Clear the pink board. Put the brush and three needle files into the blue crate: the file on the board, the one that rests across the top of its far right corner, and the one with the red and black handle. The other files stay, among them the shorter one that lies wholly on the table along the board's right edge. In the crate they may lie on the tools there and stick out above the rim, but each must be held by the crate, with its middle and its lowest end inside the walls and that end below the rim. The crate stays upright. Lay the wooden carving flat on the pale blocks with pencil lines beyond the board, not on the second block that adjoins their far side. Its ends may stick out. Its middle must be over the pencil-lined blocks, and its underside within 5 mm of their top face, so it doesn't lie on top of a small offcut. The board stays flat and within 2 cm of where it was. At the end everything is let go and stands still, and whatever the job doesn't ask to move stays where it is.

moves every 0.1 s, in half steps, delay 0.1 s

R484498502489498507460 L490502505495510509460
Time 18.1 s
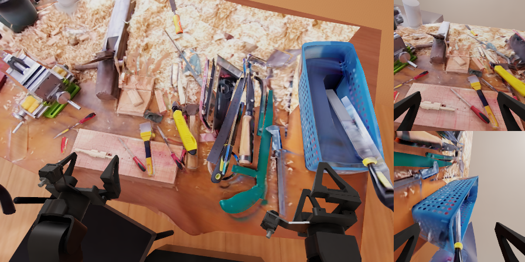C568 R543623272509537592506407537099e559641169 L427622286508535593600500491099e402646178

R470498503476496517460 L481506510488522517460
R460472516478498524460 L464500518489524527460
R460466518479500526462 L456496525491522527471
R461476514475500527477 L466504520489524525487
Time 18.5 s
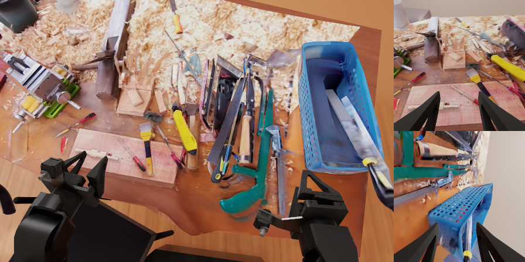C568 R536624271502555584512417554042e552642178 L426623286519543588596510474044e393643182

R465486516473502527492 L464506520487522528500
R483510514460504520500 L466506520487524526500
R476514517458504525500e685412532 L470504521487526526500
R487520507460498504500 L468510520485524528500
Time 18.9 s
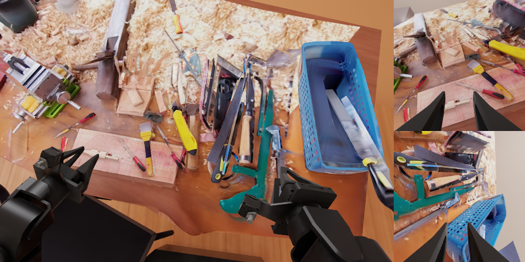C568 R525618273486567573532433567026e551638192 L423623288528555579586522454036e378635188

R480512504465500510500 L470510519487524526500
R455502511468502518500e574410556 L472510517487524526500
R461502510469506515500e554418555 L469512515485524526500
R475504513471514511500 L472510517487524526500
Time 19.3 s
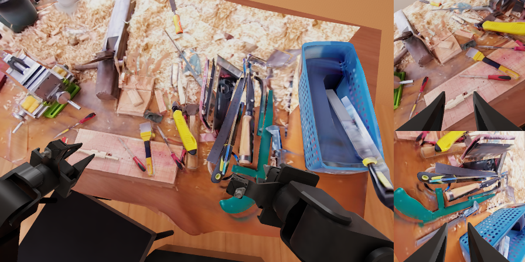C568 R517619274477580555540456581026e576620201 L419625290533567567571530436036e367624196

R463504512471516515500 L470510519487522526500
R449506512474518517500e500454552 L472514517484522524500
R447504516477522515500e492456555 L470514517487524526500
R445506516481526510500 L469514515487524526500
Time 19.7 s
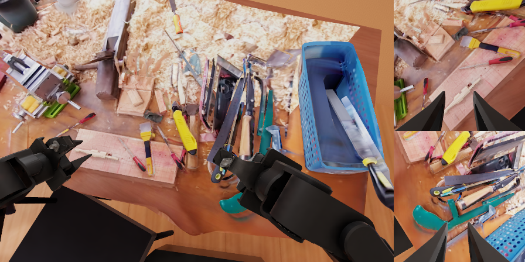C568 R509619276472586542555478580026e579609210 L417628291533578554551534421036e361614204

R442508518483530508500 L471516515485522526500e477436545
R422510519487530507500e453470567 L473516515485522526500e481436546
R422508519490530501500e450456574 L471516513485524526500
R430512524496524496500 L473518513486522524500
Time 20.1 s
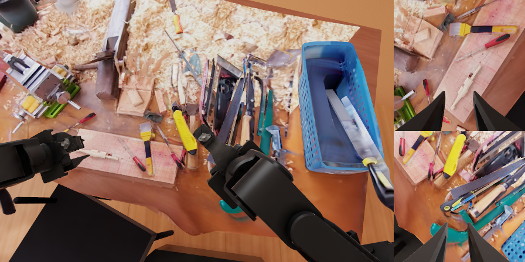C568 R498620280477589539575491566026e572604221 L414631292528587540527532409036e358604213

R422520523498516498500 L475520513486520524500
R441520512496508500500e452484539 L481514510492512515500e495458529
R447526514e464474536 L487508511493508511500e495458527
R453522527 L477510507492512519500
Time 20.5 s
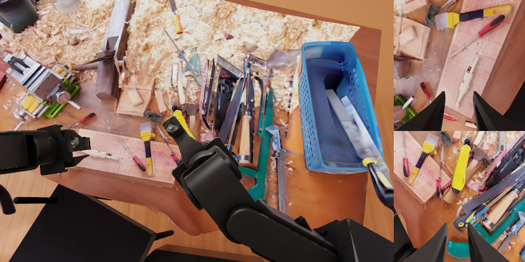C568 R485623282480590540581492558026e561601230 L413634293523593529510528404036e358597220

R441532533 L477512511490514517500
R445526514 L487506509493508509500
R455532513e463478526 L493510509493508509500e505470524
R458542521e463476526 L500514504493516513500e509466531
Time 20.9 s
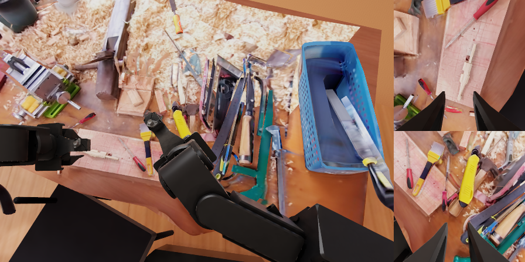C568 R475627287480589540581492558026e553599235 L409636294516596523499523403036e359592224

R457548527497502492500 L489512509492516519500
R450556519 L489516509490518519500
R455562511 L495522509490518517500
R477558507 L503520510491514513500e522472536
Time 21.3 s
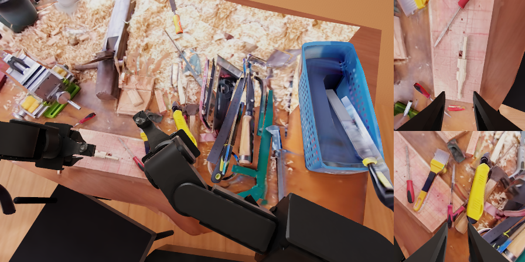C568 R467634292481589541581491558026e546597239 L408639294507599515483516403036e361586230

R488562497e482512498 L501522508495506507500e513478523
R489554495e486508500 L489518511501502506500
R491544495 L492522505
R490528497 L502518502
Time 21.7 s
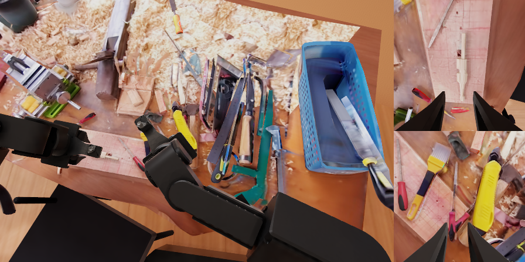C568 R466643293482590541582490557026e543598239 L407642295503599513477514404036e363584233

R489530491 L506528495e505496506
R487530489 L506528495e503490508
R491530489 L494522497497502506500
R491528491 L493504509
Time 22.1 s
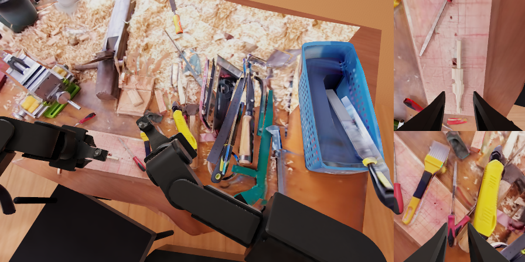C568 R465645294483590541582490557026e542599239 L408648294504599511477511403036e364585234

R491522489 L495500509
R491520489 L496506504
R491516489 L498512504e501486506
R489514489 L500512502e501484506
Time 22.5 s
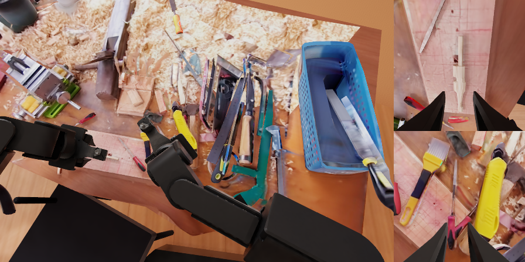C568 R465647294483590541582490557026e542600238 L409650294505599511477512403036e364584234

R489514489 L490502503
R491514489 L491492507
R491514489 L491492507
R491514491 L490496505
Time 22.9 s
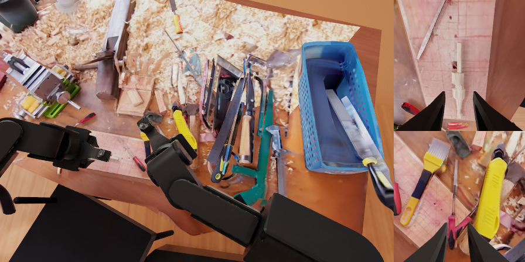C568 R465647294483590541582490557026e542600238 L409650294504599511476511403036e365583235

R491514491 L490496505
R491514491 L490496505
R491514489 L490496505
R491514489 L490496505
R493512491 L490494505
R495508494 L492496505
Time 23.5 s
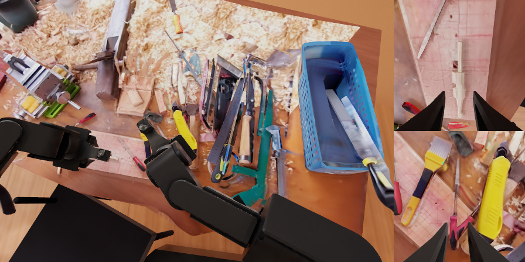C568 R465648293482590540582491557026e541600238 L409650294503599511476512404036e365583235

R495508494 L492498503
R496506496 L494500501
R498504496 L496500500
L496500500
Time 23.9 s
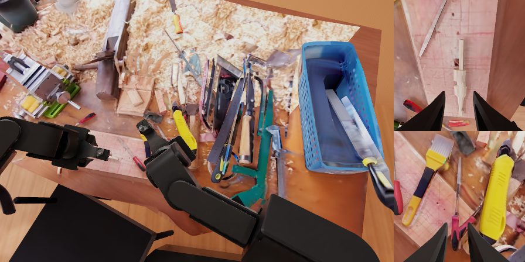C568 R464648293482590540582491557026e541601238 L408650295503599512477512404036e364583235

L496500500
hold
L496500500
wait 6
R500506500
R500512500
R500510500
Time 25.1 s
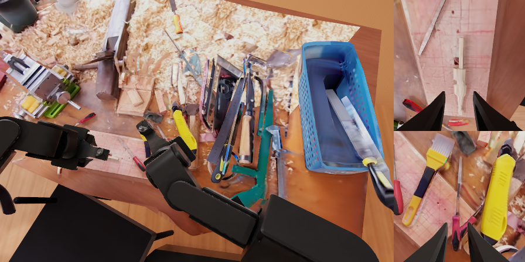C568 R464649292482590540582491557026e541601238 L408650295503599512477512403036e364583235

R502512500
R500514502
R500512502
R500514500
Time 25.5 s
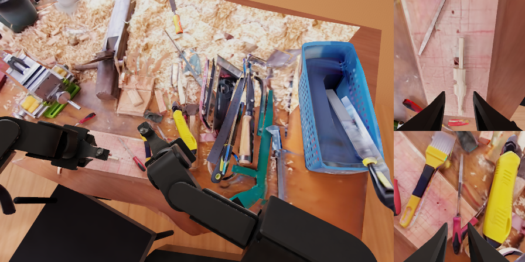C568 R464652292482590539582491557026e541602237 L408650295503599512477512403036e364583235

R500512502
R500510502
R500514500
R498514502
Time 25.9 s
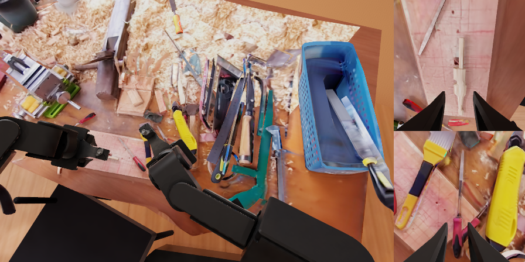C568 R464653292482590539582491557026e540603237 L408650295503599512477512403036e364583235

R500512502
R500510502
R500508502
R500510502
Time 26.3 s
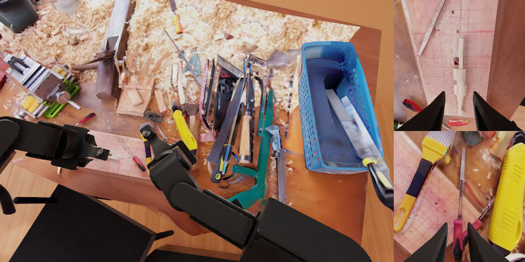C568 R464655292482590539582491557026e540604237 L408650295503599512477512403036e364583235

R500510500
R500510502
R500510502
R500508502
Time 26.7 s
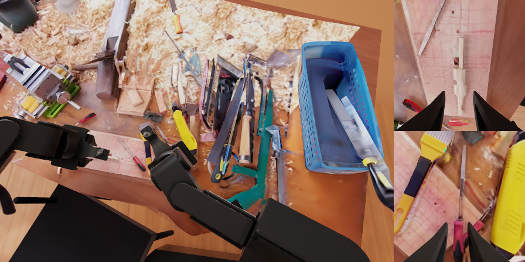C568 R464656292482590540581491557026e540604236 L408650295503599512477512403036e364583235

R500500500
hold
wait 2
R500500502500500500474 L500506500
R498500500500500500474 L498512502
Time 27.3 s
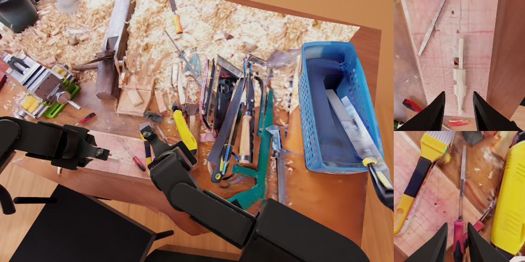C568 R464656292482590540581491557020e540604236 L408650295503599512477512403036e364583235

R500500502500500500486 L500512500
R500500502500500500487 L504516498
R500500502500500500487 L508520497e503494506
R500500502500500500487 L508516497e503490508
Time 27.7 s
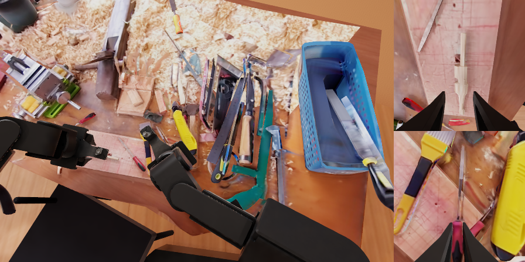C568 R464656292482590539581491557013e540604236 L407651296503599512478513403036e364582235

L502514496
L502508504
L500510502
L504514500
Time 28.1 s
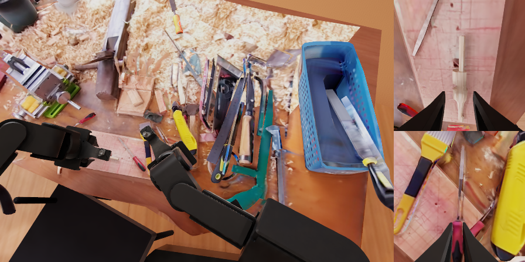C568 R464656292482590539581491557013e540604236 L407654296502599512477512403036e365582236

R500500500 L500500500
L500500500500500500500
hold
hold
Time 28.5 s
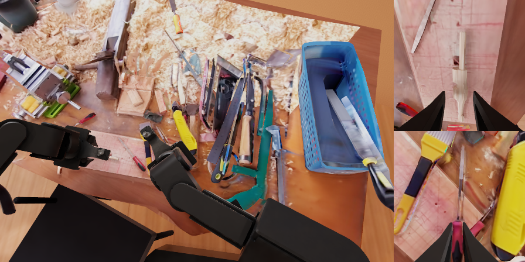C568 R464656292482590539581491557013e540604236 L406654296502599512477512403036e365582236

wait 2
L508504497
L512508495500502498500
L515510492
L513514493
L513514495
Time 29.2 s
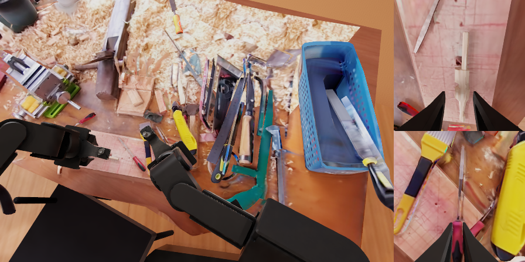C568 R464656292482590539581491557013e540604236 L406654296502599513478513403036e365582236

L511518493e507496507
L511520491e505496508
L507518489496506502500
L508510497
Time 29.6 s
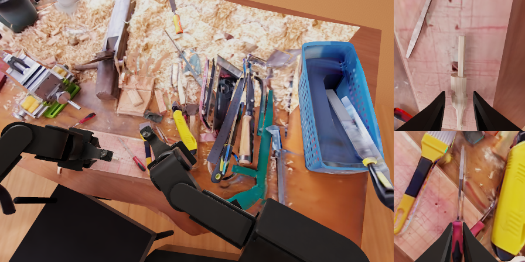C568 R464656292482590539581491557013e540604236 L407657296503599512477513403036e365581236

L500500500500500500500
hold
hold
hold
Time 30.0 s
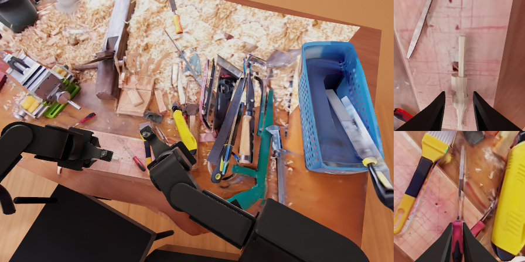C568 R464656292482590539581491558013e540604236 L407657296503599512477513403036e365581236

hold
R500484500 L502500500500502500464
R500466498 L502500500500502500464
R500438500 L500500500500500500479
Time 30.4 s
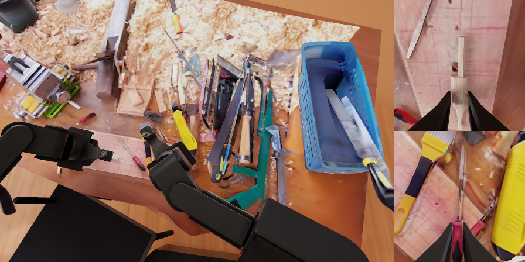C568 R464656291483591539582491557013e539604237 L407657296503599512477513403020e365581236

R500416502 L500500500500500500482
R502420514506498503490 L502500500500500500482
R512420515507502505490 L500500500500500500482
R530422513504510504490
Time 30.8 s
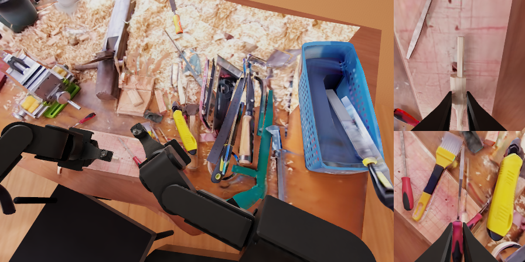C568 R462647290483591537581491558013e540600239 L407657296503599512477513403019e365581236

R536408514507512505490
R532428521508508503490
R547440521506508503490 L500494500e498486504
R566448519504514504490e555456504 L500488500e498482504
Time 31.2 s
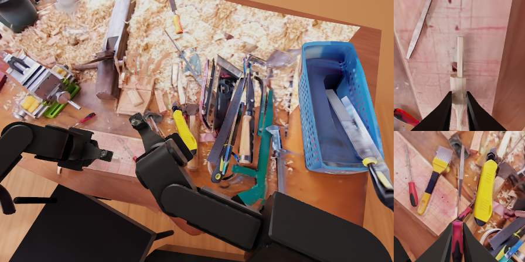C568 R465636290484591538584492554013e543595240 L407657296503599512478513403019e365581236

R583436527507518505490e569444503 L496484502
R567442529510510499490 L502488500
R558460518506510501490 L504482500
R566468513502514504490 L504474502
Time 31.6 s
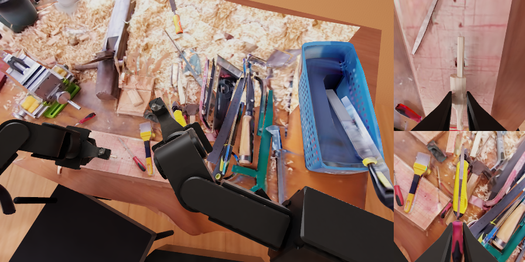C568 R476629294486590541589493546013e552589241 L407654296503599512478512403019e365578237

R589466519502518504490e565464487 L501466506504502500490
R577472520504516504490e555460490 L502474504
R573462524508514499490 L507474509506504499490
R568462517504514502490 L514468519508504497490
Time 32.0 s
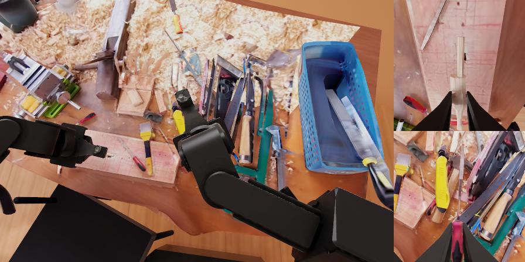C568 R487626296489590542593495536013e559586239 L406650297503599513478513403019e364576237

R584464517504518504490 L517458528510504497490
R575466520506516503490 L516466522508502497490
R571466521506514503490e547462485 L523478530510504497490
R569464521504514504490e545460487 L530484539512504497490
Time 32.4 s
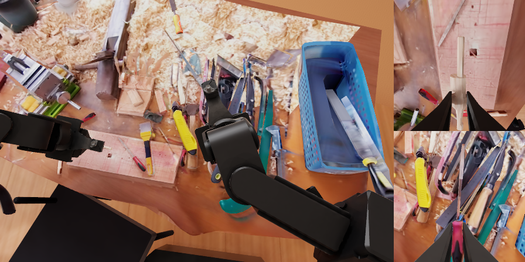C568 R498625298490590542596498527013e567583236 L407645301504598518477519405019e365574238

R594456528508518499490 L542480550513504495490e527490525
R575468522506516501490 L541482542512504495490e525490523
R571476523504516504490 L530490537508504497490
R573476526504518504490 L526502537508504497490
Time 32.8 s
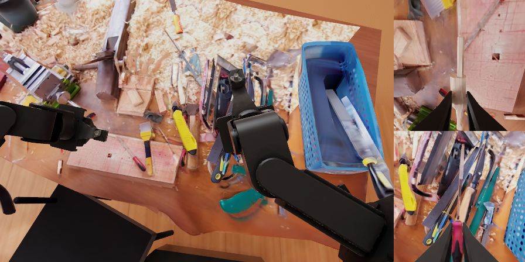C568 R509621301494589545598497520013e572579234 L411641308507596526476527407019e367572240

R598476534504522504490e542472477 L535502545510502497490
R585480527502518502490e536470482 L534496533506502497490
R586474533506518497490 L531498531504502498490
R580478534506516499490 L528498537
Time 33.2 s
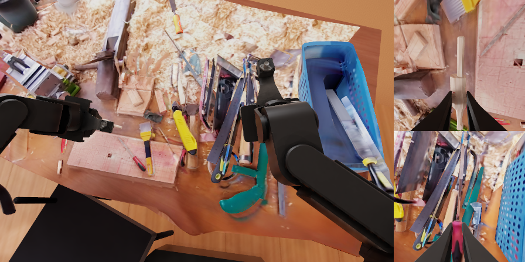C568 R521620305496589546599499510013e577577231 L415641315509595531475532409019e372572244

R594484536502518502490 L533500541504502500490
R585482527502518502490 L529498531
R586480529504516502490 L525504523
R582478531504508502490 L521508528
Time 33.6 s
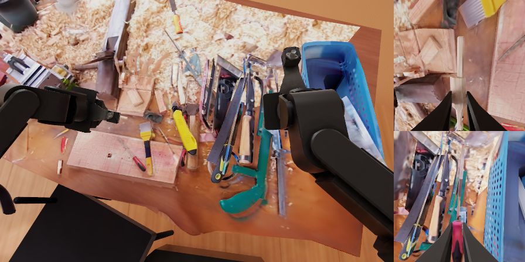C568 R531621310498589546600499505013e580576229 L418641321509594533475534409019e377571247

R601478537504512502490 L528508533
R590476531504514500490 L527504525
R586478529504510500490 L522510520
R582482531504504502490 L516520520
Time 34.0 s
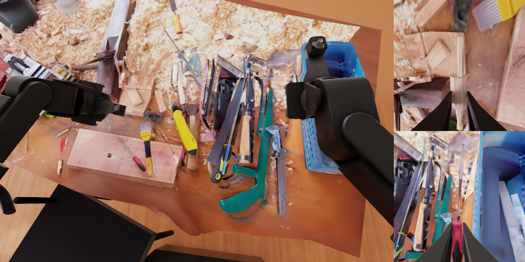C568 R541621315499589545600500504013e582575227 L420642326510594533475534409019e383571251

R598486534504510502490 L520524520
R606500531504512500490 L524524516
R592512528504510500490 L517522512
R570512519502510500490 L511520507
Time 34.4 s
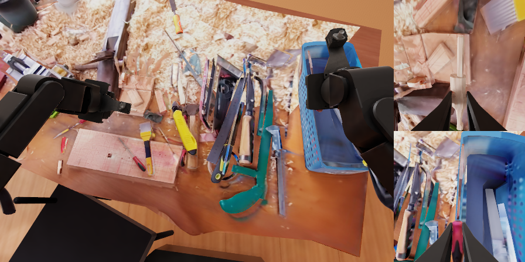C568 R552624320499589546600499503013e583574226 L422646329510594533475534409019e387571253

R551522509500508502490 L510520503
R533524507 L514522500
R528532501e501526492 L516522498
R524522497e501522492 L518518496
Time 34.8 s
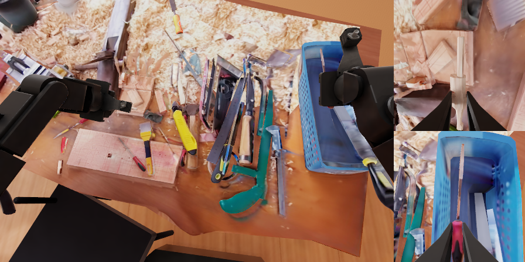C568 R560628322500588547600499501013e583575226 L421648330509594534476535409019e389572253

R510516501 L516516496
R498508504 L516518496
R498510504 L515518494
R502514502 L515520494
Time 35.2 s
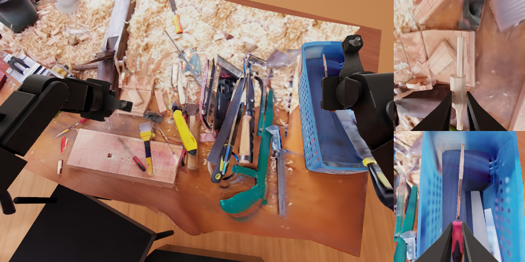C568 R561633322501588547600499500013e583578226 L421648331509594534476535410019e389572254

R504510502 L515520492
R504508502 L515518492
R502508502 L515518492
R502508500 L517518492
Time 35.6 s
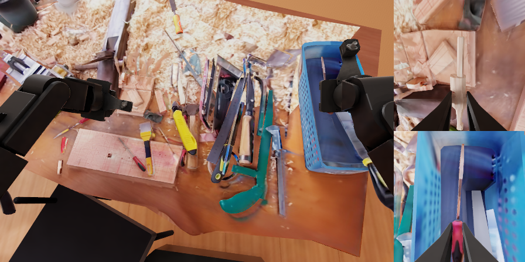C568 R562635322501588547600499500013e582579226 L421648331509594534476535410019e390572254

L515518492
L517518492
R502496502 L515518492
R502494502 L515518492
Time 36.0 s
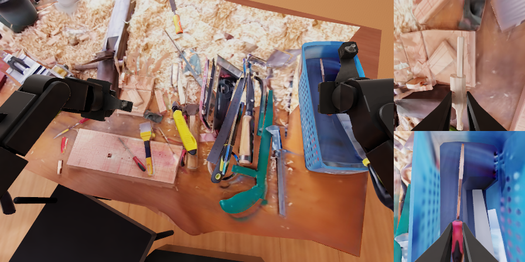C568 R562636322501588547600499500013e582580226 L421648331509594534476535410019e390572254

R502496502 L515518492
L515518490
L515518492
L513516493
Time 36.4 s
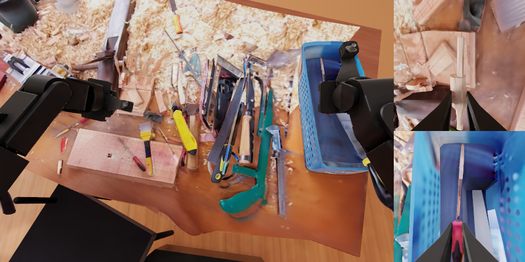C568 R562636322501588547600500500013e582580226 L422649331509594534476535410019e390572254

L509512493
L509512493
L509512493
L509512493
L509512493
L509512493
L509512493
L510510495
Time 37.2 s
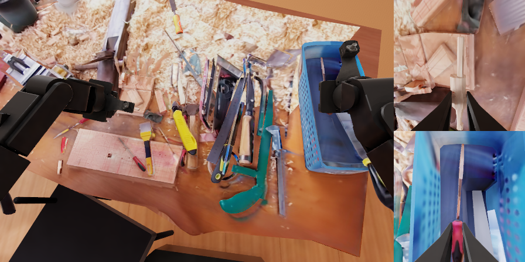C568 R562636322500588547600500499013e582580226 L422649331509594534475535410019e390572254

L508506497
hold
hold
hold
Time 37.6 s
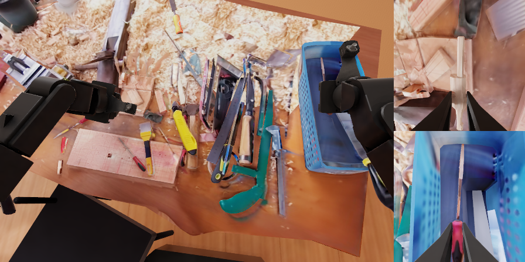C568 R562636322500588547600500499013e582580226 L423650330510594533475534410019e391573254

L500506500
L502510500
L504514500
L506516499
L504514502
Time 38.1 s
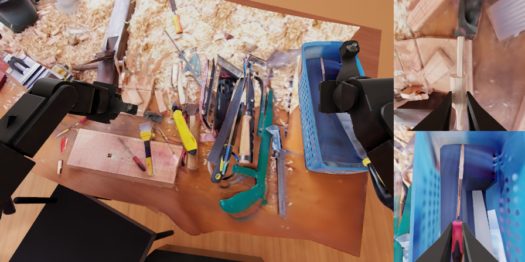C568 R562636322500588547600500499013e582580226 L424652330509594533475535410019e392574254

L502514502
L500514500
L500514498
L500514498
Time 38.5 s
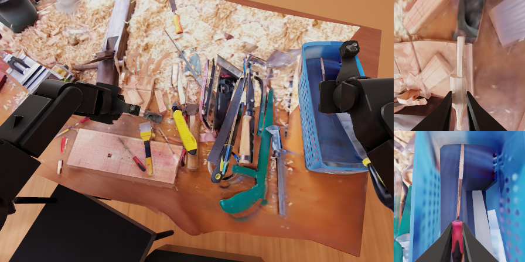C568 R562636322500588547600500499013e582580226 L424654331509594533475535410019e393574255

L500510500
L500508500
L500508500
L500510498
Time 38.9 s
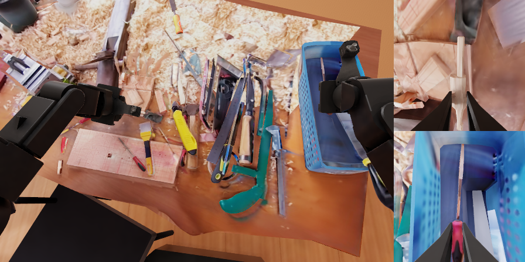C568 R562636322500588547600500499013e582580226 L424655331509594533475534410019e394575255

L500512498
L500510498
L500510498
L500500500
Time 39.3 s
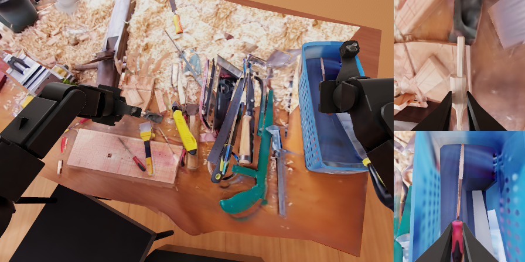C568 R562636322500588547600500499013e582580226 L425656331510594533475535410019e394576255

hold
hold
hold
L500498500
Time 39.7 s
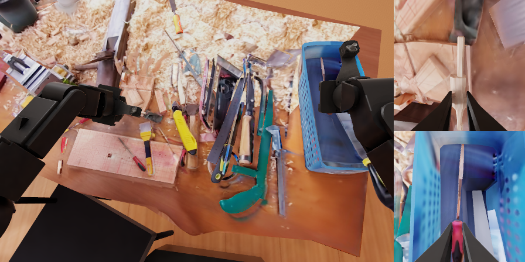C568 R562636322500588547600500499013e582580226 L425656331510594533475535410019e395576255

L500496500
L500496502
L502496502
L500496502
L500496502
L500496502
L500496502
L500496502
hold
R500500500500500500514 L500498500502500500514
R500500500500500500511 L500498500502500500510
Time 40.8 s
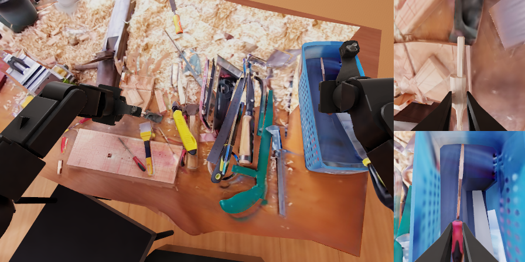C568 R562636322500588547600500499014e582580226 L425656331509594533475534410019e395575255

R500500500500500500510 L500496500502500498509
hold
hold
hold
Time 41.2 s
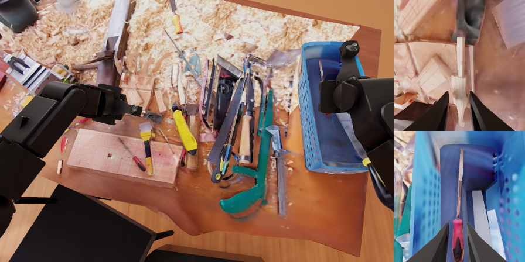C568 R562636322500588547600500499023e582580226 L425656331509594534475535410027e395575255

R500480498 L500480496
R500460496 L495462494
R485428494 L487428495
R477400490506498499500 L482404498
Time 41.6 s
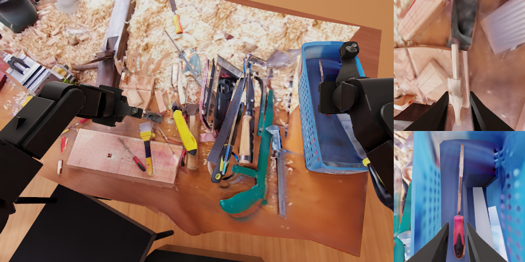C568 R561635320500590544600500498023e582580226 L425654328509595531474532409027e392574254

R457400491510494499500 L479398508505492493500
R436422489510490499500 L477414509505484487500
R421450480504486500500 L470440501500482486500
R444466486504488498500e498502500 L470462499501486490500
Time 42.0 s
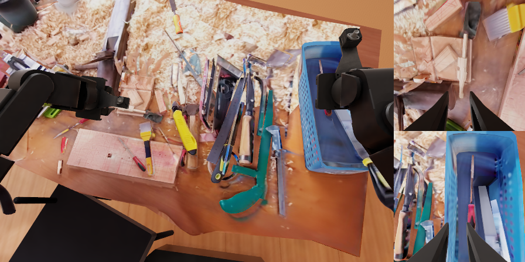C568 R552622317499589545600501500023e585576224 L422638327513594531484533407027e384570251

R440472488506486497500e494508503 L466470500501484490500
R428484484504486502500 L467472495498482486500
R407494476502480502500 L455474495498480486500
R419500481502482500500 L457490493497484492500
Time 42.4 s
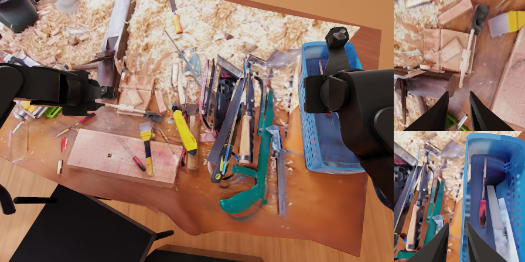C568 R546618315498588547600500504023e584576225 L419632327517593532495533406027e379570249

R419500481502482500500 L459498492497484492500
R417502477502482500500 L465498492497482486500
R402504472502478500500 L451496491497478486500
R417504477500482498500 L451498493497482492500
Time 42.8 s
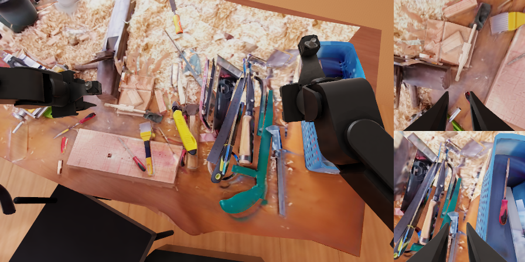C568 R534618312493587548599501513023e582578226 L413631325521593531508530405027e374571245

R421502476500482498500 L455498495499482492500
R419502477502480500500 L461498494497480486500
R406500472502478500500 L449502489497478486500
R421502476502482500500 L451502493497482492500e475516477
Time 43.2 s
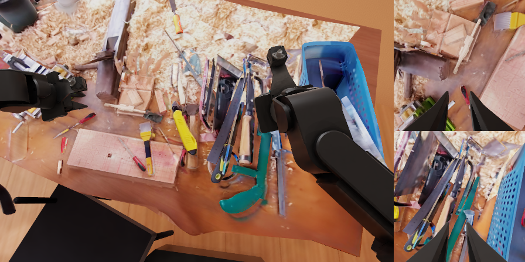C568 R520618308488587547597501523023e578580229 L407630324526591532523527406027e369573241

R421504476502480500500 L451504491497482492500
R423508474502480500500 L457502495497480486500
R408510470500478500500 L443506490495476487500
R421506474500482500500e470498521 L445506494495480492500
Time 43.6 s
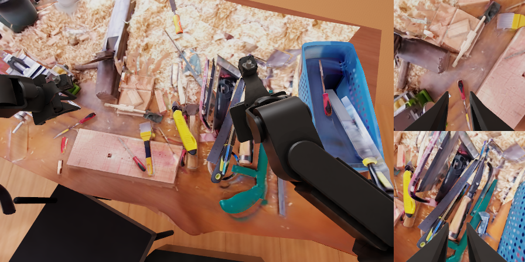C568 R510619305484587546595501531023e575581231 L403629323530590533533523408027e366575238

R423506476502482500500e468496522 L447518494495480492500
R425506478502480498500 L453524495497478488500
R409500478504478500500 L445534490495476487500
R421496480504480500500 L447528490495480490500
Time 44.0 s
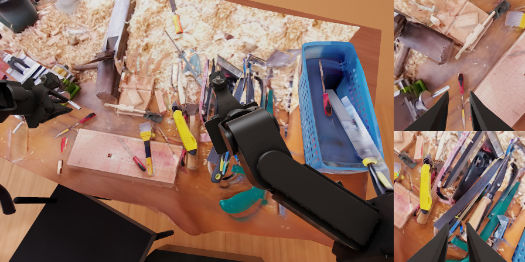C568 R498623301480588544592501540023e569582234 L396632322533588534545518412027e363576235

R428500482504482500500 L460534498498486496500
R428506482502482500500 L476540503500490496500
R411510479502480500500 L478556500496490496500
R428506484502484500500 L486550498496492498500
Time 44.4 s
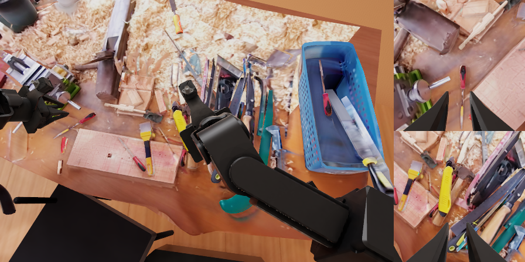C568 R485623298475587542587501550023e563583238 L390638322534587537552515416027e362578234

R438512487502486498500 L498542502496496500500
R438518489502486498500 L504540504
R420522483502484498500 L504544504
R432518481500486498500 L502532502
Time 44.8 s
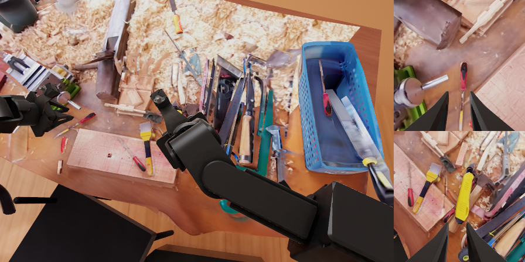C568 R473625296471586541582500557023e556584241 L390645323534587537554514417027e364581235

R438518483500488498500 L498528498
R438520487500490498500 L498526498
R422524482500486498500e439522509 L500530498
R434518481500486500500e450522505 L502526498
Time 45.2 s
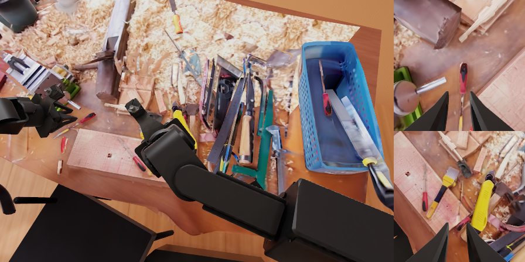C568 R461627294468586539577500564023e547586243 L390648323534587536554514417027e366581236

R440526482498492500500 L500518498
R443526490 L498514498
R424530486500494498500 L498512496
R439524478500492500500 L500510498
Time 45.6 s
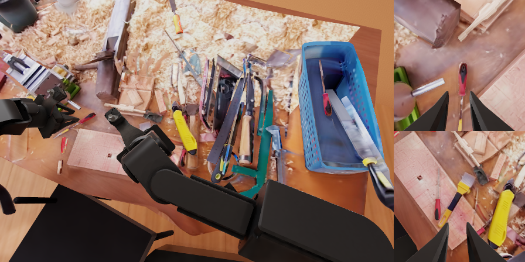C568 R448632291465586537573500568023e537590244 L390650323534587536554514417027e366582237

R458536486 L502510498
R469544495 L502510498
R471554493 L500510498
R468532487 L500510498
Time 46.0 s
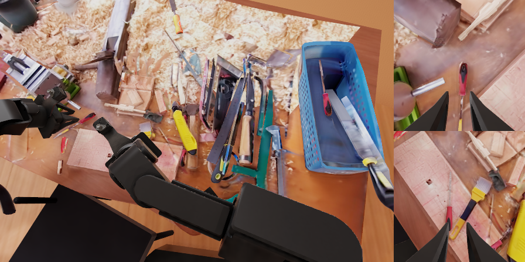C568 R442639290465586537573500568023e531593244 L390650323534587536554514417027e366582237

R479524492 L500510498
R488524499 L500508498
R489532495 L502508498
R485528490 L502508498
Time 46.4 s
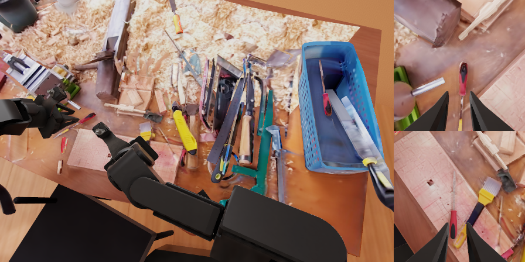C568 R440643290465586537573500568023e528595243 L390650323534587536554514417027e366582237

R485520492 L502508498
R487516495 L502508498
R489518495 L502508498
R489518493 L502508498
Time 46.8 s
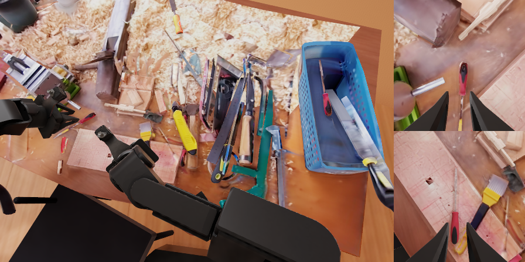C568 R439647290465586537573500568023e526596242 L390650323534587536554514417027e366582237

R489518491 L502508498
R487510491 L502508498
R489506493 L502506498
R489502495
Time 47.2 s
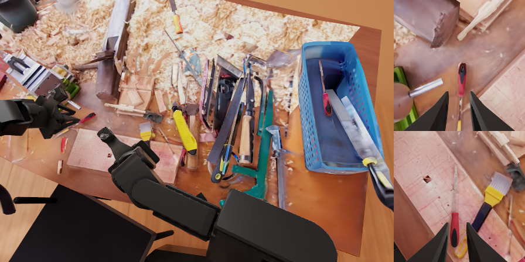C568 R439649290465586537574500568023e526597242 L390651323534587536554513417027e367582237

R489502495
R489500493
R489500493
R489500493
R489500493
R489500493
R489500493
R489500493
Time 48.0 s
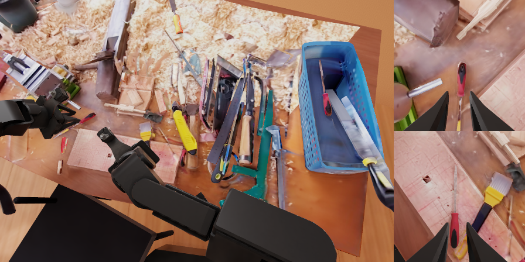C568 R439649290465586537573500568023e526597242 L390651323533587536554513417027e367582237

R494500497
hold
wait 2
R500506498500500498507
R500512500500500500506
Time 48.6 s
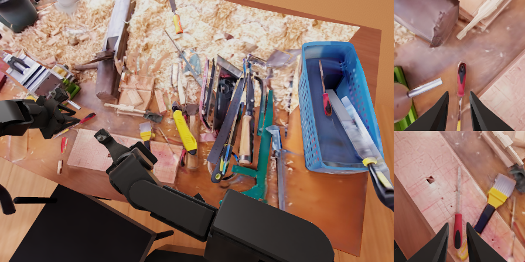C568 R438649290465586537573499569026e525597242 L390651323533587536554513417027e367582237

R500510500
R502514500
R500514500
R500512500
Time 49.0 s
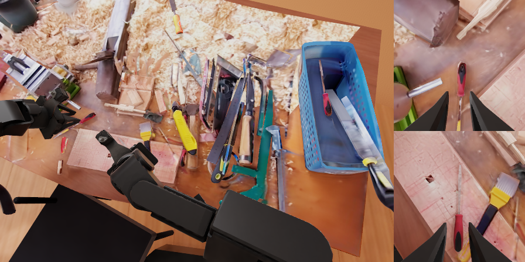C568 R438651290465586537573500569029e524598241 L390651323533587536554513417027e367582237

R500514498
R498514500
R500510500
R502512500
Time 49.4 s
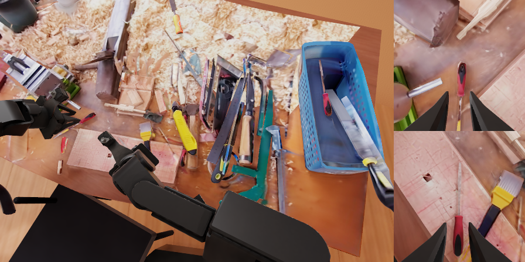C568 R438653290465586537573500569029e524599241 L390651323533587536554513417027e367582237

R500512500
R500512500
R500510500
R498508500
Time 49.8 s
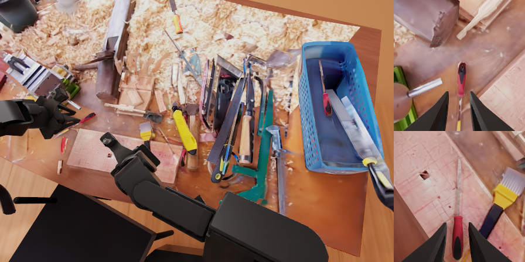C568 R438655290465586537573500569029e524600241 L390651323533587536554513417027e367582237

R500510500
R502512498
R500512498
R500500500
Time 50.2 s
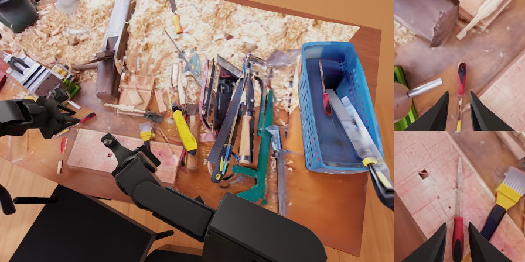C568 R437656290465586537573500569029e523600240 L390651323533587536554513417027e367582237

hold
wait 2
L500506502
L500512502500502500500
L502512502
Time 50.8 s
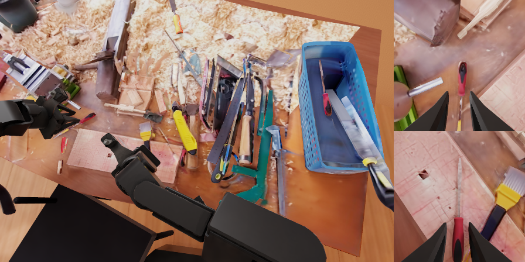C568 R437656290465586537573500569029e523600240 L389652323533587536554514417027e367582237

L508510503500504500500
L511508505
L507506505
L507504505500504500500
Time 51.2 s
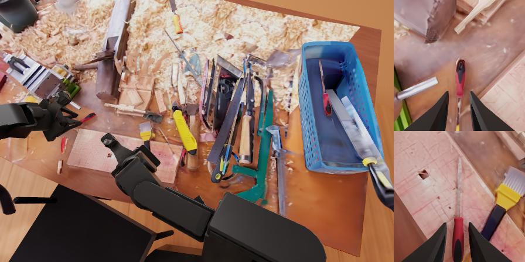C568 R437656290465586537573500569029e523600240 L390655322534587535553513416027e369583238

L507506507500506500500
L507502509
L505502510
L507504507
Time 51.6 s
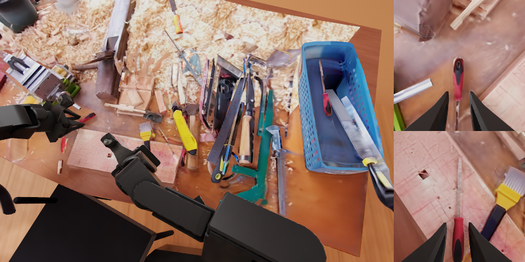C568 R437656290465586537573500569029e523600240 L390658322535587534552512415027e371583240

L500500500500500500500
L500500500
L500494504
L500494504
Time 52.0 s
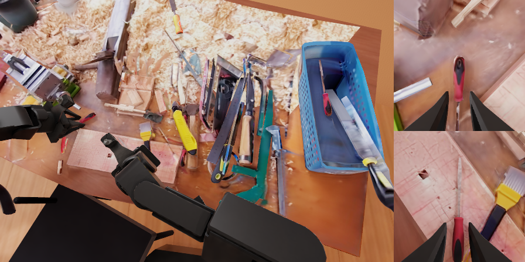C568 R437656290465586537573500569029e523600240 L389659322535587534552512416027e371583241

L500494502
L502494504
L502492504
R500500502502500502471 L502492504502500500473
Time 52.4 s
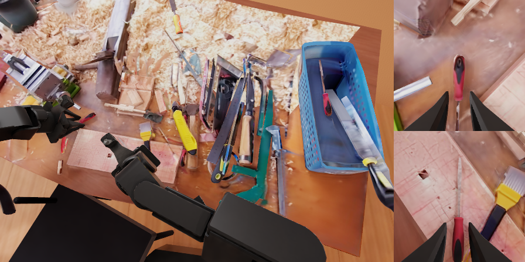C568 R437656290465586537573500569029e523600240 L389659322535587534552512416027e371583241

R500500502502500502471 L502492504502500500473
R502502502500500500484 L504492504502502500486
R502502500500500500487 L506494503502502500489
R502502502500500500487 L504494504502502500489
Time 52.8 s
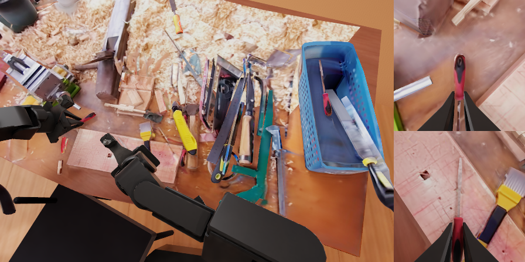C568 R437656290464586537572500569014e523600240 L389659322534588534553512416012e371583241

R502502502500500500487 L504492502502502500489
R502484502 L504494502
R502466502 L506494501
R504440500 L502486500
R500416504 L498480496
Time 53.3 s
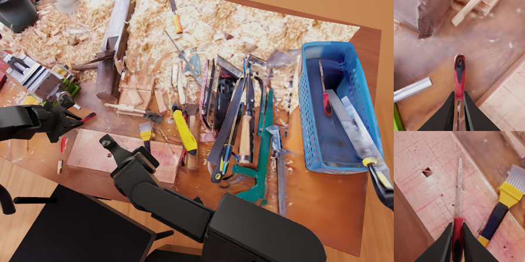C568 R437654287466587535572500569014e523599241 L390659322533588533552512416012e371583240

R499420510504500504490 L496476496
R520426514504506504490 L483470494
R535432510502510502490 L483466490
R541420512502510504490 L485460490
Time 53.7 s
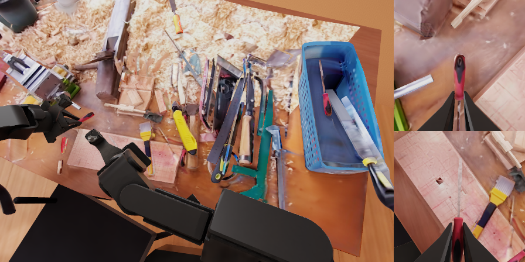C568 R437643287467587536573500568014e525595243 L389656321534588533552512416012e369583238

R532434515504508504490e531484505 L489470493
R544446513504510504490e540492500 L491468491
R561458507502514502490 L493460487
R582458511502516502490 L488450483
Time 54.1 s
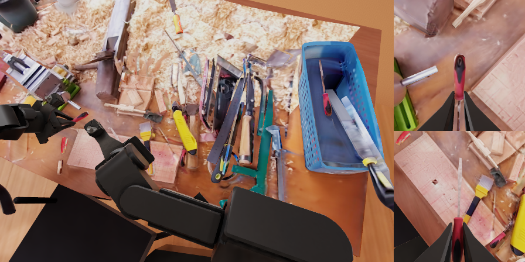C568 R443633287468587538578500563014e530592244 L387651319534588533553512416012e364582235

R564462515504512502490 L487458489
R560462516504514502490 L499466488504510500490
R566466511504516502490 L510468485502518498490
R584468513504518502490 L512460485502520500490
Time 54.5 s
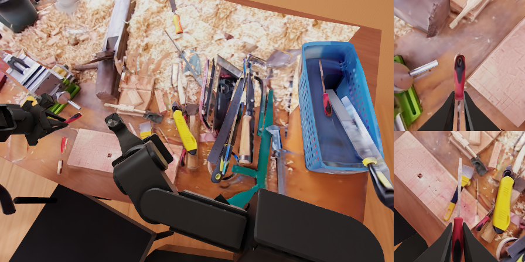C568 R454629288472587540583501555014e539591243 L387646316536588532549511414012e360580232

R572474514504514502490 L499464492504514502490
R568470515504514502490 L506460497506516501490
R570466511504518502490e552470496 L514464497506520501490
R584464515504520502490e562464493 L521468494506524501490
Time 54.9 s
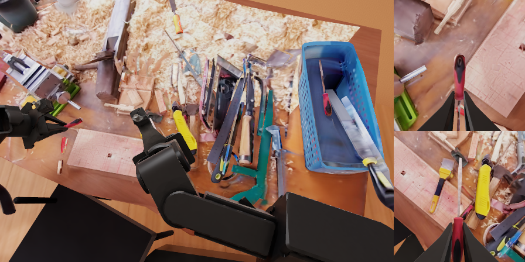C568 R466627288476588542589502546014e547591241 L389644312540588526539510408012e359579231

R572470514506514497490 L516470498504518502490
R567478509504514498490 L518472500504518500490
R569478505502516500490 L522474500506522499490
R586474511502520500490 L528476499504524500490
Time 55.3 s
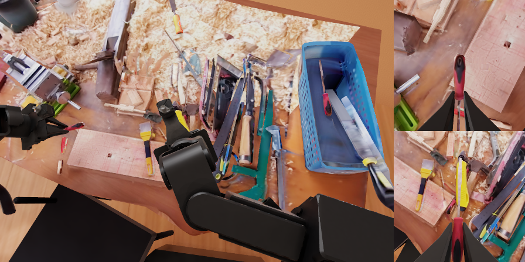C568 R479623290482588544593501536014e556586240 L391642309542588521526511404011e360577232

R574476512504516500490e549464489 L530476503504520500490
R568472515506516501490e547460489 L537476506506520497490
R572470512506516497490 L536478502504524500490
R586478513502518498490 L538478498504526500490e515468523
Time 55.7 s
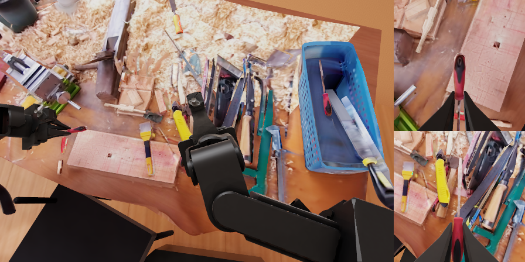C568 R491621291487588546597501525014e564582238 L394642307545588516513511402011e361575234

R570484511502514498490 L537476506506520499490e514466521
R570482515502516500490 L528478501504522504490
R572478516504516502490 L526484497502524502490
R589478521504520502490e552470474 L538482496502528498490
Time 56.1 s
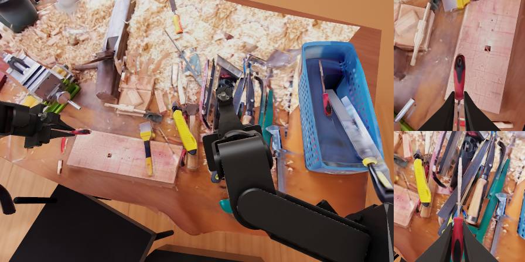C568 R504620293493588546599500515014e571580234 L398641306547588509499511401011e363571237

R574482516502516500490e542468479 L536478502504522500490
R573478520504514498490 L534478502504522500490
R575486520504514500490 L532480499504524498490e516464518
R595494522502518498490 L536480498504526502490e520460522
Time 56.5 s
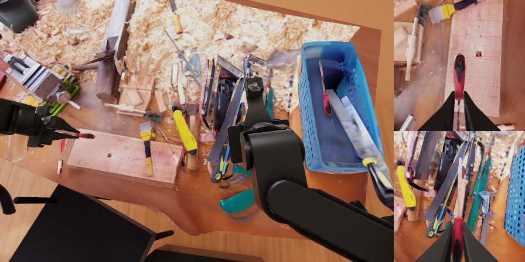C568 R514619295495588547600501509014e577577231 L402641304549587503487511401011e366568240

R587494519500518498490 L530480499504522504490
R581494519500512500490 L532482499504522500490
R579494520502506502490 L532486495502524500490
R601494523502512500490 L534482494502528500490
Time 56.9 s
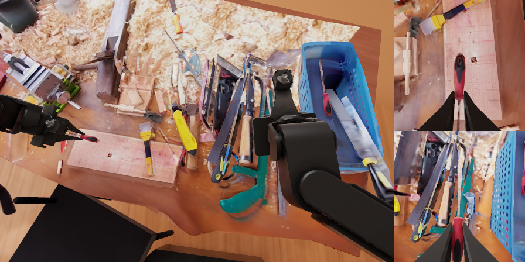C568 R527617298498588548600500505014e583575226 L405640302548588496472511405011e369564243

R590498516500512500490 L532480501504522500490
R582502515500510500490 L532482499504522502490
R582504515 L534484494502526500490
R600508517500508500490 L539482492502530500490
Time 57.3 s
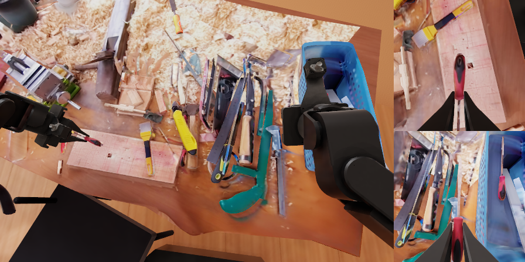C568 R537617301498588548600500503014e588574222 L409640301547588490460511409011e371562245

R581506509500510500490 L532480499504520500490
R575516508500510500490 L534482496504522500490
R570528513 L535482492502530500490
R575532508498508500490 L537482492502528500490
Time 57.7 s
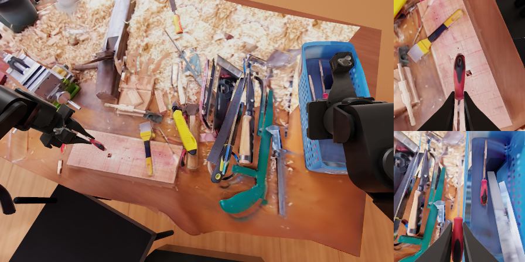C568 R548619304498587549600500504014e592574218 L413639300546587484447512416011e374560247

R575542504498512500490 L549480491504532500490
R555550504500508500490 L549482485502538500490
R538558500498506500490 L558490480502538500490
R530556495498506500490 L566496481502536502490
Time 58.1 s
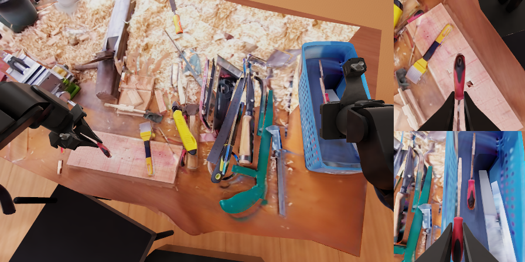C568 R556627305499587549600500502014e593576215 L420639297541587475431512429011e379557250

R520538498 L560510479502524500490
R512526497 L549518485502510500490
R512514499 L533514486
R512508499 L523524485
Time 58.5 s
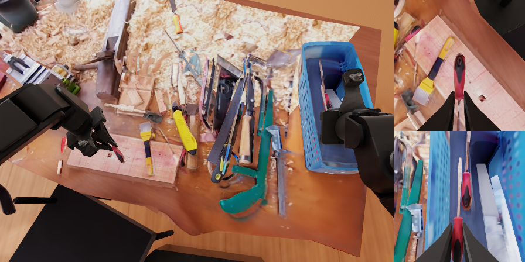C568 R559633305500588548600500500014e593579214 L429642295537588472423513437011e384558252

R512506499 L521526488
R512504499 L519522492
R510504499 L516512496
R510504499 L510508501
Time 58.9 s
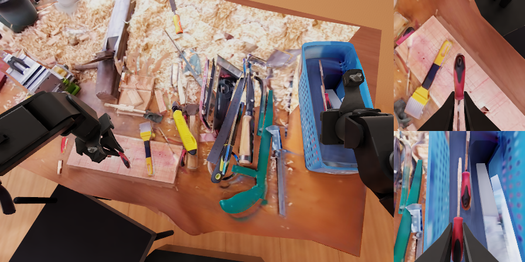C568 R559634305500588548600500500014e593579214 L431646293537588470422512438011e385561253

R508504499 L508510503
R510502499 L510514501
R510502499 L510512499
R506502499 L508510499
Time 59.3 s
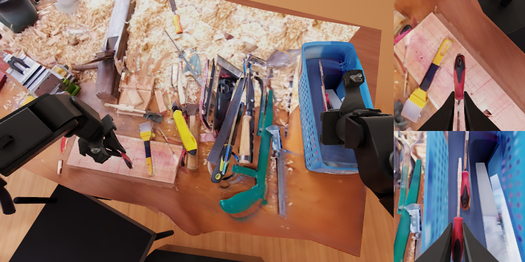C568 R559634305500588548600500500014e593579214 L431649293537588470422512438011e385563253

L508508501
R504502500 L508506501
L508502501
L506498501
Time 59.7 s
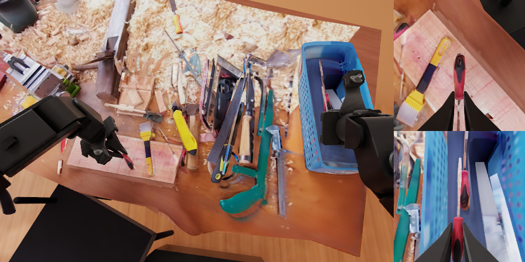C568 R559634305500588548600500500014e593580214 L431651293537588470422512438011e386564253

L506496501
L506496501
L506496501
L506496501
L506496501
L506496501
L506498501
L506498501
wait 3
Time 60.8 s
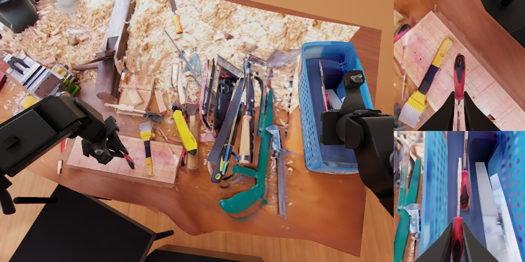C568 R559634305500588548600500499014e593580214 L432650293538588471422513439011e386565253

hold
L500504500
L500510500
L500516500
L500520498
L498522496
L496520498
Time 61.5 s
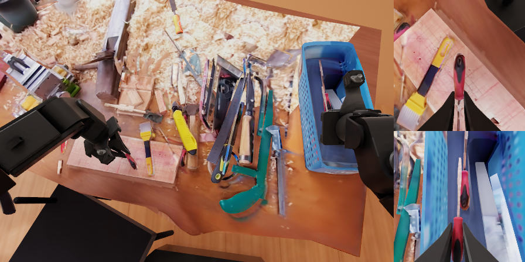C568 R559634305500588548600500499014e593580214 L433653293538588471422513439011e387566253

L496518498
L498514498
L498514496
L496514498
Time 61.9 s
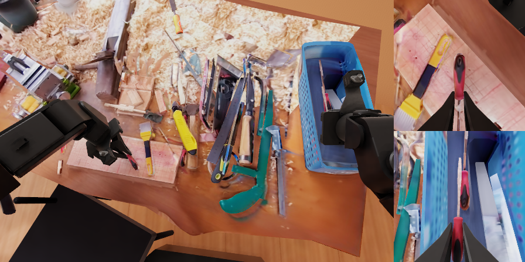C568 R559634305500588548600500499014e593580214 L433655293538588471422513438011e388567254

L496514498
L496514498
L498514496
L497516494
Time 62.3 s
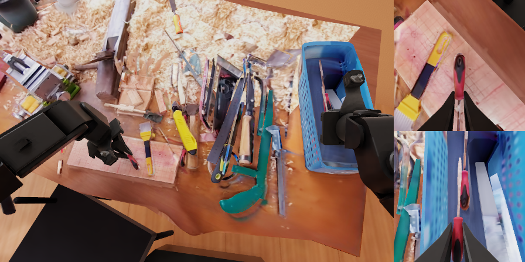C568 R559634305500588548600500499014e593580214 L433656293539588471422514438011e388568254

L500500500500500500490
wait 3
R500500500500500500514 L500500500500500500514
R500500500500500500511 L500500500500500500514
R500500500500500500509 L500500500500500500512
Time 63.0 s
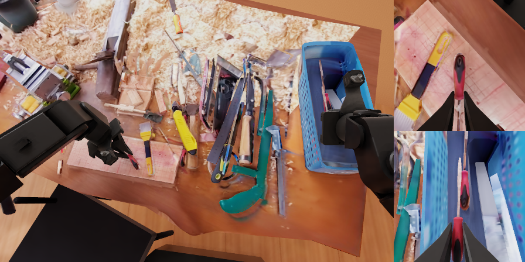C568 R560634305500588548600500499023e593580214 L433656294539588471423514438022e388568254

hold
hold
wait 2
R498480498 L498486498
R500462496 L498470496
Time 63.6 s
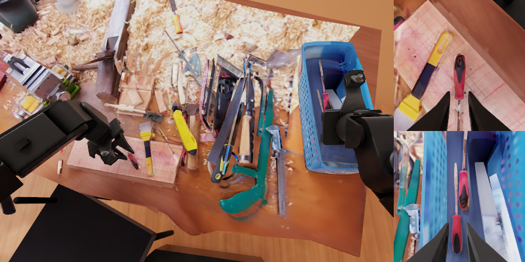C568 R560634305500588547600500499023e593579214 L432656293538588471423513438023e388567254

R485430494 L495442494
R471402493 L492416497
R447406498508492499500 L475406509
R431434495506490499500 L467416508
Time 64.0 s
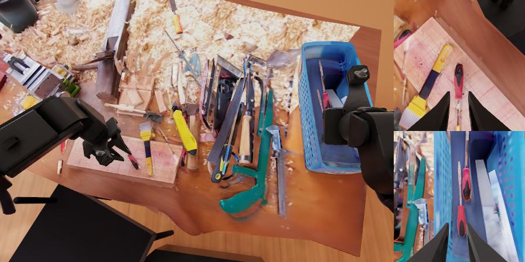C568 R556624302500589546600501498023e593577215 L432645292538587470422513439023e385562252

R421458490504490498500e482502522 L464428502
R433470495504490500500e484504520 L470452501
R415480497504484504500 L460462506507492505500
R419486493502484500500 L451464507507484507500
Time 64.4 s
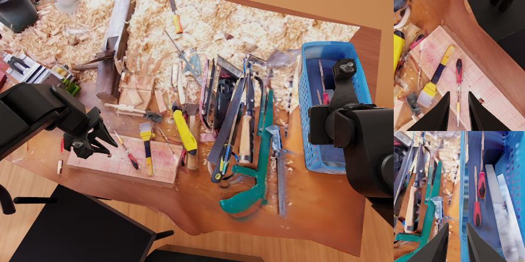C568 R546620300499589546600500501023e591576218 L428636293537588472423513438023e380555250

R409490492502482500500 L445450510509482505500
R419488495504484500500 L457456515510486503500
R425486494504484500500 L465464512510486503500
R425488492504484498500 L461474508509482505500
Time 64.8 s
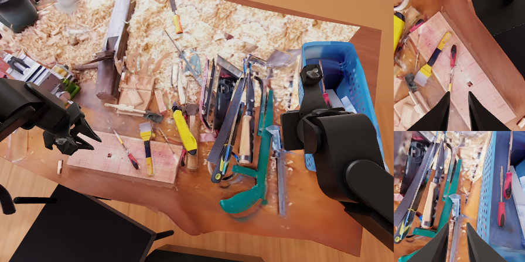C568 R535620299496589546600501508023e587577221 L421631295536591479429513431023e375552247

R407486492504482500500 L449470512511478505500
R419484495504484500500 L459474510508484503500
R425482496504484500500 L463478508508486503500
R427484494504484498500 L461480510511482507500
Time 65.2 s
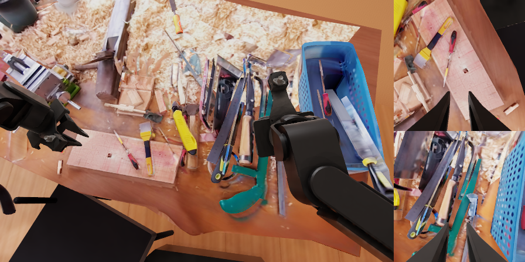C568 R523621297492589545599501515023e582579226 L414628297534593489437514423023e370552243

R409484492504480500500 L453476511513478505500
R423484492504482500500 L460482506508484503500
R429486494504484500500 L464492500504484504500
R429488496504484498500e463482530 L462494500507482505500
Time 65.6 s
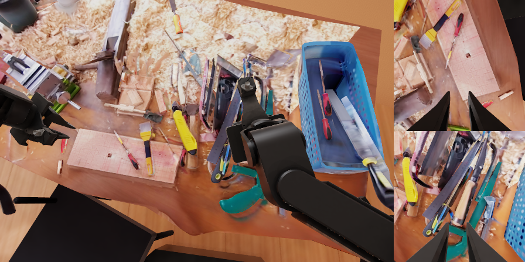C568 R511621296489589544597501524023e576579231 L407624301530595500446517418023e365552240

R409490494502480500500e452482537 L450490505509478507500e473494475
R429486496502484500500 L458492501504484504500e480484480
R437492499504486500500 L452490507507484509500
R436500499502486498500 L450474518513478509500
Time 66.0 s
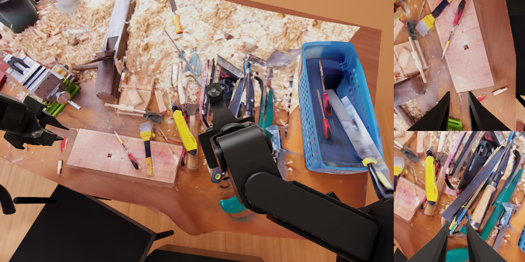C568 R498621294484589542594501533023e569578236 L402625301525597506454518413023e362553237

R415502497502482498500 L443472516513474505500
R432496499502486498500 L450484505506480503500e480486478
R442498504504488498500 L452494503504482504500e484484482
R441502508504488498500 L442490506507480511500
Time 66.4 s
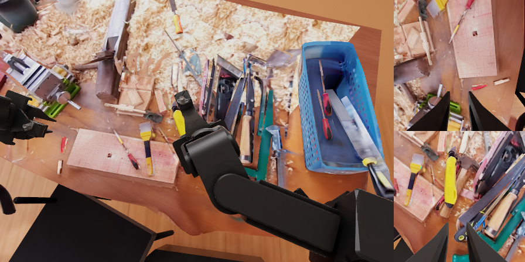C568 R485624293480590540591501542023e560580240 L395623303519597515465521409023e359552234

R420506505502486498500 L440470519513476509500
R434502501502488498500 L451474511508482503500
R442504502502490498500 L459478508508486501500
R442508504502490498500 L459478510508484503500
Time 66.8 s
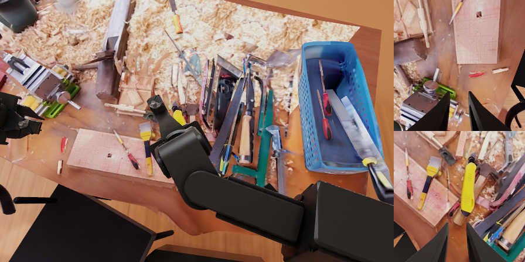C568 R473625292477590538587501549023e552580243 L389620306513597522473524407023e357552232

R422512502502486498500 L453476511509482505500e488478483
R433506497502488500500 L459482508506486503500e491476487
R442508500502490498500 L458482505505490506500
R440512504502490498500 L460486502504490504500
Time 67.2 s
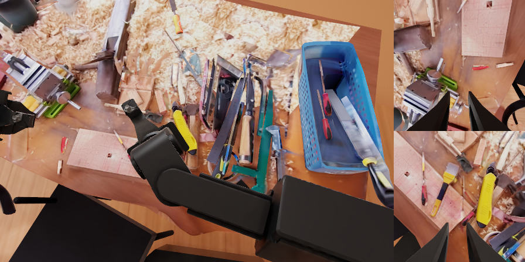C568 R461627293474589537583501556023e542581246 L384618308508596527480528406023e356550231

R424516500502490498500 L460486502504488504500
R435510495500490498500 L466486502504490502500
R443520494500492498500 L472484503504494500500
R446532502 L472484503504494502500
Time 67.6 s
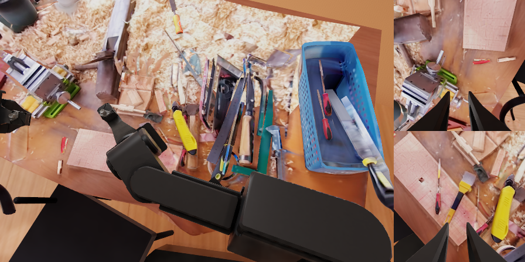C568 R450629293472589536579500561023e533582247 L382618308506596528483529406023e356549230

R431540495500496498500e429526496 L470484503504492502500
R428546490500494498500e429532494 L474486501502494502500
R447550494 L478486498e495482490
R470544505 L482486500
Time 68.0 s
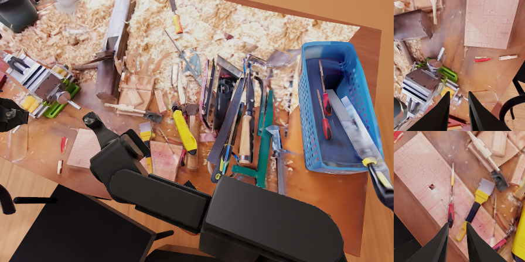C568 R438636292471589535578501563023e523586246 L380617309505596529484529406023e356549230

R487526505 L484488498
R488524501 L486492498
R488524497 L486492498
R487528495 L486492498
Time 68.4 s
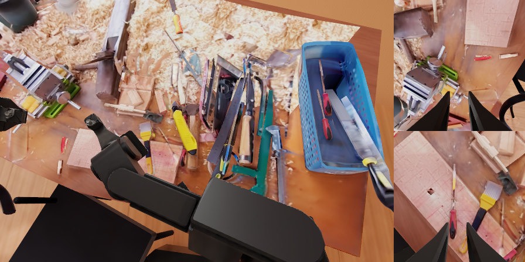C568 R436643293472589535579501561023e519589245 L379617309504596529484530406023e356548230

R487524493 L486492498
R488516497 L486492498
R490514497 L486492498
R490516497 L488492497
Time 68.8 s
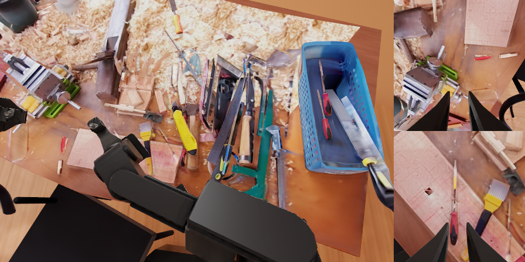C568 R435646293472589535579501561023e517590245 L379616309504596529485530406023e356547230

R490518497 L492494499
R492516497 L496498498e500488498
R491508495 Le502488498
R491502495
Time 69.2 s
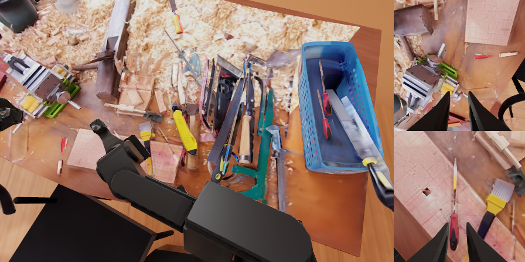C568 R435649293472589535579501561023e516592244 L378616309504595530486530406023e356546229

R492500497
R491500495
R492500497
R492500497
R492500497
R489498495
R489498495
R491498495
R496500498
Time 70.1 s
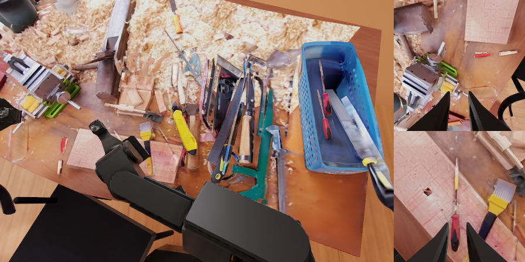C568 R434649293472589535579500562023e516592244 L377616309504595530486530406023e356546229

R496500498
R496500498
hold
R496500498
R496500498
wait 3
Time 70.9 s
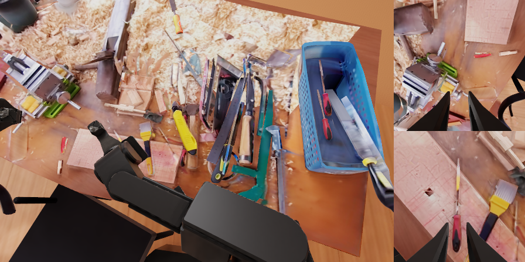C568 R434649293472589535578500562023e515592244 L377616309504595530486530406023e356546229

hold
R500504498500502500505
R500510496500502500505
R498512496
R498514496
R498514498498504500500
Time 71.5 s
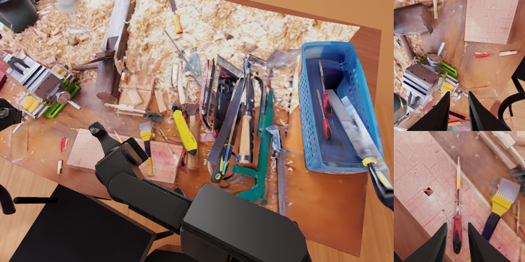C568 R433651293473589536579500561027e515593244 L377616309504595530486530406023e356546229

R500510496
R499512494
R500512498500502500500
R500512498
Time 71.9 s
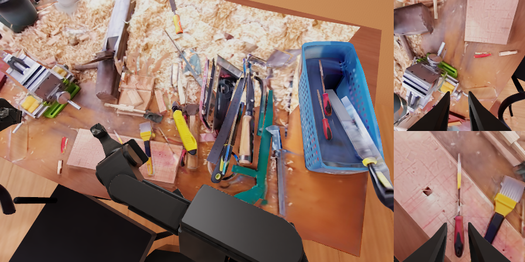C568 R433652292473589536580500560027e514593243 L377616309504595530486530406023e356546229

R500514498
R500514498
R502512500
R500510498
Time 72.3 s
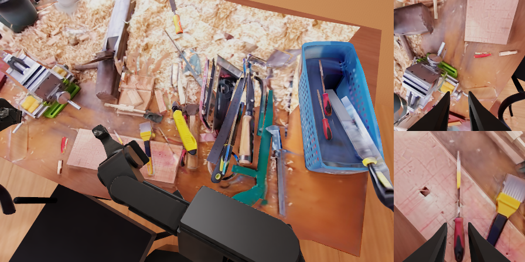C568 R433655292473589536580500560027e513594243 L377616309504595530486530406023e356546229

R500508500
R500508498
R500510498
R500512498
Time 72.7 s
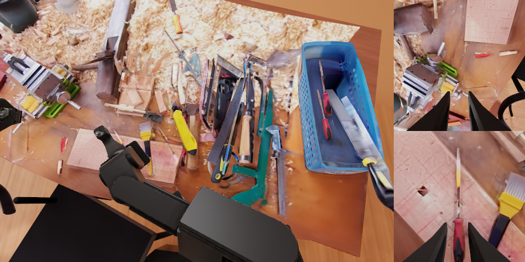C568 R433656292473589536580500560027e513595242 L377616309504595530486530406023e356546229

R500510498
R500508498
R500500500
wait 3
R500500500500500500472
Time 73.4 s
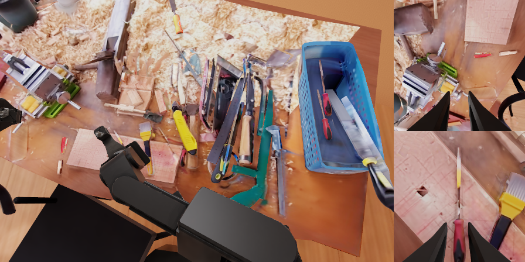C568 R433656292473589536580500560027e513595242 L377616309504595530486530406023e356546229

R500500500500500500472
R502500502500500500485
R500500500500500500487
R502500502500500500487
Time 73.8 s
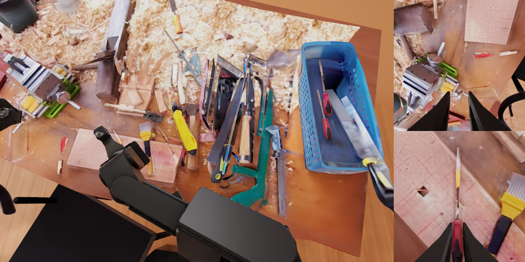C568 R433656292473589536580500560013e512595242 L377616309504595530486530406023e356546229

R502500502500500500487
R500484500
R500466500
R500436500
R498410502
R515380508507502505490
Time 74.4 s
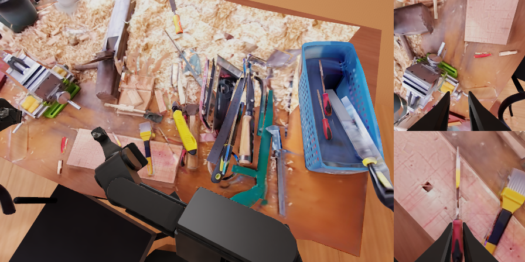C568 R432653290475591534580500560013e513593243 L377616309504595530486530406023e356546229

R537370510507508505490
R578390512506512503490
R602410513506516503490e597476508
R602440509504516504490e595490500
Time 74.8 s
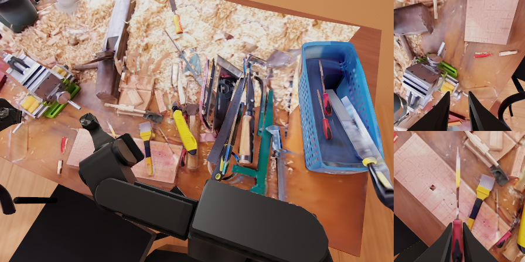C568 R440633290477590537584499554013e521586246 L377616309504595530486530406023e356546229

R589460506502514504490
R579468502502512502490
R555468504504508504490
R561466509506508503490
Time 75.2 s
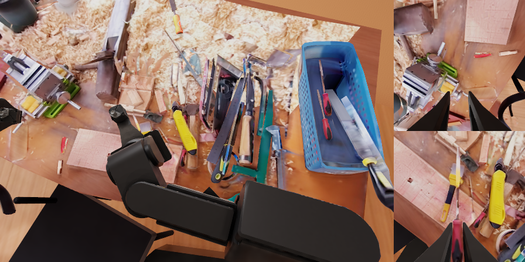C568 R456629290481590539589500545013e535585246 L377616309504595530486530406023e356546229

R574466510506512501490
R590464510504516502490
R568468513504512502490
R561466509506510501490e552466496
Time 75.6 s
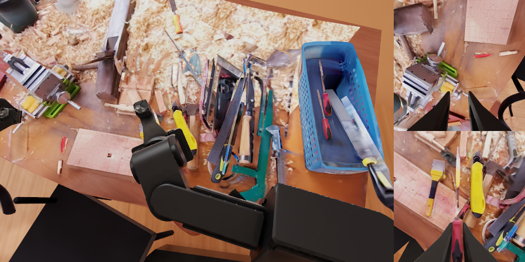C568 R468627291484590541593500537013e544584244 L377616309504595530486530406023e356546229

R567464505506512501490e556462494
R591462508506514497490
R574474510506512499490
R565476505504510502490
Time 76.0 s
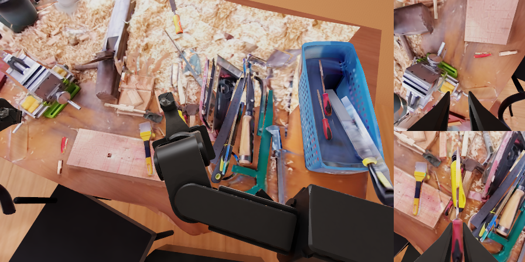C568 R479623292487589543596500529013e553580243 L377616309504595530486530406023e356546229

R567472503504512502490
R589472508504516502490e564470479
R572474510504512500490e553468484
R570470511506512497490
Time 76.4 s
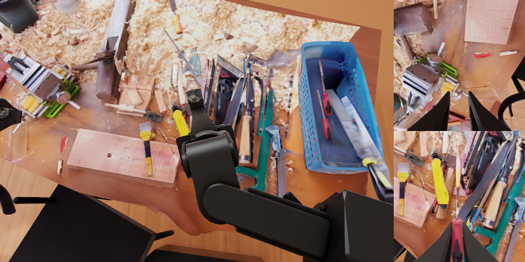C568 R491622293490589544598501520013e561579240 L377616309504595530486530406023e356546229

R569474509506512499490
R587480509504514500490
R576482510504514500490
R568480511504512502490
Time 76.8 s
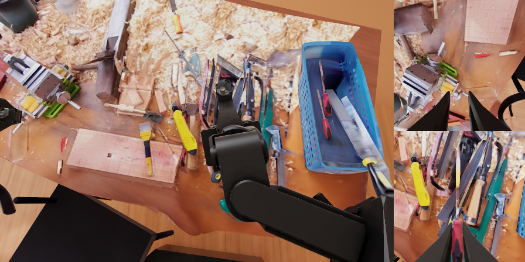C568 R503620294495589545599499512013e568576237 L377616309504595530486530406023e356546229

R567482509502510502490
R590484512502514502490e557480466
R577486510502512502490
R572484512504510500490
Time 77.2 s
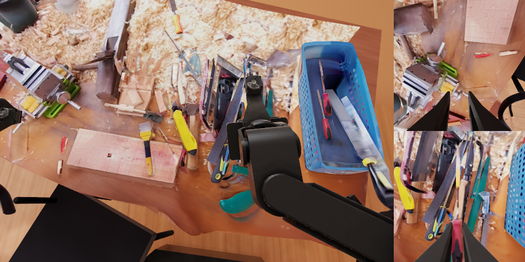C568 R516620296498589545600500505013e576575232 L377616309504595530486530406023e356546229

R572480516504510500490
R594484518504514500490
R584486517504514500490
R580488514502510502490
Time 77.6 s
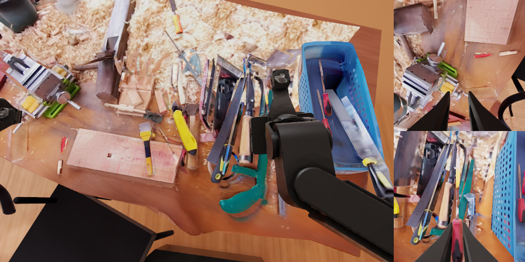C568 R528619298500588547600499501013e582574227 L377616309504595530486530406023e356546229

R576488514
R598490516502508500490
R588496511500510500490
R579500510500508500490
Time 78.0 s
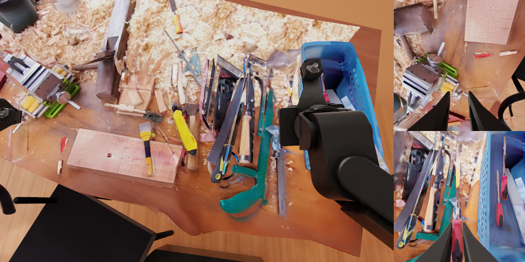C568 R537618301500588548600500501013e587572223 L377616309504595530486530406023e356546229

R577502510
R596502510500506500490
R606514509500510500490
R596522510500510500490
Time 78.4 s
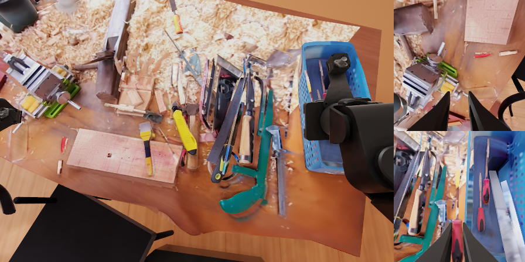C568 R548619304499588548600500503013e592572218 L377616309504595530486530406023e356546229

R571524502498508500490
R554528500498506500490e512520479
R542528501e508524481
R538534498500506502490
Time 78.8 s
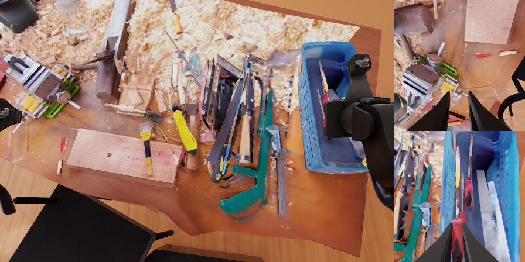C568 R558624305500588548600500502013e594574215 L377616309504595530486530406023e356546229

R528518497
R520508500
R518506500
R516514498
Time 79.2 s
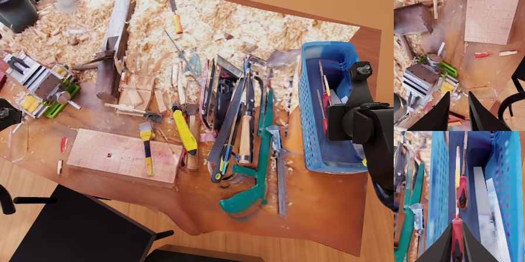C568 R560629305500588548600500501013e594577214 L377616309504595530486530406023e356546229

R514516497
R514510498
R512508497
R512510499
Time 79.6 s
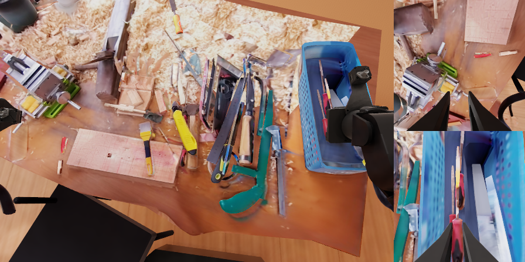C568 R561632305500588548600500500013e594578214 L377616309504595530486530406023e356546229

R512508497
R510504497
R508498499
R508496499
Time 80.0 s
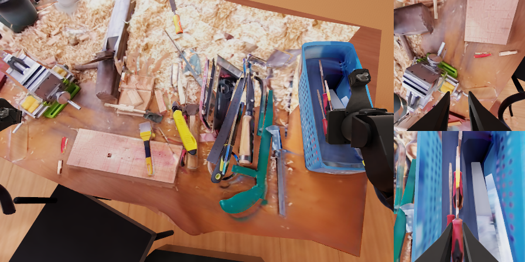C568 R562634305500588548600500499013e594579213 L377616309504595530486530406023e356546229

R508496499
R506496499
R506496499
R508496499
R508496499
R508496499
R506496499
R508496499
R506496499
R506496499
R506496499
R506496499
R506496499
R506496499
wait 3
R500500500500500500514
R500500500500500500511
R500500500500500500510
hold
hold
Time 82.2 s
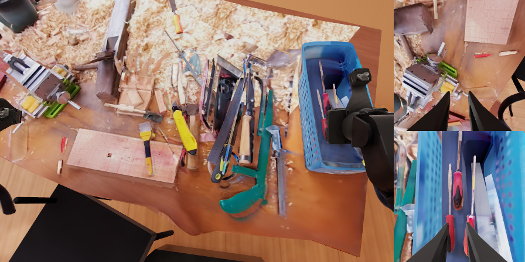C568 R562634305500588548600500499023e594579213 L377616309504595530486530406023e356546229

hold
R500480498
R499460494
R485430492
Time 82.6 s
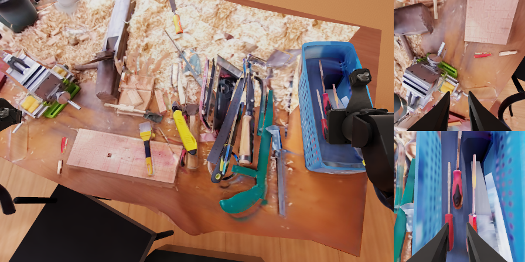C568 R562634304500589545600500499023e594578213 L377616309504595530486530406023e356546229

R469402491
R443412496508496499500
R427440496508492499500
R414468489504490500500
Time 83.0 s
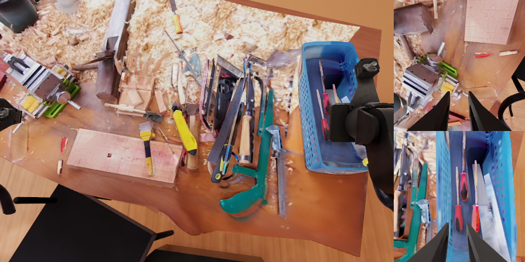C568 R558622302502589546600500496023e594575214 L377616309504595530486530406023e356546229

R425476494504490500500e480510522
R415480497506488499500e475512527
R415488495504492502500
R402496488502488502500
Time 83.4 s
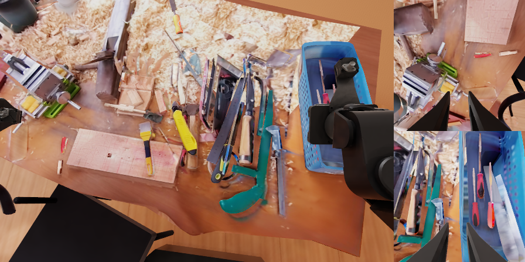C568 R547618301502588548600500497023e591576218 L377616309504595530486530406023e356546229

R417498491502488500500
R421498490502488500500
R420498488502490500500
R404496488504488500500
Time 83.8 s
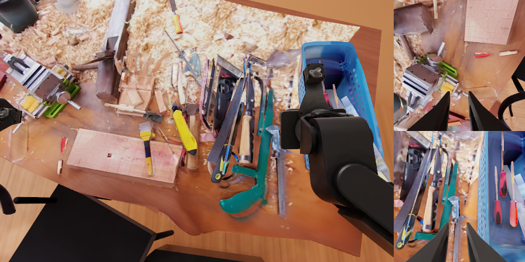C568 R535619299500587549600500500023e586577223 L377616309504595530486530406023e356546229

R418494489504488500500
R422496488502488500500
R424498490502492500500
R406498490504488500500
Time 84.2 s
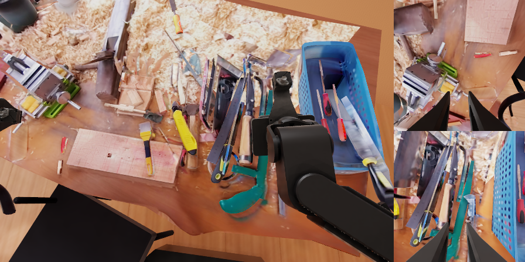C568 R521620297499587549600500503023e579579228 L377616309504595530486530406023e356546229

R417494491504486500500
R424494490502488500500
R429496494504492500500
R409498496506490499500
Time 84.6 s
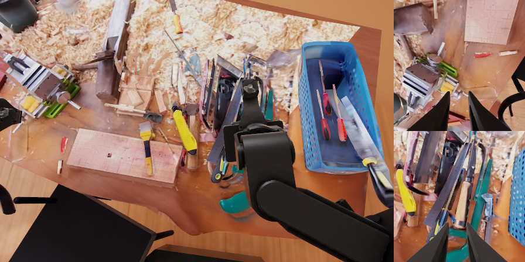C568 R509621296496587549600501507023e572581233 L377616309504595530486530406023e356546229

R425496496504490500500e451488531
R431500497502492500500e453490529
R438500503504494498500
R418504503506492499500
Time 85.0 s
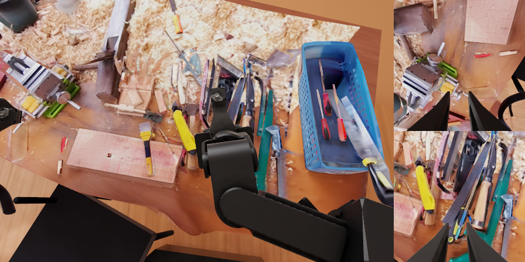C568 R496623294493587550599501511023e564581238 L377616309504595530486530406023e356546229

R430504500504492498500
R437508499502494498500
R438512505
R420516501502494500500
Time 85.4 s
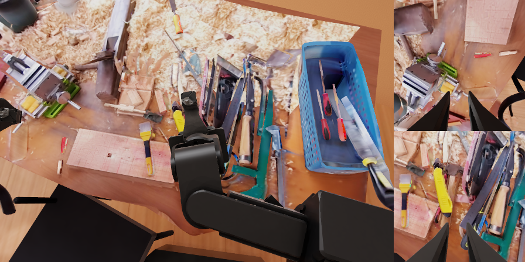C568 R483624295492585552599501514023e553583242 L377616309504595530486530406023e356546229

R431512497502492500500
R441520494
R439524498502496496500
R417524495502494498500
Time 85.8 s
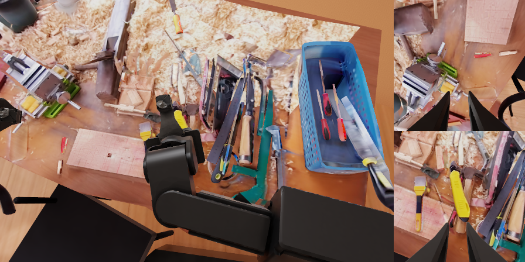C568 R473626295490585552599501517023e544584244 L377616309504595530486530406023e356546229

R431516493500494500500
R441524496
R444532502502498498500
R427540496
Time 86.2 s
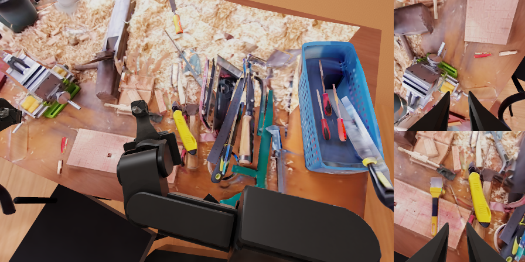C568 R461629295489584553598501519023e533587246 L377616309504595530486530406023e356546229

R442528488
R459532494
R470540503
R468550499
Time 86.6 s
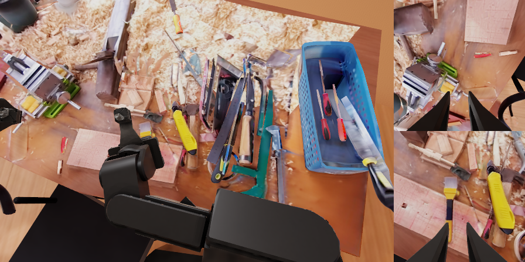C568 R451635295488584554598501521023e524590245 L377616309504595530486530406023e356546229

R467530492
R479522496e479522490
R490522503e487522489
R489534495
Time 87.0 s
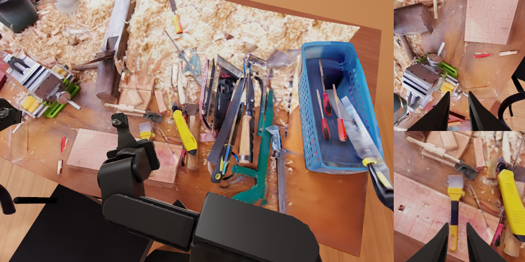C568 R447641295489583554598499521023e519595243 L377616309504595530486530406023e356546229

R485524494
R484512498
R486510498
R488514497
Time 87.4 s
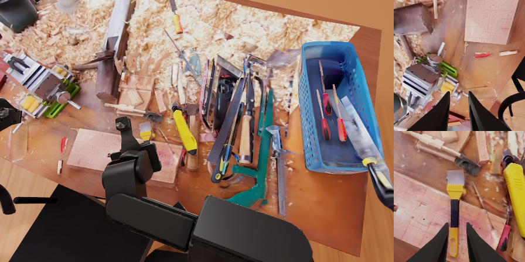C568 R447646295489584553598499521023e518598241 L377616309504595530486530406023e356546229

R487516495
R487514495
R487508495
R489502495
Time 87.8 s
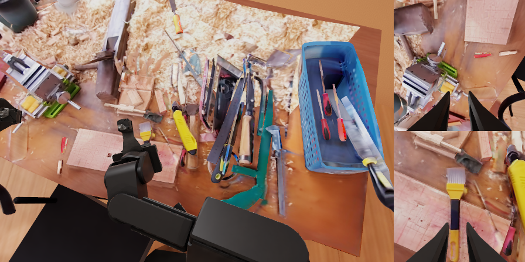C568 R447649295490584553598499520023e517600241 L377616309504595530486530406023e356546229

R489498495
R489498495
R487498495
R487498495
R489498495
R487498495
R489498495
R489498495
R489498495
R487498495
R489498495
R489498495
R492498497
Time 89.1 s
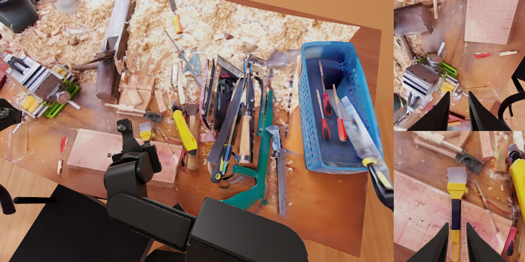C568 R446649295489584553598499521023e517600240 L377616309504595530486530406023e356546229

R492498497
R492498497
R494498497
R494498497
R494498499
R494498499
R494500499
R496500498
R496500498
R496500498
R496506498498500500514
R496512498500500500514
R498510498500500500509
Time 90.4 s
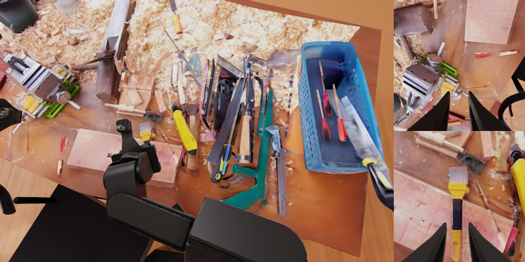C568 R446650295489584553598500521036e516600240 L377616309504595530486530406023e356546229

R497512494
R498512498
R498510498
R500512498500502500500
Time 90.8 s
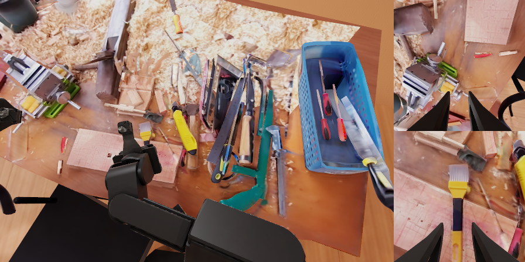C568 R446652295489584553598500521037e516601240 L377616309504595530486530406023e356546229

R498512500
R498510498
R498512498
R496512500
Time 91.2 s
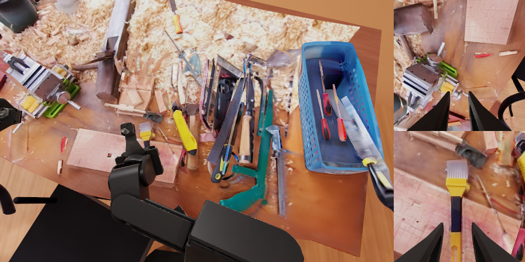C568 R446654294489584553598500520037e516603239 L377616309504595530486530406023e356546229

R498510500
R498508498
R496506498
R496508498
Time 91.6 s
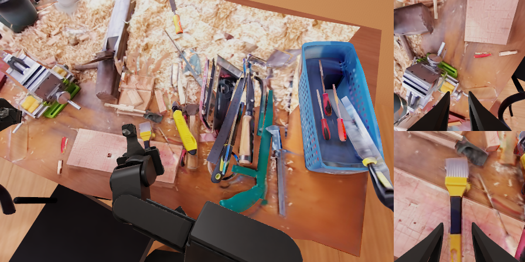C568 R446655295489584553598500520037e516603238 L377616309504595530486530406023e356546229

R496510498
R496508498
R500500500
R500500500
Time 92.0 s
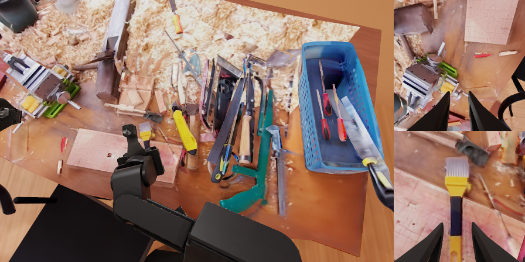C568 R446656295489584554598500520037e515604238 L377616309504595530486530406023e356546229

hold
hold
R500500500500500500463
R500500500500500500463
R500500500500500500477
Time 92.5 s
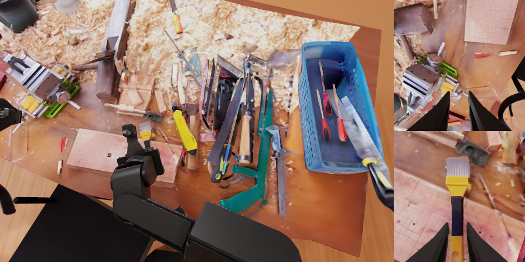C568 R446656295489584554598500520023e515604238 L377616309504595530486530406023e356546229

R500500500500500500477
R500500500500500500477
R500482500
R500466500
R500436500
R499408506506498499490
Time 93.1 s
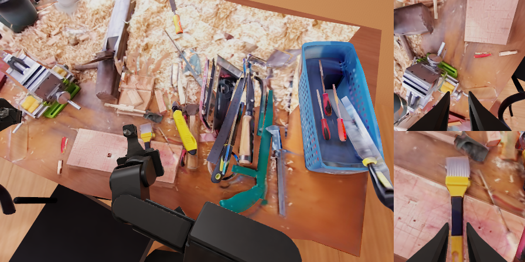C568 R446654293490586550598501518023e516601240 L377616309504595530486530406023e356546229

R511378513508496501490
R534372516508498499490
R577394524508502499490
R604416529506506497490e596452516
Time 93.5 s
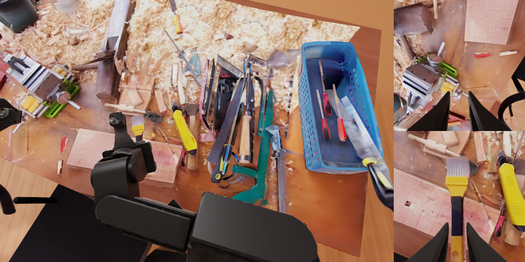C568 R448635293489586550598502518023e520593244 L377616309504595530486530406023e356546229

R607448523502506498490
R589460523504506502490
R578464518504504502490
R556470514
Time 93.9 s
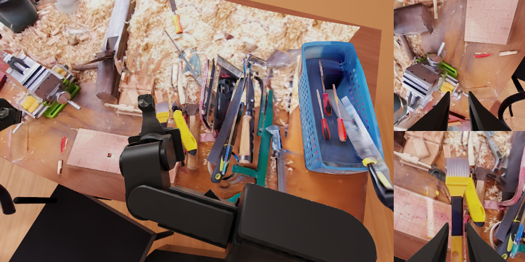C568 R466628297493586550599500514023e535588245 L377616309504595530486530406023e356546229

R562470515502502500490
R568468517502504500490
R585464523504506500490
R568470519504506498490e554466496
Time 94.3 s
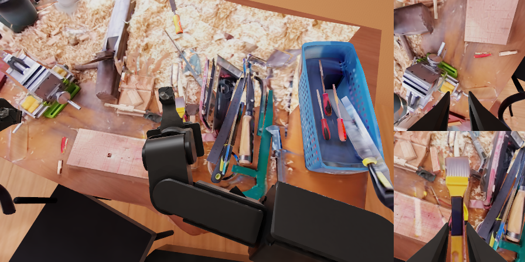C568 R477626299493587549599501512023e544586244 L377616309504595530486530406023e356546229

R564470515504504498490e550464495
R564466517504502498490
R585470519502506498490
R574476518502506498490
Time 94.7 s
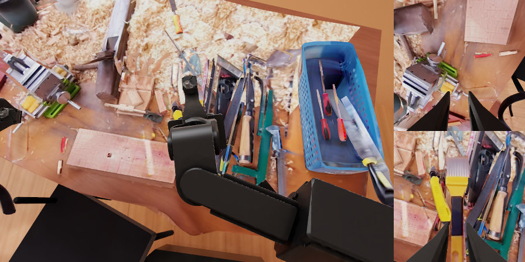C568 R488623301495587549600501509023e553582243 L377616309504595530486530406023e356546229

R566472519504504500490
R564470519504504500490
R585472523502508500490
R571474521504506500490
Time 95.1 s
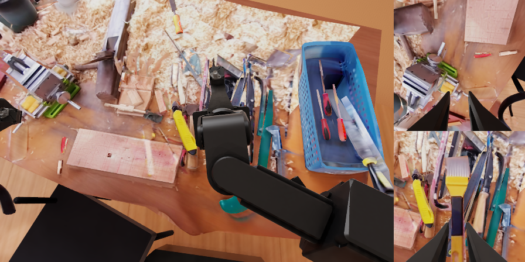C568 R499622304496588548600501506023e561580240 L377616309504595530486530406023e356546229

R571476523504506498490
R571480525502506498490e541470486
R592478532502510498490e546468481
R586476531504510496490
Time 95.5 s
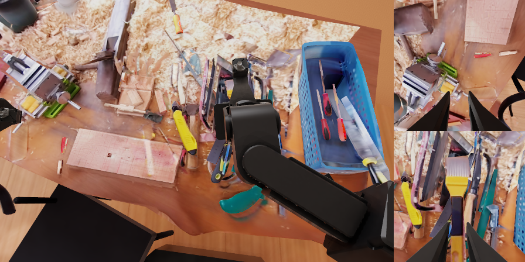C568 R511620307496588547600501505023e568578236 L377616309504595530486530406023e356546229

R581486527502510498490
R575488528502506498490
R594486534502510498490
R583486527502510498490
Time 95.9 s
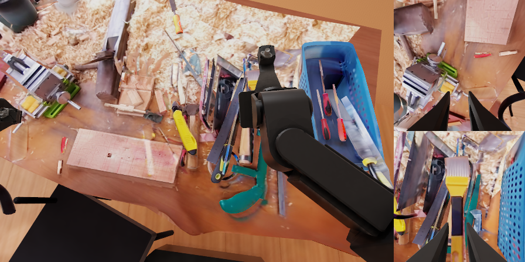C568 R521620311498589546600501504023e573576234 L377616309504595530486530406023e356546229

R581480527504510498490
R578478530
R594480534504506498490
R585480527502508498490
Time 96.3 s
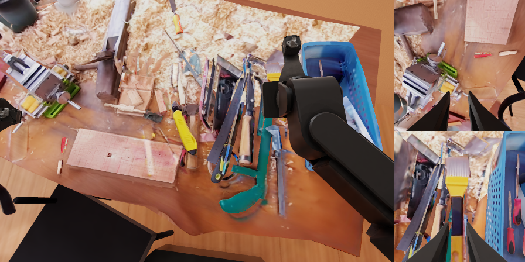C568 R533620316498589546600500503023e577574231 L377616309504595530486530406023e356546229

R585484525502508498490
R582484529
R596484530504508500490
R606494531504510500490
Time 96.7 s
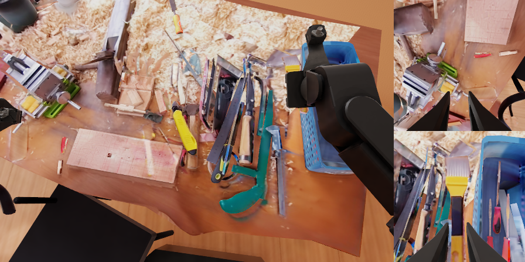C568 R545620320498589546600501503023e580573230 L377616309504595530486530406023e356546229

R600504527502508498490
R579506520500508498490
R560512514502508498490e505508493
R545518511504506498490e502514496
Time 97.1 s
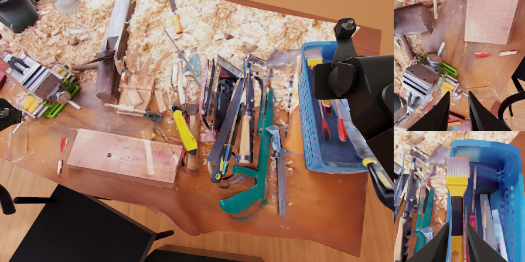C568 R557622325500588547600500501023e581573228 L377616309504595530486530406023e356546229

R535526508
R524532497
R516526496
R506518499
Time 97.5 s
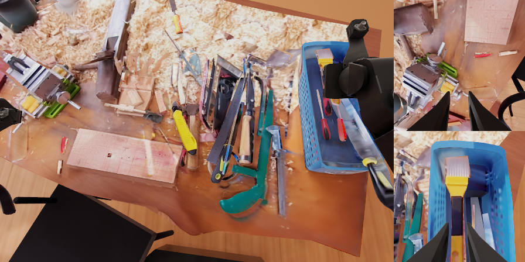C568 R561626326501588548600500498023e581575228 L377616309504595530486530406023e356546229

R504520500
R502524498
R500518500
R496518500
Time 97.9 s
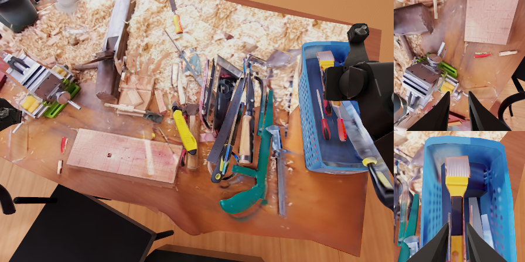C568 R563629326501588548600500498023e581576228 L377616309504595530486530406023e356546229

R496518500
R496516498
R496512498
R496506500
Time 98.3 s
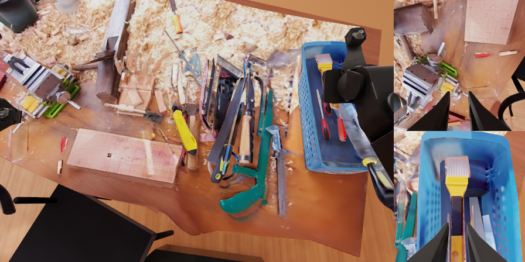C568 R563631325501588548600500498023e581577228 L377616309504595530486530406023e356546229

R496502500
R494502501
R494502501
R494502501
R494502501
R494502501
R496502500
hold
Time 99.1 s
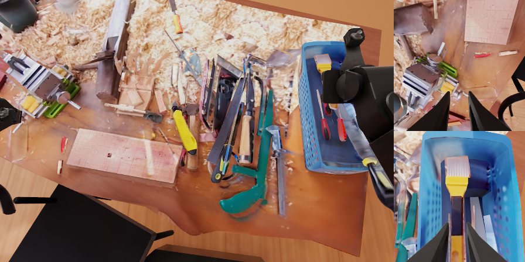C568 R562631326501588548600500498023e581577228 L377616309504595530486530406023e356546229

hold
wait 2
R500500500500500500514
R500500500500500500509
R500500500500500500508
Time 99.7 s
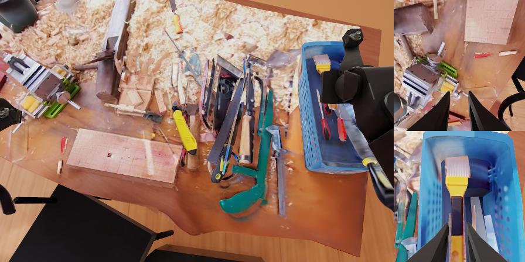C568 R562632326501588548600500498032e580577228 L377616309504595530486530406023e356546229

hold
hold
hold
R500484498
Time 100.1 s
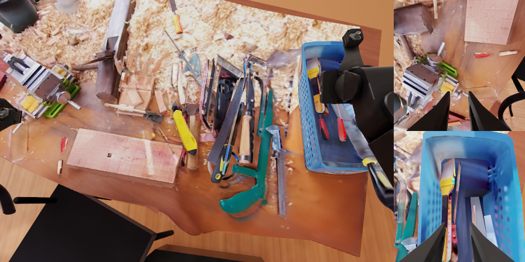C568 R562632326501588548600500498032e580577228 L377616309504595530486530406023e356546229

R500470496
R499442494
R499420492
R503402494506498499500
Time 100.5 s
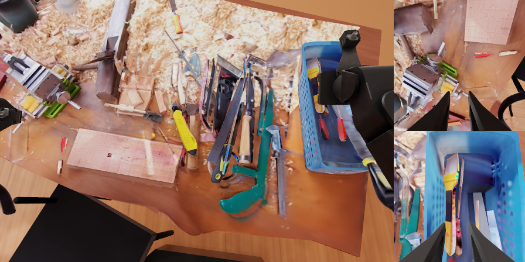C568 R560629324501589545600500498032e581576228 L377616309504595530486530406023e356546229

R513404489506500499500
R506422485
R500434482e524488481
R498446484e520492484
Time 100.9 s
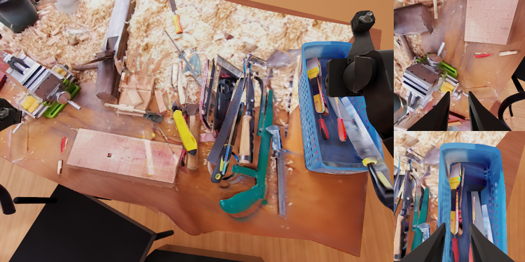C568 R559617321501589545600499499032e584571226 L377616309504595530486530406023e356546229

R503454488506500501500
R511474489
R514478497
R514480498
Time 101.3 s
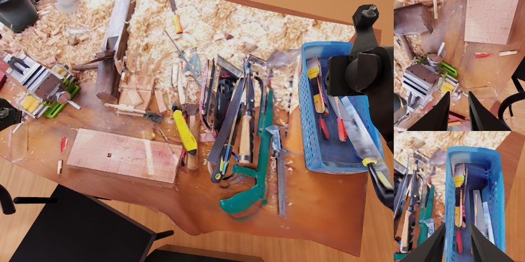C568 R557612319501589546600500499032e585571225 L377616309504595530486530406023e356546229

R514480498
R514480498
R514480498
R514480498
R514482498
R508490499
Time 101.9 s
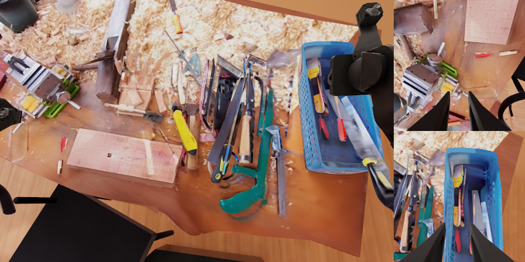C568 R558611319501588547600499499032e586570225 L377616309504595530486530406023e356546229

R502496500
hold
hold
hold
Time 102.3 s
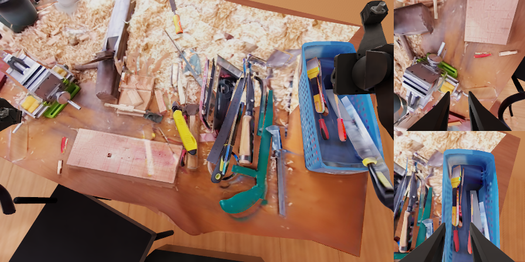C568 R559610319501588547600499499032e586570224 L377616309504595530486530406023e356546229

hold
hold
hold
hold
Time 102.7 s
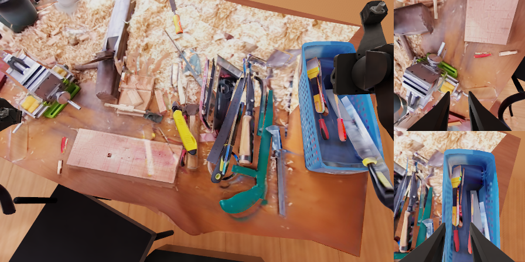C568 R559610319501588547600499499032e586570224 L377616309504595530486530406023e356546229

hold
hold
hold
hold
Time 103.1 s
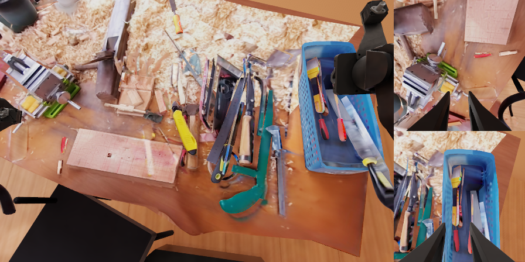C568 R559610319501588547600499499032e586570224 L377616309504595530486530406023e356546229

hold
hold
hold
hold
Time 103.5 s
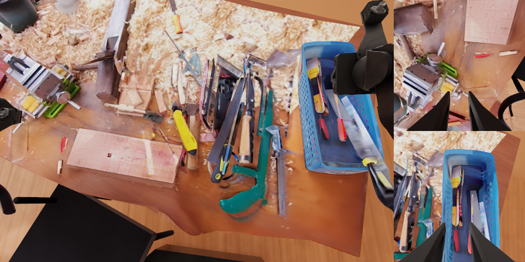C568 R559610319501588547600499499032e586570224 L377616309504595530486530406023e356546229

done
